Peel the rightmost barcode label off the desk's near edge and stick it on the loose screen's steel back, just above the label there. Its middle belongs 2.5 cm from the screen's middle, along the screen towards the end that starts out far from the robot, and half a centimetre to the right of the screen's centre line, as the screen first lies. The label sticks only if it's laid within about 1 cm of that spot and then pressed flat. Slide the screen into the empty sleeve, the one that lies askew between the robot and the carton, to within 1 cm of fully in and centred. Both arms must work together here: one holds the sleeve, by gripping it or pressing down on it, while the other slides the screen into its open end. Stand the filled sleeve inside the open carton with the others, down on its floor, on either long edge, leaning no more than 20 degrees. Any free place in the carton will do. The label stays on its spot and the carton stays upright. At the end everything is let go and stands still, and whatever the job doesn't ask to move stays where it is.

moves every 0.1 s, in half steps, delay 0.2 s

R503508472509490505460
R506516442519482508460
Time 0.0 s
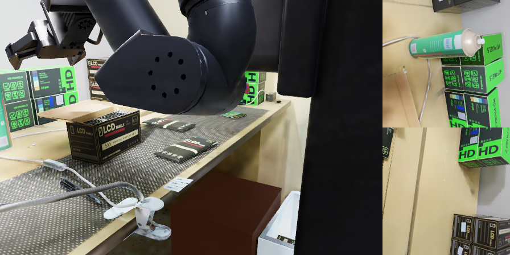C517 R503520535425559531537498593107e592513457 L418520420440556556569501573107e504515341

R517528446511488504460
R514528443512486506460e574448445
R512526437519480508464e588432454
R518534445511484501477
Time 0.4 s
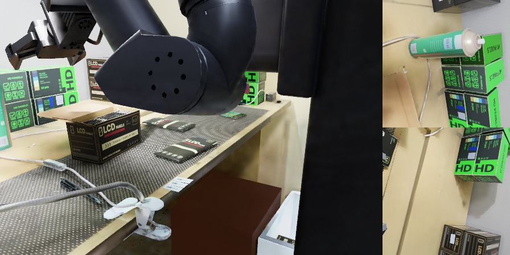C517 R503522524416546528524485596046e601506444 L418520420440556556569501573107e504515341

R514532443510484503491
R510526434516480508500e562438485
R514530446511486504500e563442506
R514532443512484503500
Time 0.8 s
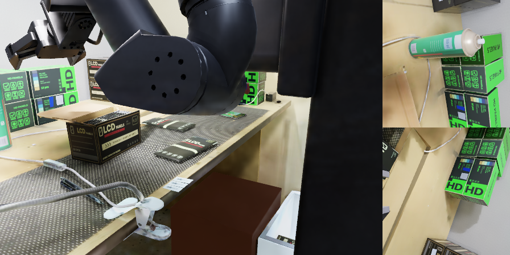C517 R505525514411539524514475596031e611497438 L418520420440556556569501573107e504515341

R510526434519480508500
R511528446512484506500e540460525
R511526446512484506500e544460544
R510526431518478506500
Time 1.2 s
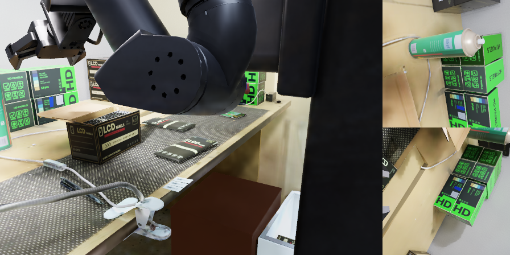C517 R507529503407533518506465594031e620489439 L418520420440556556569501573107e504515341

R510526444512484503500
R509522447514484505500e515486526
R509520437519480508500e514488535
R510524444512482506500
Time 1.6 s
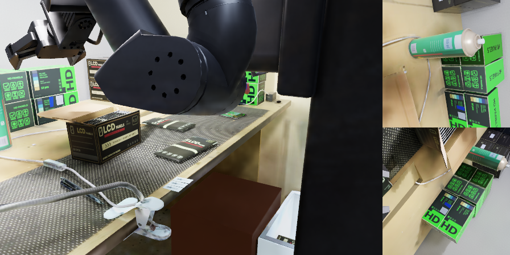C517 R508532492404526509496453588031e624484444 L418520420440556556569501573107e504515341

R508522448513484507500
R508522438520480510500
R506520449513484507500
R506518452513484507500
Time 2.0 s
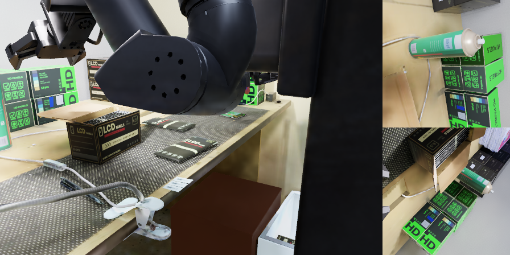C517 R510537478402519497486440579031e625484448 L418520420440556556569501573107e504515341

R506518439519480508500e497508515
R506518452515486506500e498506514
R506516449513484507500
R506520437517480509500
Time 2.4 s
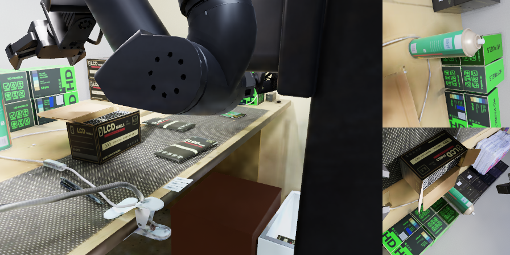C517 R511540467402515487481430569031e624486449 L418520420440556556569501573107e504515341

R505516451513484507500
R506514452515484509500
R506518439520480510500
R503516452513486507500
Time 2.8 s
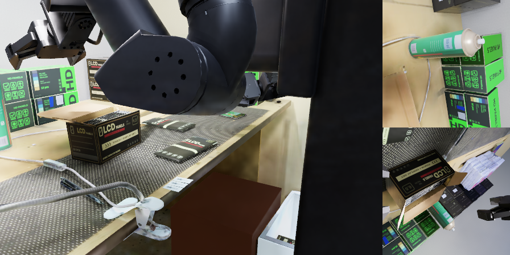C517 R513544457403511477477422558031e623488450 L418520420440556556569501573107e504515341

R503512452515486509500
R508518438519480511500e496506511
R505512451513484507500e498504514
R505514451515484506500
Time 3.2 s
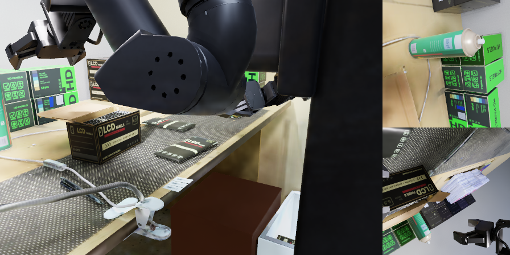C517 R514547445406509466476414544031e621490449 L418520420440556556569501573107e504515341

R505516438519480511500
R502510450513484510500
R500508452515486509500
R504512446517484509500
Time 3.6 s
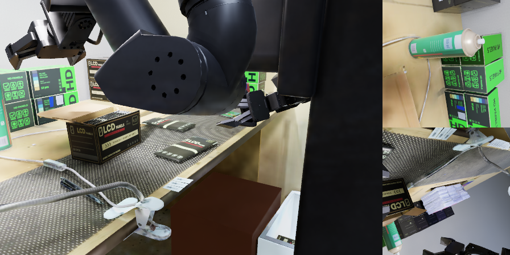C517 R516551434411509456476408532031e621491450 L418520420440556556569501573107e504515341

R503510449512484509500
R501504472506490505500
R501504479506494505500
R502506476509492505500
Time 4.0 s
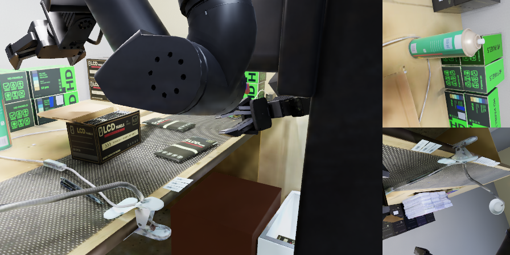C517 R517554425415509448477405520031e620492450 L418520420440556556569501573107e504515341

R502504473508492504500e500502510
R500502480505494503500
R501502482504494505500
R499502486504496505500
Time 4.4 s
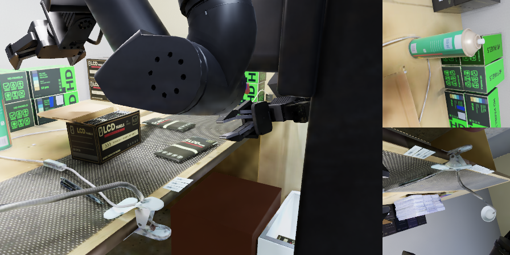C517 R518555420418510444479403514031e620492451 L418520420440556556569501573107e504515341

R501502489504496502500
R501502489
R501502489504496502500
R500502487504496502500
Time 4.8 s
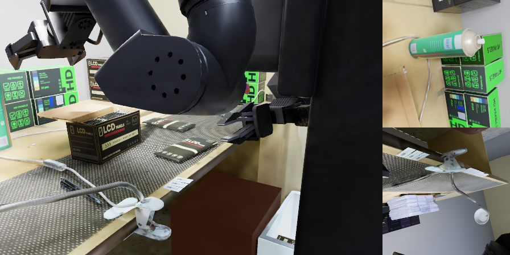C517 R518556418419510442480402510031e620492452 L418520420440556556569501573107e504515341

R498498494
hold
hold
hold
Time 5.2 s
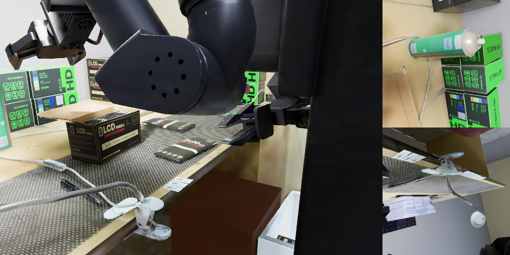C517 R518556417420511441481402509031e618494451 L418520420440556556569501573107e504515341

R486524488502498506500
R473548475504498512500
R467558470504500512500
R478534482502500506500
R478536482502500506500
R473552475505500509500e455538507
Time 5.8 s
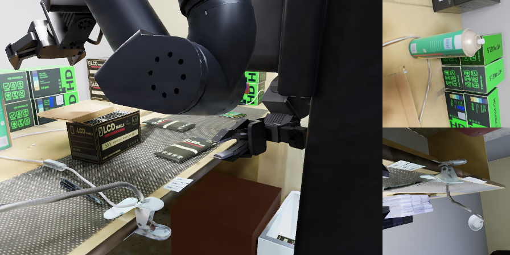C517 R513565412420507441488401505031e612500450 L418520420440556556569501573107e504515341

R468556469504500512500e446542509
R481536479503498508500
R477524480501498504500
R473520478
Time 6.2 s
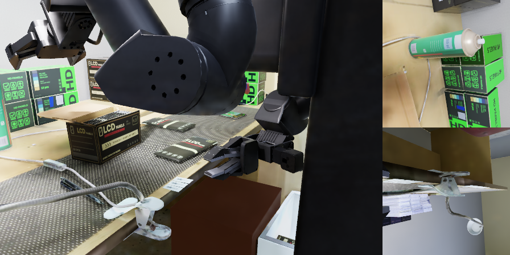C517 R508574408419503441495400502031e604506450 L418520420440556556569501573107e504515341

R470516478501500504500
R479512483e476514511
R483508485e484512518
R489506486
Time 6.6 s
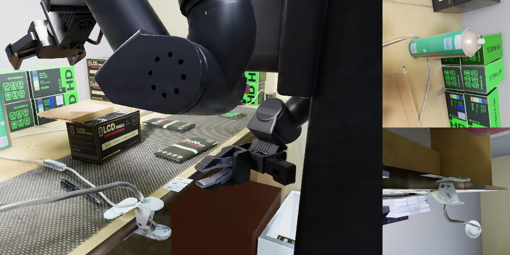C517 R502577404419501442498400502031e599509449 L418520420440556556569501573107e504515341

R489502489
R488502491
R491504492
R491504492e491506515
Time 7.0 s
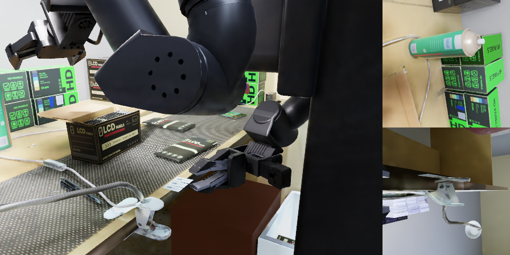C517 R500577402419501441498400502031e596511451 L418520420440556556569501573107e504515341

R491502492e492506519
R495504491
R498504494
hold
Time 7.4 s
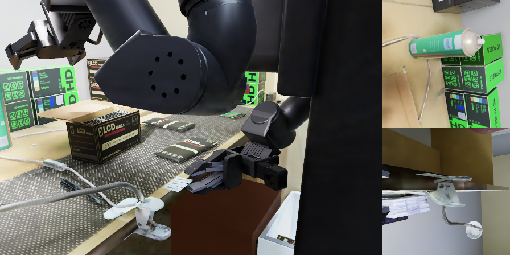C517 R498577400419501441498400502031e595512452 L418520420440556556569501573107e504515341

hold
hold
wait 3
R500500500500500500469
R500500500500500500469
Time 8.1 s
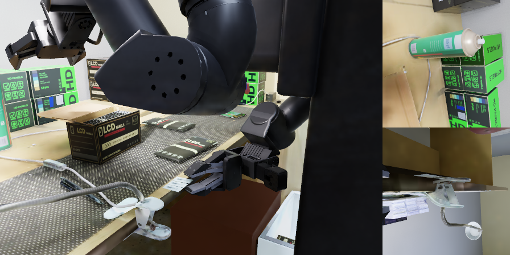C517 R498578400419501441497400502031e594512452 L418520420440556556569501573107e504515341

R500500500500500500482
hold
hold
hold
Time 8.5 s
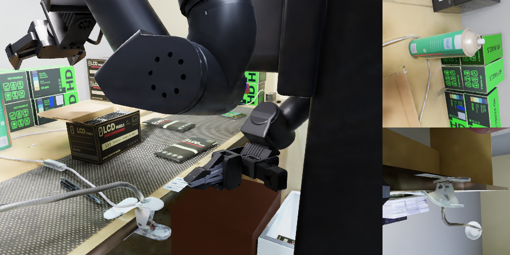C517 R498578400419501441498400502000e595511452 L418520420440556556569501573107e504515341

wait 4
R500492500495500484500
R500482500488500469500
R504470512487502470500
R509460521487506477500e542476515
R524444550493516488500e564460521
R537430573499522498500
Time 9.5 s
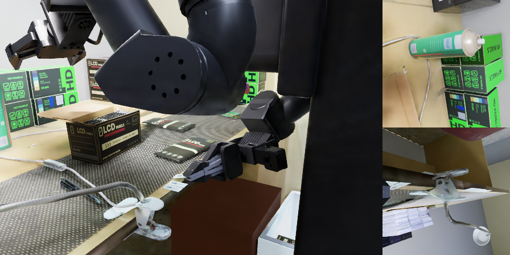C517 R499571404418513444476404512000e604506454 L418520420440556556569501573107e504515341

R539450573497526500500
R533472568493528498500
R525484552493522498500
R522490554492522499500
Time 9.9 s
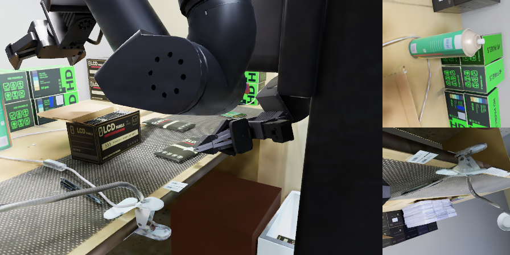C517 R504562417410512458478404519000e613499455 L418520420440556556569501573107e504515341

R522492567489526499500
R521498557493522498500
R521498557493524498500
R522494567490528500500
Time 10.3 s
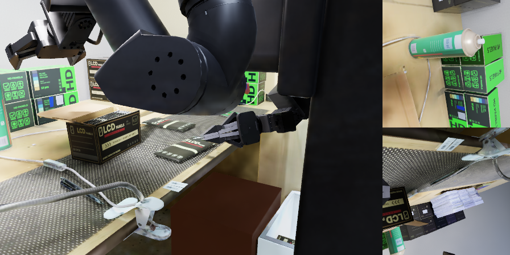C517 R509561430404511474481406529000e619493454 L418520420440556556569501573107e504515341

R520496558492522499500
R521500557493522498500
R523496566492528499500
R521498557492524499500
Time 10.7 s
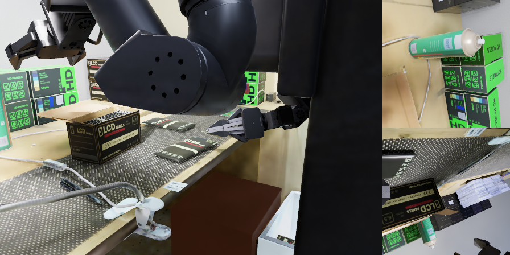C517 R512560442401511491487408538000e622490452 L418520420440556556569501573107e504515341

R523498556492522499500e512484503
R524498567490526497500e512484503
R521498557493522498500
R520494555493524501500
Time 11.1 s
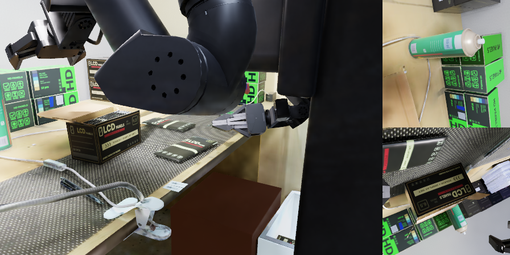C517 R517560455401512508493412546000e624487451 L418520420440556556569501573107e504515341

R520492565490528500500
R520494558492522499500
R520494558493522498500
R522494567492526499500
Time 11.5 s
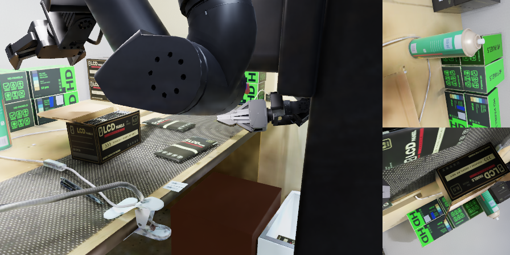C517 R521560467404514524501415552000e625485449 L418520420440556556569501573107e504515341

R519494556493524501500
R519496556492524499500
R522494564492526499500
R520492558494522499500
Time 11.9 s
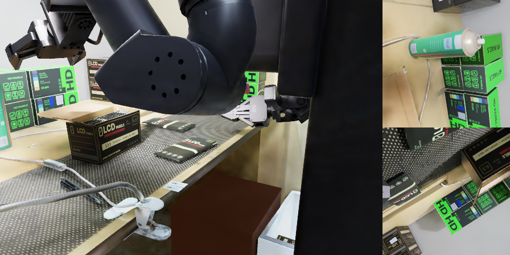C517 R524559477409517538509418557000e626483447 L418520420440556556569501573107e504515341

R520494558492522499500
R522494567492528499500
R519492556494524499500
R519492556493522501500e506494508
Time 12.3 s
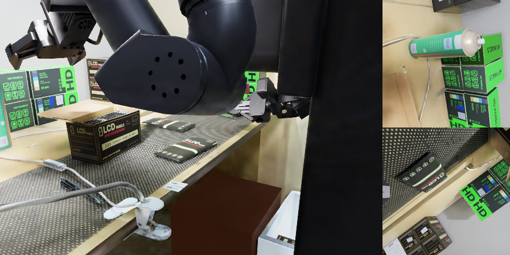C517 R529559490418521553519422559000e626482444 L418520420440556556569501573107e504515341

R523494566492526499500e507494512
R516492553494520499500
R516490553493522501500
R522492567490528500500
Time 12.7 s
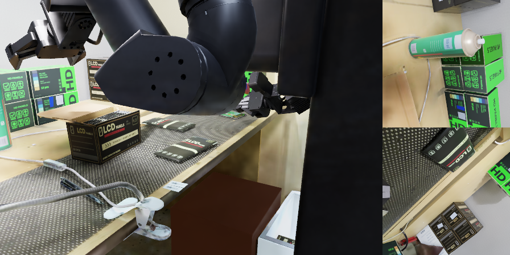C517 R534558503429525566529425560000e626481443 L418520420440556556569501573107e504515341

R517490558493524501500e501500504
R518490559494522499500e503502513
R516490559493522501500
R513488556494522502500
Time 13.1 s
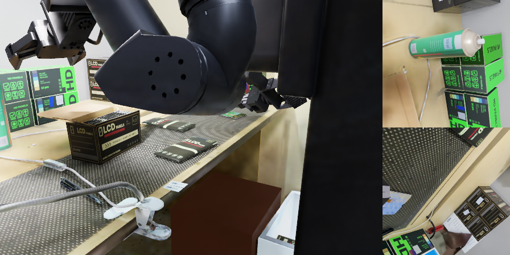C517 R538558513441531575538429559000e625482442 L418520420440556556569501573107e504515341

R506490533498512501500
R507492528498510501500e504500522
R509494531497512500500e507500528
R501490527497508500500
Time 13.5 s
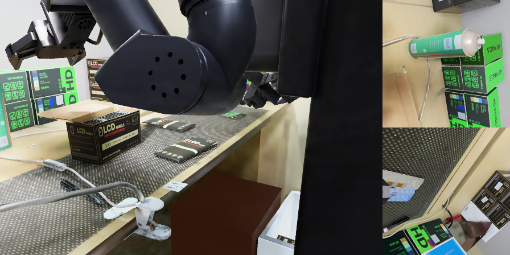C517 R541558522451534580545431557000e624483442 L418520420440556556569501573107e504515341

R502492522498508501500
R503492520498508501500
R504494518498506501500e504500515
R502492516500504500500e505498519
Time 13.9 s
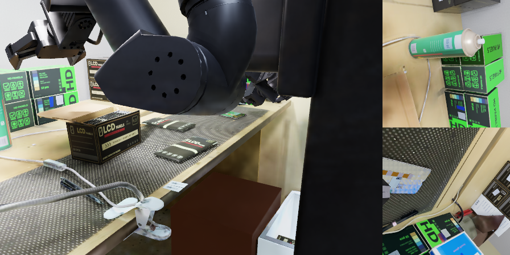C517 R542557526456536582548432556000e625484446 L418520420440556556569501573107e504515341

R501494514500504500500
R500494513
R501494514498504501500
R501494512
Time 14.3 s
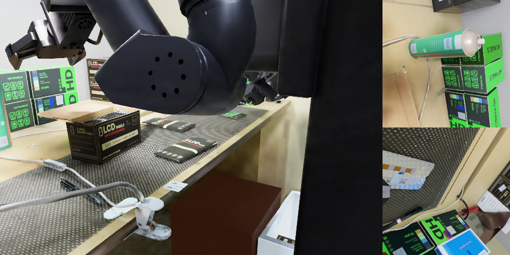C517 R543557528458537583549433555000e625484447 L418520420440556556569501573107e504515341

R499492506
R500496503e503498510
R498496501e503498510
hold
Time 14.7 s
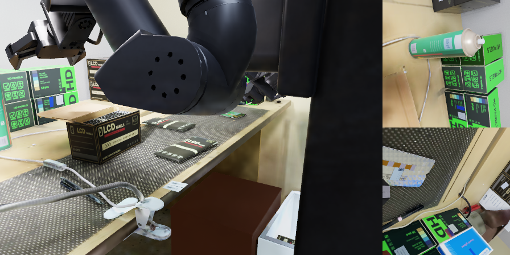C517 R543557530459538583550433555000e625484447 L418520420440556556569501573107e504515341

hold
hold
hold
hold
hold
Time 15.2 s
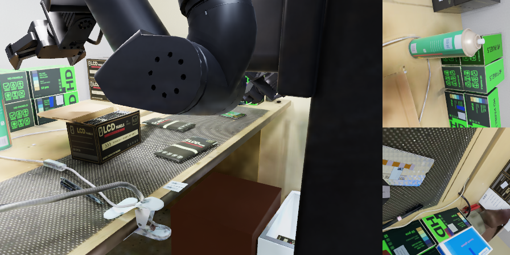C517 R543557530459537583550433555000e625485449 L418520420440556556569501573107e504515341

hold
R483510524
R467522546
R466518547503500500500
R464518545
R463524547
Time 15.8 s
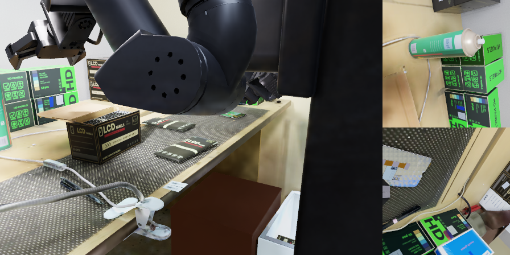C517 R538559536459537584551433554000e622490452 L418520420440556556569501573107e504515341

R464520548
R470518539
R476516531
R481514525
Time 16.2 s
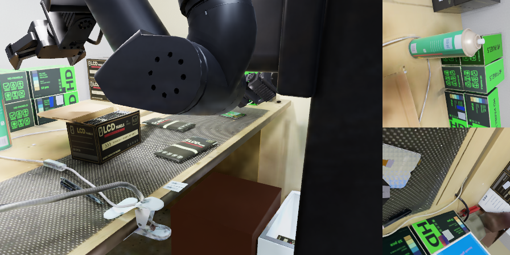C517 R532564545459537584550433554000e616497458 L418520420440556556569501573107e504515341

R485512519
R488510514
R491508512
R495508509
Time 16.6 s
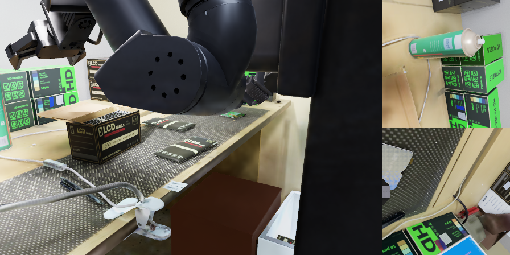C517 R529566548459536584551433554000e613500461 L418520420440556556569501573107e504515341

R497510505
R498512504
R498512501
R498512501
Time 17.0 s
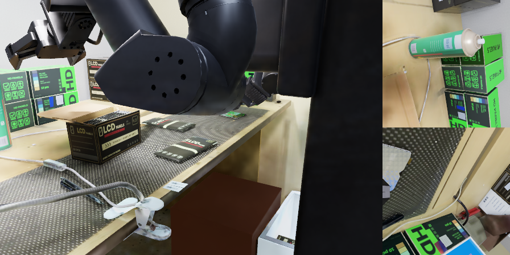C517 R528567550460537584550433554000e611501462 L418520420440556556569501573107e504515341

R498508501
hold
hold
hold
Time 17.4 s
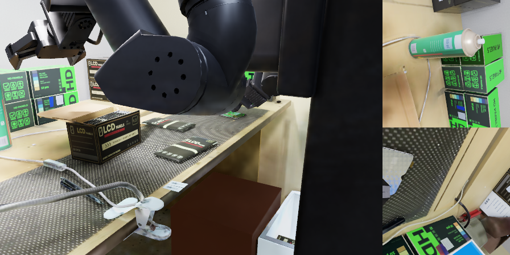C517 R528569550459537584550433554000e611502462 L418520420440556556569501573107e503514339

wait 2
R500500500500500500514 L528512506497514500489
R500500500500500500512 L554522511492528499489
R493504491500500500509 L569534510488532497492
R485506484 L567530511489532499500
R480492478 L570532511490534497500e470454419
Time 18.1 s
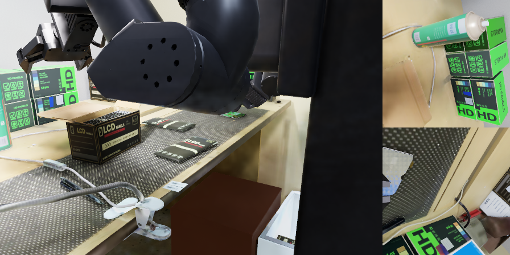C517 R527569549459536584550433554011e610502462 L426523422449559562579503562096e502511331

R477474477 L570532511490534497500e461452424
R485476487486504501500 L565536505487532500500
R496490498470508498500 L569534510489534499500
R502490509466510499500 L567536511489534499500
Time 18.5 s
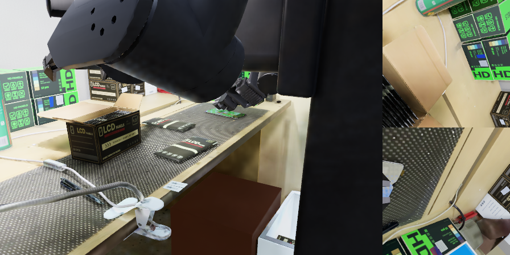C517 R524567545461541582551435557011e609503461 L440528425465563569591506541096e496503318

R500490513467512500500 L565536512489532499500
R499492516467512500500 L565538512489534499500
R498492517467510500500 L561536516492534499500
R499490518469510499500 L558538516492534499500
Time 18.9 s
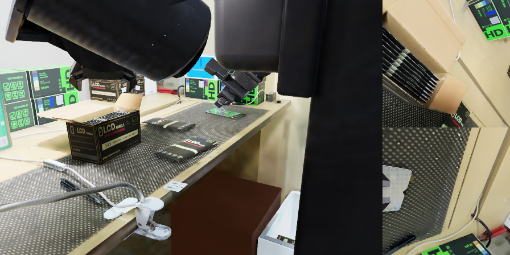C517 R525568546468563571554451568011e607504462 L454535428482568571598507518096e486497313

R499490518467510500500 L559538517490534500500
R498490520467510500500 L558540519490532500500
R500488523469512499500 L556540520492532499500
R499490521469512499500 L554542521492534499500e439504535
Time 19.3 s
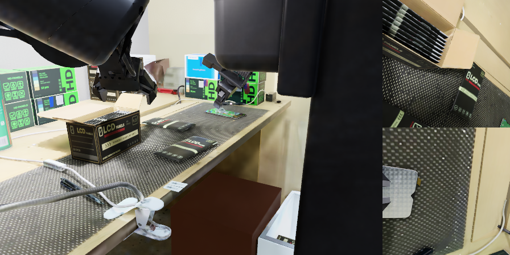C517 R526569547475582551559471575011e599508470 L468544431501574568599506491096e473495315

R500494520466510499500 L552542521490534500500e442508543
R499496518466510499500 L547542522491534502500
R500494520467512500500 L547542524493532501500
R498500517474510500500 L545538526493530501500
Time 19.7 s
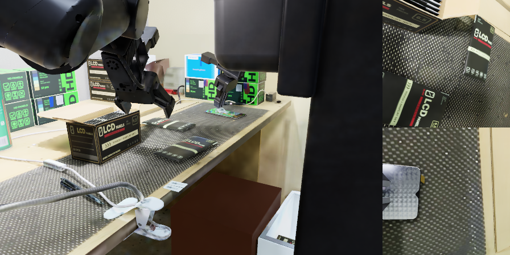C517 R527569549480592533564487576011e592509481 L477552434516578561595504470096e464497321

R514504522479510496500e506462576 L540532522494526499500
R513506520483506498500e501472553 L531526517496520501500
R505504513492502499500 L516514510498510501500
R498508501 L515510509499508498500
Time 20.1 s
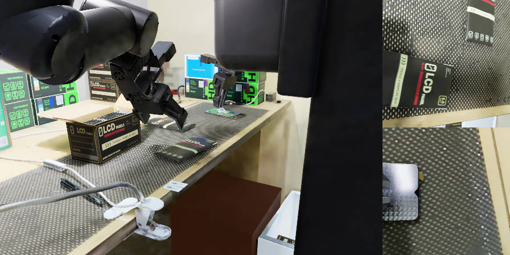C517 R527570551481596519568499573011e590505492 L486560438526580553588502453096e459500329

R499514498 L516514508497510500500
R502516499e519480515 L515514509497510500500
R503512498e523476520 L513510507497510500500
R511512501 L508508507498508501500
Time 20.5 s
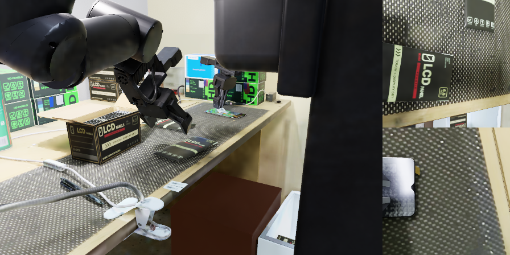C517 R526572551480596518568501573011e591503495 L489562439530581550585501447096e458501333

R504510499 L508506507
R503510498 L509506505500504500500
R503510498e517480515 L511508504499506498500
R502508499e519474521 L509508505499506498500
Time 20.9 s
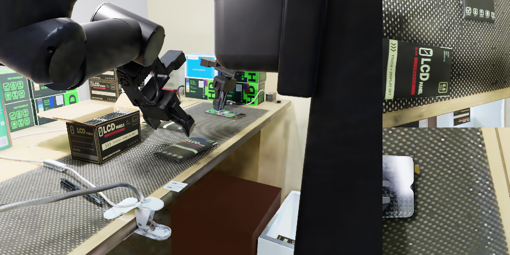C517 R527574552481596518568500573011e593500498 L491564440532582548583501444096e457502336

R509510498 L504504505
R509508498
R510508497
R510506497
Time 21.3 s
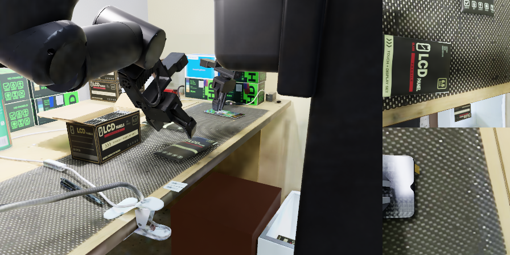C517 R526574552480596518568500574011e595498500 L492565441534582547582500442096e456502337

R510506497
R509508498
R509508498
R510506497
R510506497
R514492492500500497540 L504514502500502500500
R520476487500500497540 L506530505500504500500
R526476472500500500540 L507536502498506501500
R533482467500500500540e553470489 L505536503
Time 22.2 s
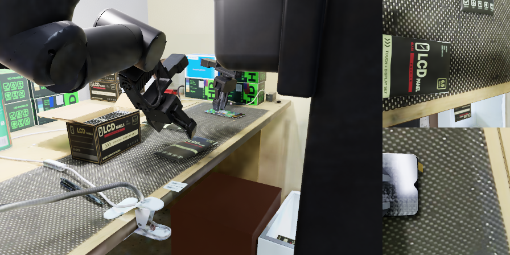C517 R528572550481597518568499574042e598497499 L493568441534582546580500441096e457503338

R543500454497498500536e561462488 L504530502
R551508458500498497523 L503524500
R531508468499498498509 L502512499
R525504473 L503510498
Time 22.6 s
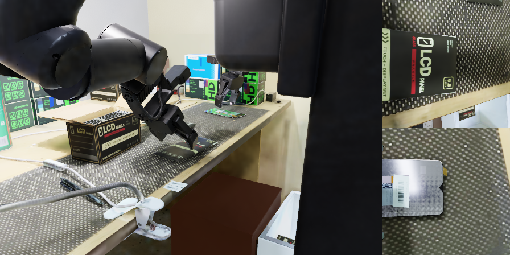C517 R536571542481597518568500574089e606493495 L493574442535582545579500439096e457504340

R523502474e533478487 L503512500
R525506470e532476485 L502514499
R521504481 L502508499
R510508490 L502506499
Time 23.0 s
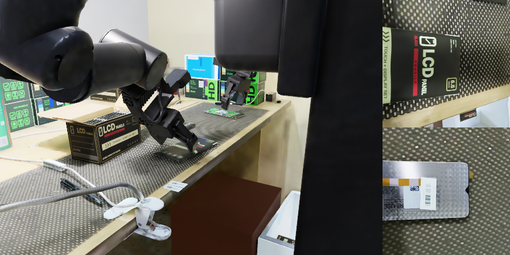C517 R540572538481596518568500574090e611491492 L493576442535582545579500439096e457504340

R503512495 L502506499
R502516493 L503508498
R503516495 L503508498
R503514495 L503506498
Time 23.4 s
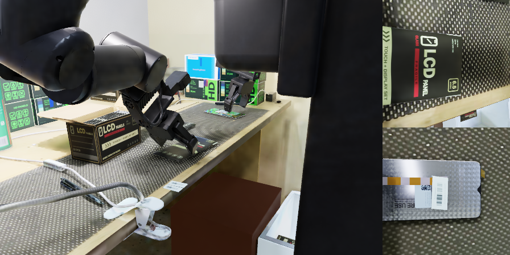C517 R541574537481596518567499574090e613489491 L493577442535582545579500439096e458505340

R502512493 L502504499
R502512493 L502504499
R503512495 L502506499
R502506496 L502504499
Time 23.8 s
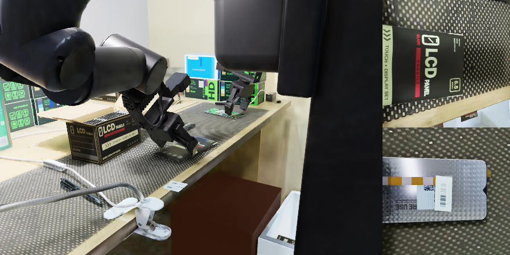C517 R541577536481596518567499574090e613490491 L493577442535582545579500439096e458505340

R500502497
hold
hold
R502500499500500500470 L502502499500502500478
R500500497500500500470 L502500499500502500478
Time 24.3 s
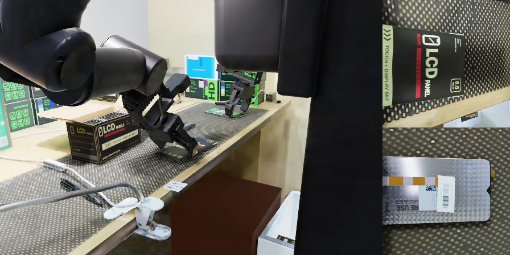C517 R542577536481596518567499574090e613490490 L493578442535582545579500439096e458505340

R499500498500500500479 L500500500500500500484
R500500500500500500488 L496500498500500500489
R500500500500500500488 L499498498500500500489
R500500500500500500488 L498500497500500500489
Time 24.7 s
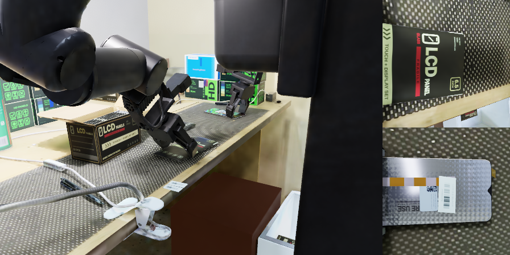C517 R542577536481596518567499574073e613490490 L494578442535582545579500438085e458505340

L497500500
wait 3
R501476494
R501452492500496500490
R500456487500480500490
R504472482502466499490
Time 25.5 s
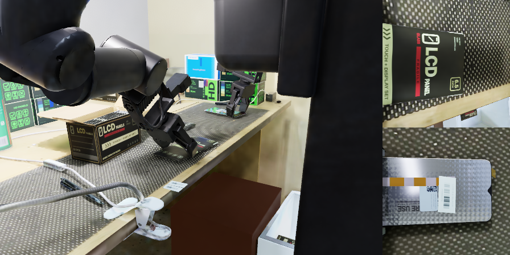C517 R542573535481597517567500574073e614488491 L494578442535582545579500438085e458505340

R506482472502460499490
R505484468502460499490
R509484465500460497490
R509484465499460498490
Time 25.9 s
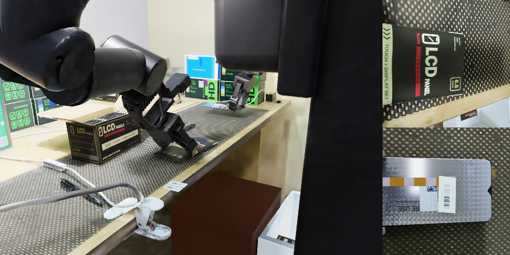C517 R542569530477596513545499589073e618478495 L493578442535582545579500438085e458505340

R507486467499460498490
R506488465500460497490
R503490465500460497490
R502494463499462498490
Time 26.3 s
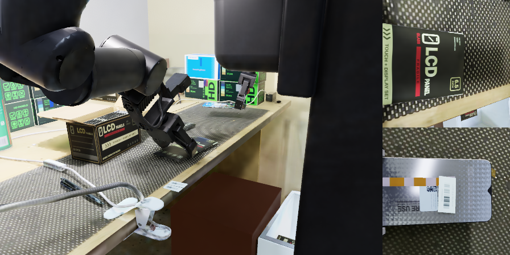C517 R543566524475597506518499598073e620467501 L493578442535582545579500438085e458505340

R502496463499462498490
R500498462499460498490
R498502461499460498490
R496504460499460498490
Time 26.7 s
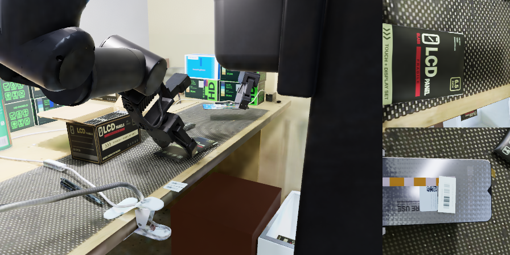C517 R543565518475597499490498599073e619460506 L493578442535582545579500438085e458505340

R491508459499460498490
R491512459499460498490
R490514457498460497490e466492534
R490516457498462497490
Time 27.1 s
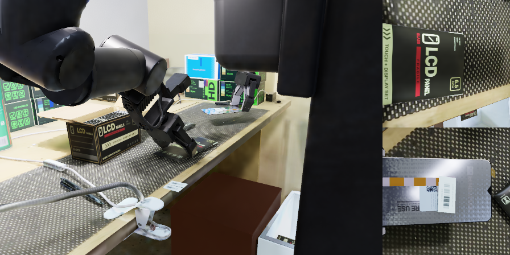C517 R541566511476597493462498592073e614455512 L493578442535582545579500438085e458505340

R485516464500462500490
R489518466500460500490
R490518465499460498490
R490518465500460497490
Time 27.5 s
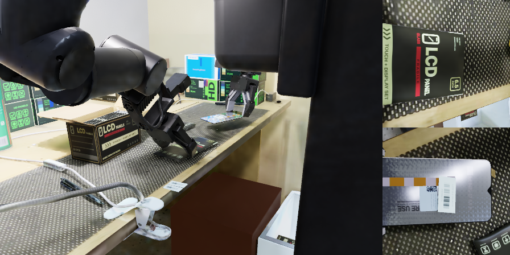C517 R538570503480597486438499578073e604453520 L493578442535582545579500438085e458505340

R489518470500474497490
R492518473499488498490
R491514479499492498490
R492510483499494498490
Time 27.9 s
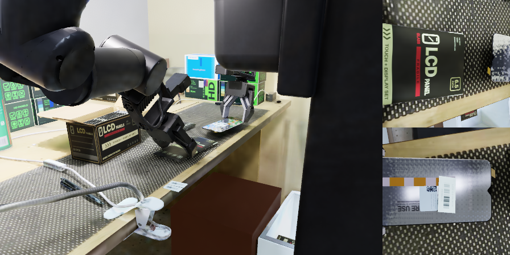C517 R535573497484597483424499565073e590450528 L493578442535582545579500438085e458505340

R490508487
R494508489500496500490
R494506489
R494506489
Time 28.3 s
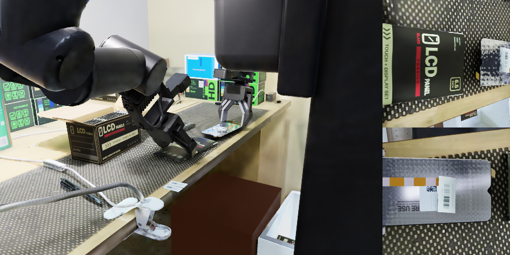C517 R534575495485597482422500563073e583451531 L493578442535582545579500438085e458505340

R493506491500496500490
R494506492
R496502495
hold
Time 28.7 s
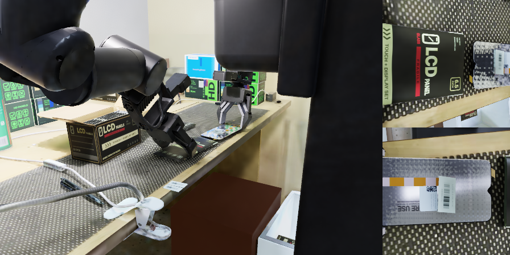C517 R533576493485597482421500561073e580452531 L493578442535582545579500438085e458505340

hold
hold
R492498493
R487496487498502501490
R486496483
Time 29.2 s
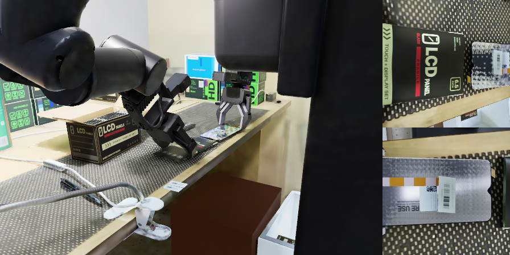C517 R533576493486597482421500562073e579452532 L493578442535582545579500438085e458505340

R491500485
R492500486
R493500488
R495502491
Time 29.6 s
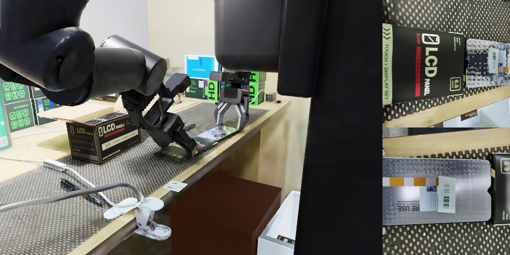C517 R530576490485597481422500562073e577453532 L493578442535582545579500438085e458505340

R497504492
R498506494
R498506497
R496504495
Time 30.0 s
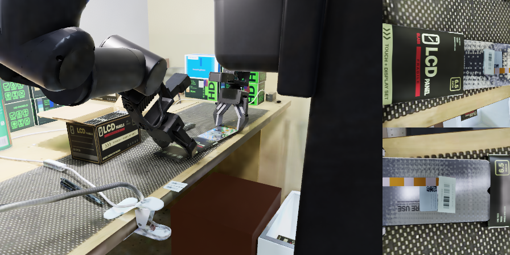C517 R530577489485597481422500562073e575454532 L493578442535582545579500438085e458505340

R495502494
R492500493
R491500492
R491500489
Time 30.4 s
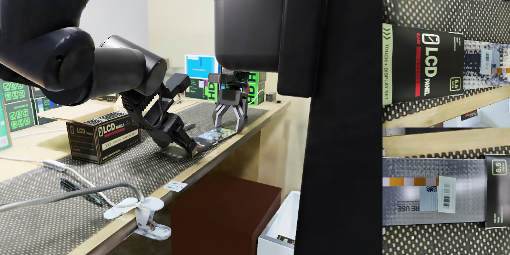C517 R529577488485597481422500562073e573454533 L493578442535582545579500438085e458505340

R495498491
R498498494
R499498496
hold
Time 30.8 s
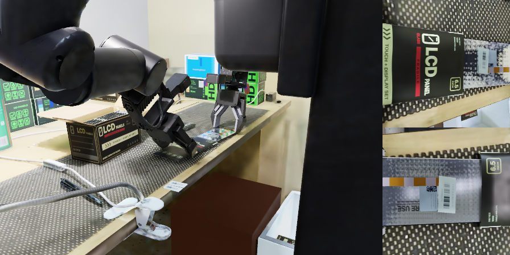C517 R528577487485597481422500562073e570455533 L493578442535582545579500438085e458505340

hold
R484502480
R472504461
R461502447
R463500446497496500490
R465498451
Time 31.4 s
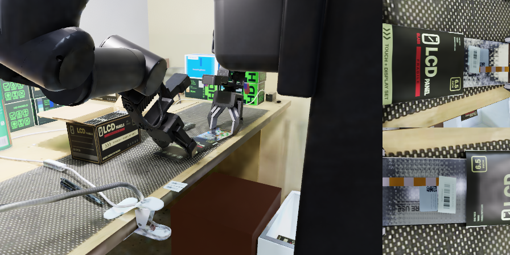C517 R523578481485597482422500563073e564458533 L493578442535582545579500438085e458505340

R473500463
R477500470
R482500476
R484502482
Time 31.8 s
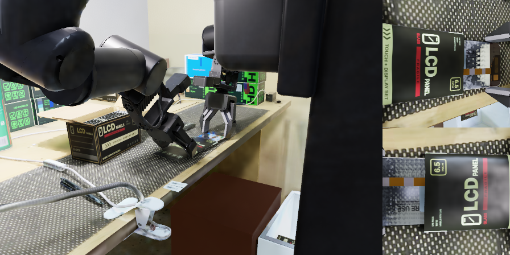C517 R517577473485597480421501561073e556461532 L493578442535582545579500438085e458505340

R487502487
R490500490
R493500491
R491502492
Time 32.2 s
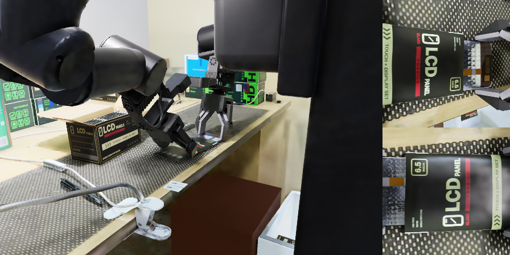C517 R515577470485597480421501561073e552463531 L493578442535582545579500438085e458505340

R491502492
R491500492
R495500494
hold
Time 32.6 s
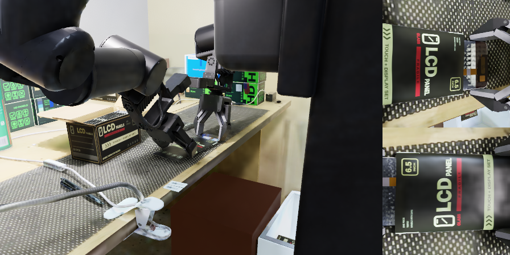C517 R513577468485597480421501561073e550464530 L493578442535582545579500438085e458505340

hold
hold
hold
R500500503498500501514
R501500504498500501510
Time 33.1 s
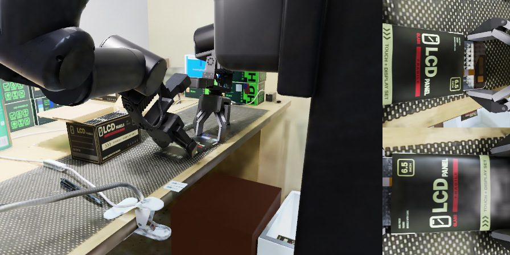C517 R513577467485597480421500561073e551464530 L493578442535582545579500438085e458505340

R506498508489502509507
R509496511476500518500
R521498517472502519500
R520500520474502518500
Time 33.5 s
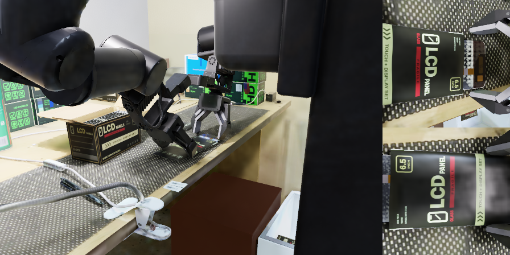C517 R512576468477593471420500560082e557463531 L493578442535582545579500438085e458505340

R518500519475502520500
R519502518475502520500
R521504517474502518500
R521504517474500518500
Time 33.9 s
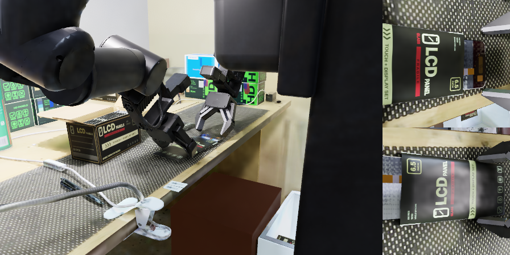C517 R514575470462580453421499561082e572462531 L493578442535582545579500438085e458505340

R537508499485500509500
R551510478
R545504457
R537502450
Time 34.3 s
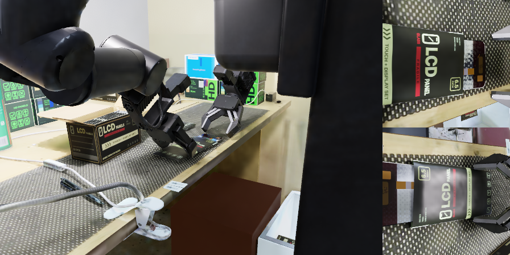C517 R520576471456571445421499561082e576464530 L493578442535582545579500438085e458505340

R505500448
R480500445
R469496453
R476496460
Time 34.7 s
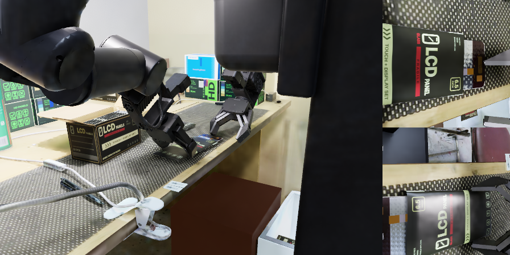C517 R520577460456571445421499562082e575467529 L493578442535582545579500438085e458505340

R481496469
R485496474
R493498485
R498498491
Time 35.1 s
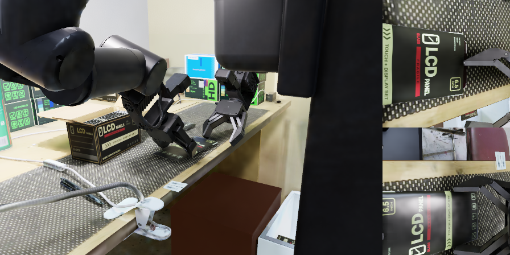C517 R517576455456571444421499562082e571469529 L493578442535582545579500438085e458505340

R511490507
R519480518
R502460532 L500470500
R480442536 L499440498
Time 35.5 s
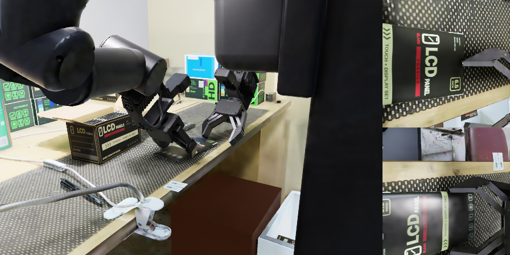C517 R518575457456571444421500561082e573467530 L493578442535582545579500438085e457504340

R465434540 L488436504509496508490
R468434540 L479448506515492516490
R468436537 L482464499519492521490
R468438537 L483472498523492523490
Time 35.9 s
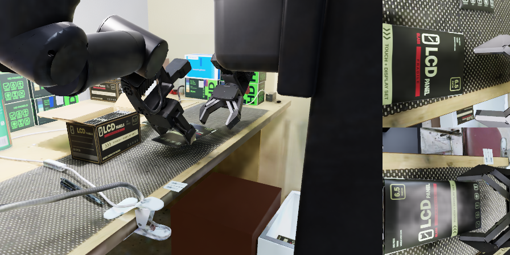C517 R514562465457571444421501561082e582458530 L490565443526581553581512442085e457502336

R476458524 L495486494513494513490
R476458524 L495488494511494511490
R474446525 L483478501519492521490
R474458522 L492488493511494514490
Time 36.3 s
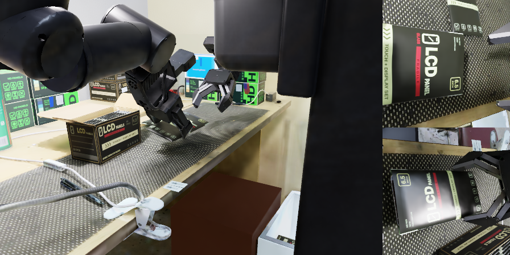C517 R509552471457571444421501561082e588453529 L486560444512575565581531450085e458500331

R470456513504498502500 L495488494513494513490
R468446507505496496500 L482478499522492521490
R468454505 L495488494513496513490
R465458497507494499500 L494490492511494514490
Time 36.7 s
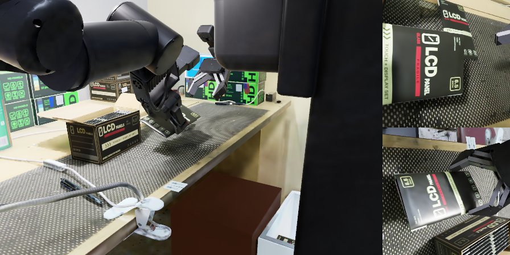C517 R505545474459573445420501561082e589451529 L483556444499568574578546458085e459499327

R461452490511492494500 L482476499519492521490
R465454487507492499500 L495488497511496511490
R467458487509492498500 L492488496513494513490
R462454484512492493500 L482478499520490522490
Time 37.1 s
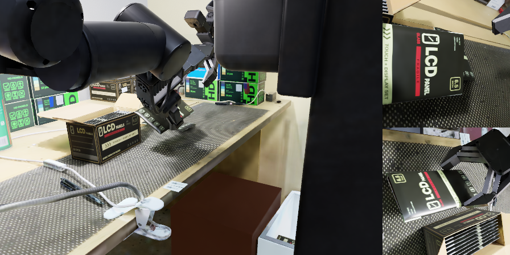C517 R498536473462576448418499558082e584448530 L480553444490560579574558466085e461497324

R463458485510492500500 L494490495513494513490
R465458487509490498500 L494492495513496513490
R462454487509492493500 L480480498520492522490
R464460490508492501500 L491492495511494514490
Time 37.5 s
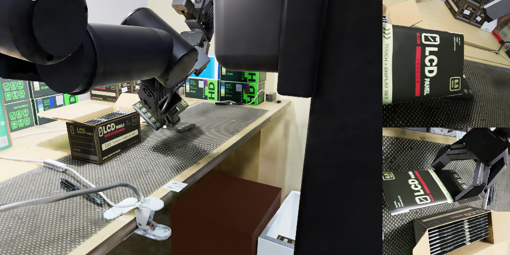C517 R492530471469581451416501555082e574443533 L476548445478546586567571479085e463497322

R464462490510492500500 L492492496511494514490
R462456487512492493500 L481476502520492522490
R463460491510492500500 L492488499513494513490
R463460491509494498500 L492490499513494513490
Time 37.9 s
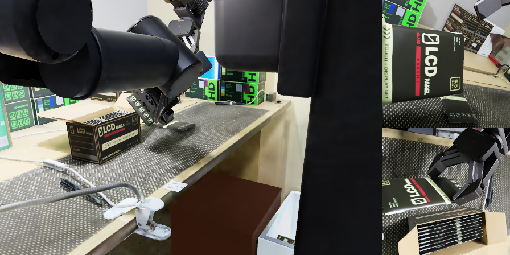C517 R485521468475586455413501550082e563437533 L472544445467531589556583493085e464497322

R460454488511494494500 L483478501522492521490
R463462491510492500500 L492488499514494515490
R465468484510494497500 L489488499514494515490
R462466474509494493500 L483476501520492520490
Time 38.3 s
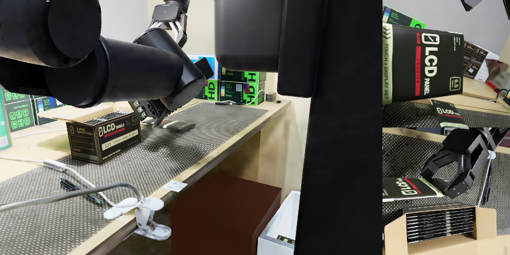C517 R477513466478589460411498546082e550429531 L469540445460517590546589504085e466499322

R464470480507492499500 L487488500511494514490
R474486477 L488488501513494513490
R478496469 L486482501516492518490
R479496466 L486486501515492516490
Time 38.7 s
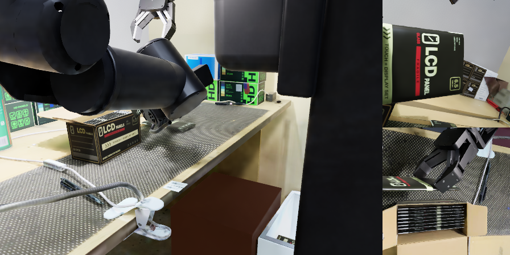C517 R472509461482591463410500543082e540424528 L466536445455500589535592517085e468500323

R490498480 L493492501508496507490
R492500483 L493494501505498506490
R491502485 L493490501507496509490
R492502483 L490492500507496509490
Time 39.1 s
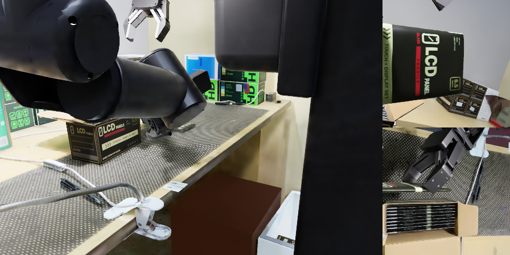C517 R469508456482591463410499543082e534423525 L464534445452490587527593525085e469502325

R492502486 L493492501508498507490
R493502488 L493492501506498505490
R495502491 L494492502505498506490
R495502491 L494492502505498506490
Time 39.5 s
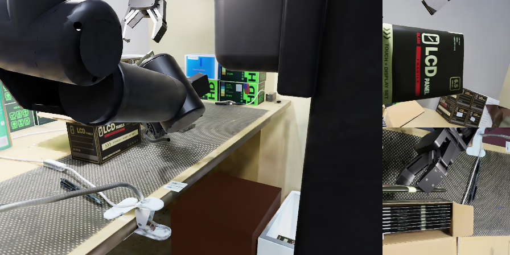C517 R467508453482591463410499543082e531423524 L463532445451484586521593530085e469503326

R494500489 L493494501505496506490
R495500491 L494494502504498505490
R499500496 L496496501
L497496500
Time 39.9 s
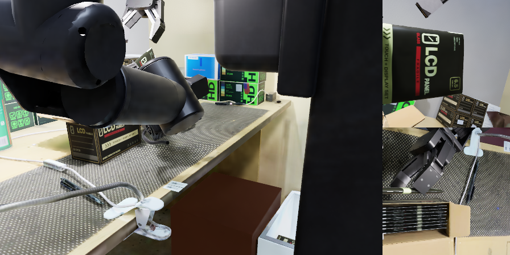C517 R466508451482591463410499543082e529423523 L462531445450480584518593533085e470503326

hold
hold
R498514497500502497460
R496524495500502497460
R498526494499502498460
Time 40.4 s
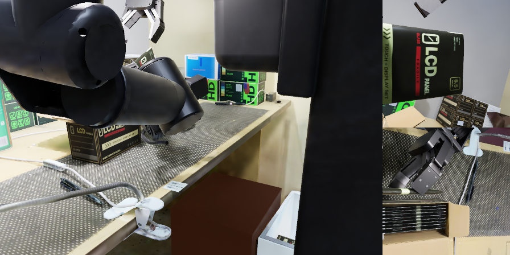C517 R466509450482591463410500544071e528424523 L462531445451479584517593533085e470504326

R500518497499500498472
R499516498500500500483
R499514498500500500493
R500516500
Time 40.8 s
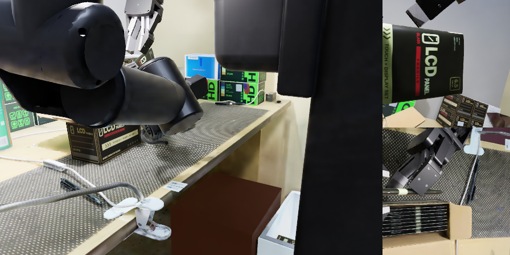C517 R465513449482591463410500544026e526426522 L462531445451479584517593533085e470503326

R500514500
R500514500
R500512500
R500510500
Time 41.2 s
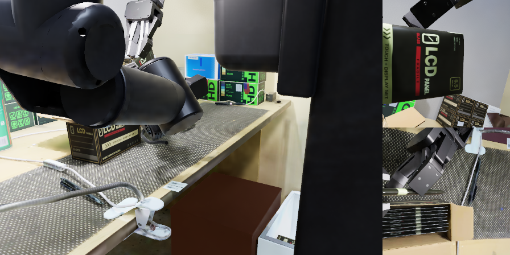C517 R465516449482591463410501544025e525427522 L462531445451479584517593533085e470503326

R500506500
hold
hold
hold
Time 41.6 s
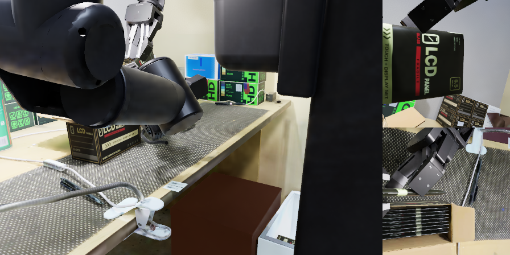C517 R466517449483591463410501544025e525428522 L462531445451479584517593533085e470503326

R498500501500500500475
R498500501500500500475
R500500500500500500487
R500500500500500500493
R500500500500500500493
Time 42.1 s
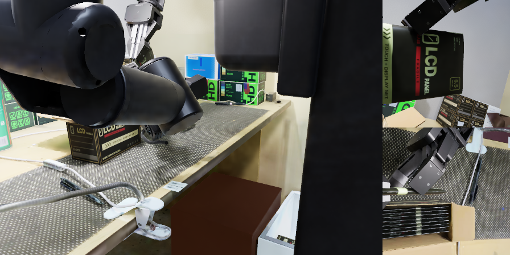C517 R465517449482591463410501544008e525428522 L462531445451479584517593533085e470503326

R500500500500500500493
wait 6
L502502499500500500522
L503502495500500500522
L514508479500500500517
L525514460499500498505
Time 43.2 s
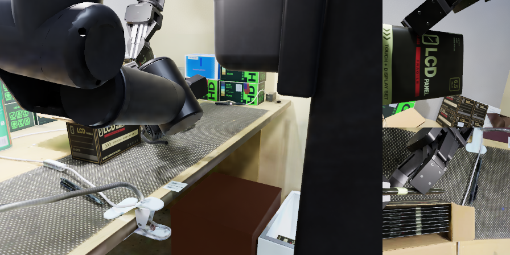C517 R465517449482591463410501544008e525428522 L462530445450478584517593534101e470503326

R471508502492500503493 L524516466498496497500
R444516506485500507493 L517512479498492497500
R446520509487500505493 L513508490499492498500
R449520509487500505493 L511506491500492497500
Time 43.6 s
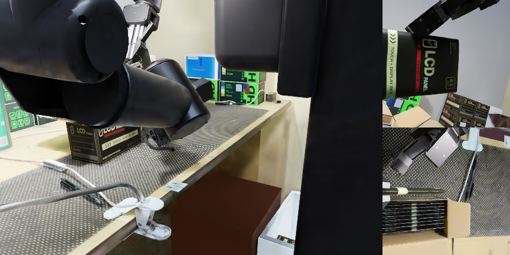C517 R459518450480589458410500543008e524431523 L464532439448478582515593534106e472503324

R445520507485500507493 L510508490500492497500
R449520509485500504493 L508508491499492498500
R472514504493500501493 L505506494
R477510503494500502493 L506506495499496498500
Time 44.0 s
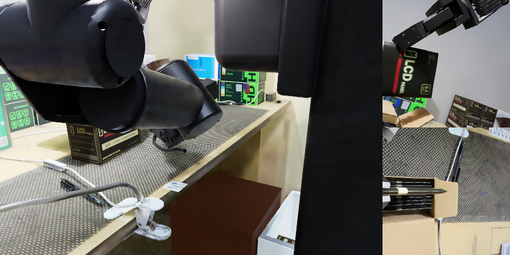C517 R448521451476583449410500543008e523437523 L466532438443478579514593535106e475504324

R473508501492500503493 L505506494
R474510505494500502493 L506504495499496498500
R480508500494498502493 L503504495
R483506501 L503504498500496500500
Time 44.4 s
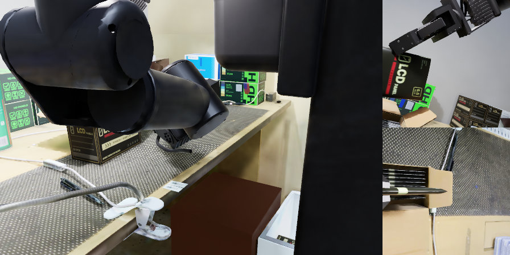C517 R443523452475580446410500543008e521441522 L466533437441478578513593535106e477505324

R488506501496500501493 L503504498
R490502500 L503504498
R488504501 L503504498499498498500
R487502500497500502493 L503504498
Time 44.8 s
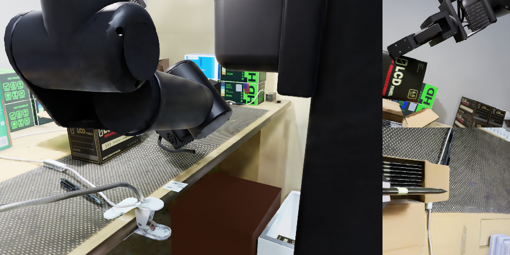C517 R440524453474579444409501542008e520443521 L467533436440478577512593536106e478505324

R489502499 L505504496
R493502501 L503504498
R497498500 L502504499
L502504499
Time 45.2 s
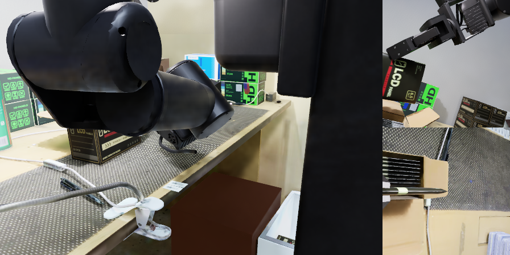C517 R438525453473578443410500543008e520444521 L467533436439478576512593536106e478505324

L502504499
L502504499
hold
hold
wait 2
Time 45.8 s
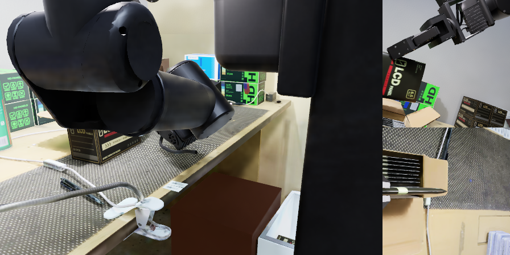C517 R438525453473578443409500542008e520444521 L467533436439479576512593536106e478505324

hold
R496506498
R493512498498500501493
R494518499
R498520501
R500518503
R500512503
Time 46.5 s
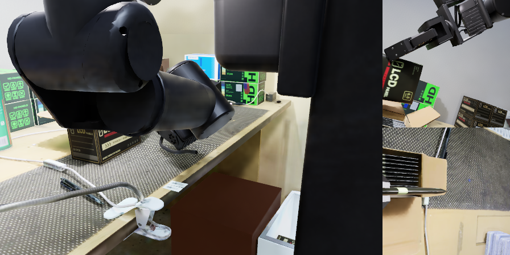C517 R437527452473577442409500542008e519446521 L467533436439479576512593536106e479505324

R497510500
R495510497
R496510495
R496508495
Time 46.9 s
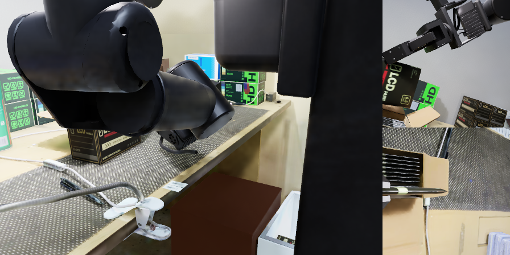C517 R437529452473577442409500542008e519447520 L467533436439479576512593536106e479505324

R495506497
R496504498
R497504500
hold
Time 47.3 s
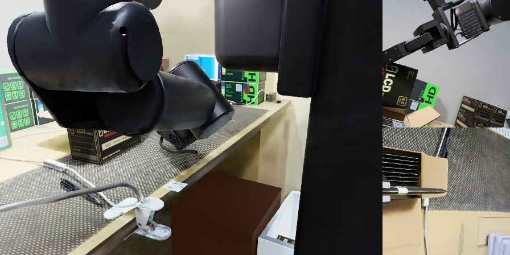C517 R437529451473577442409500542008e518448519 L467533436439479576512593536106e479505324

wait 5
R498506501500498500493
R497510502
R498510501
R500510500498498501493
R501512502
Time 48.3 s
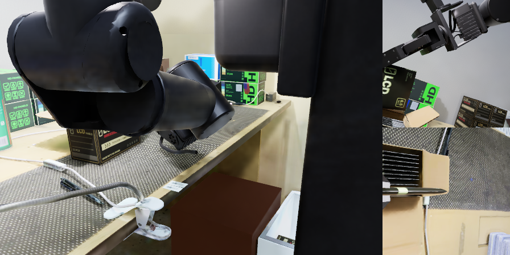C517 R436531451473577442409500542008e517449519 L467533436439479576512593536106e479505324

R502514503
R502512503497498500493
R502510503
R502512503497500500493
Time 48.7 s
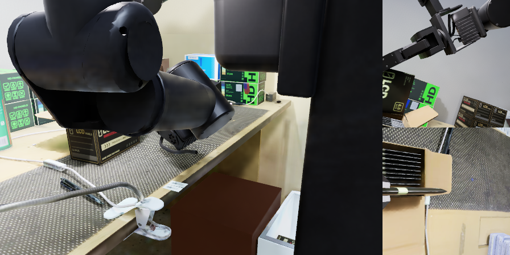C517 R435533451473576441409500541008e517450519 L467533436439479576512593536106e479505324

R504512505496500501493
R504510505
R505510503498500501493
R504510505497500502493
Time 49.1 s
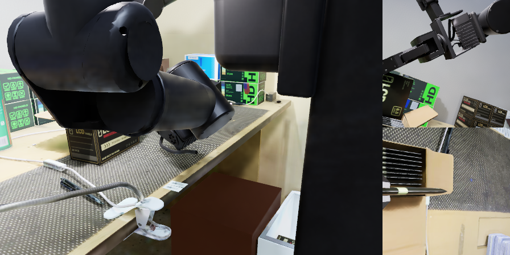C517 R436535451473574439409500541008e518453519 L467533436439479576512593536106e479505324

R504514505
R504514505497500502493
R504512505
R505514506497500502493
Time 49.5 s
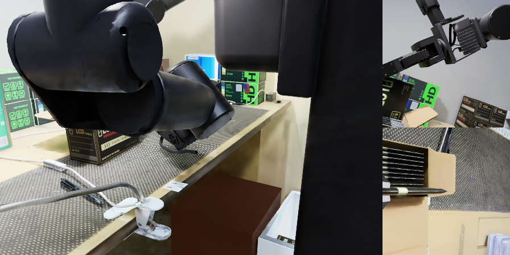C517 R436537452471572437409499541008e519455520 L467533436439479576512593536106e479505324

R504512505497500502493
R505514506497502502493
R504510505
R504512505
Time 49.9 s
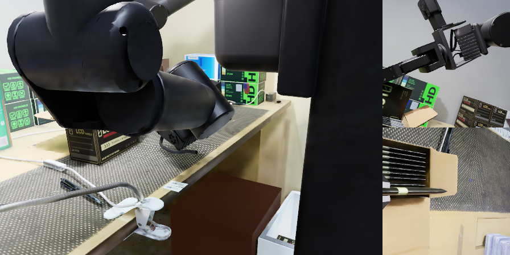C517 R437539452470570435409498541008e520457520 L467533436439479576512593536106e479505324

R501510504
R502512503500500503493
R503514500
R504516502501500502493
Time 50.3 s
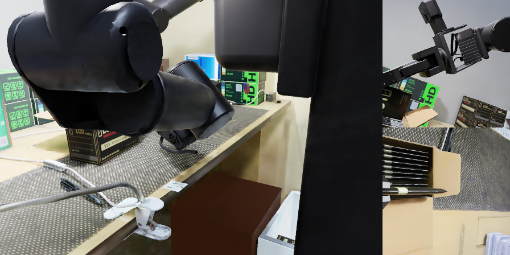C517 R437541452469569435409497541008e521459520 L467533436439479576512593536106e479505324

R502514503
R503512500500500503493
R501512502
R502510503
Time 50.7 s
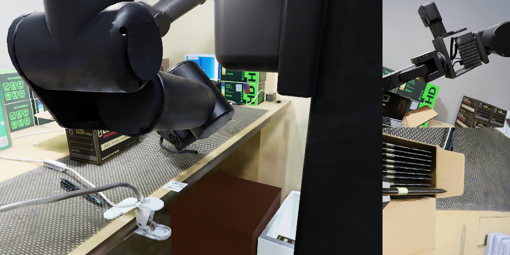C517 R437543452467569435409496541008e521460520 L467533436439479576512593536106e479505324

R501510502502500503493
R503512500
R504514499
R503512500501500502493
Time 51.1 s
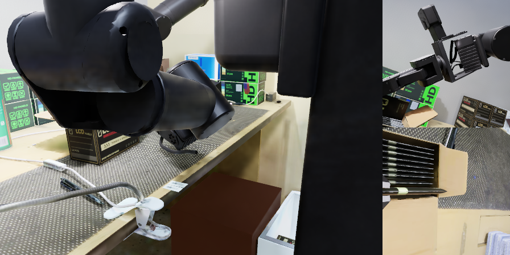C517 R437546452466569436409494542008e521461520 L467533436439479576512593536106e479505324

R503512500
R504512499501498502493
R503514500502498503493
R501514502
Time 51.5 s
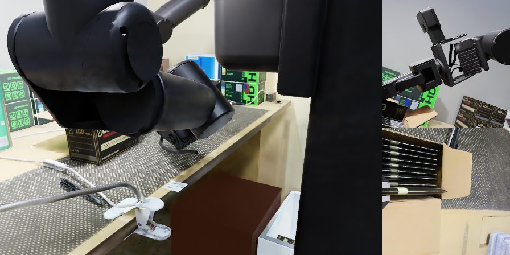C517 R438548452466569436409493541008e521463519 L467533436439479576512593536106e479505324

R503510500
R501506502
R500502500
hold
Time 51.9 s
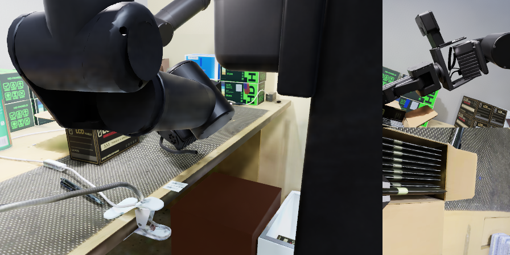C517 R438550452465569437409492541008e521464519 L467533436439479576512593536106e479505324

hold
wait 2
R501500502500500500514
R501500502500500500507
R501498502
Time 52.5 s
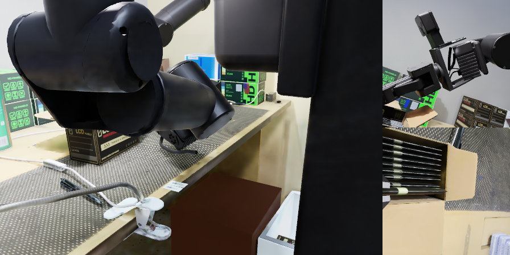C517 R438550452465569437409492541009e521464519 L467533436439479576512593536106e479505324

hold
R502462499
R502424499
R494402502
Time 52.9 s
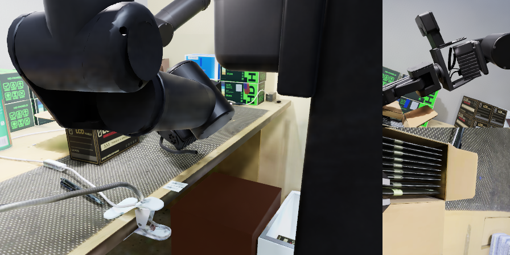C517 R439548452466570437409493541015e522461520 L467533436439479576512593536106e479505324

R494402502
R498442501
R498478501
hold
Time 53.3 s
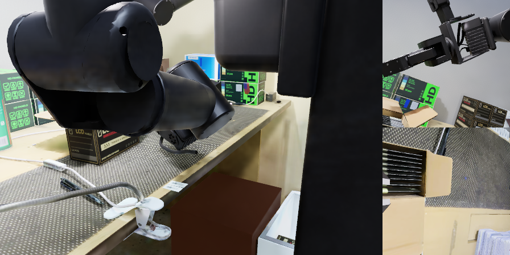C517 R437531452465569437409491541015e524454523 L467533436439479576512593536106e479505324

hold
hold
hold
hold
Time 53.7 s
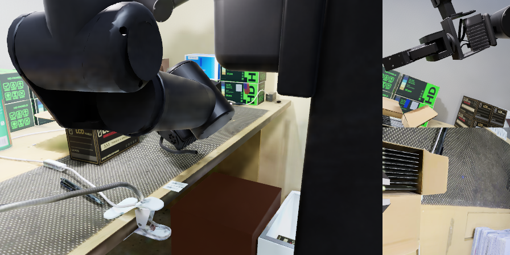C517 R438531452465569437409491541015e524453523 L467533436439479576512593536106e479505324

hold
hold
hold
hold
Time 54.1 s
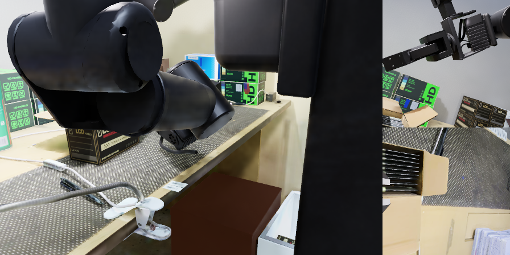C517 R438531452465569437409491541015e524453523 L467533436439479576512593536106e479505324

hold
hold
hold
hold
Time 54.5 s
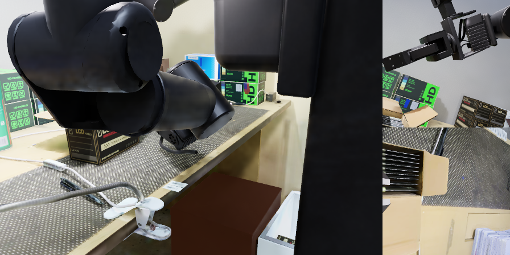C517 R438531452465569437409491541015e524453523 L467533436439479576512593536106e479505324

done
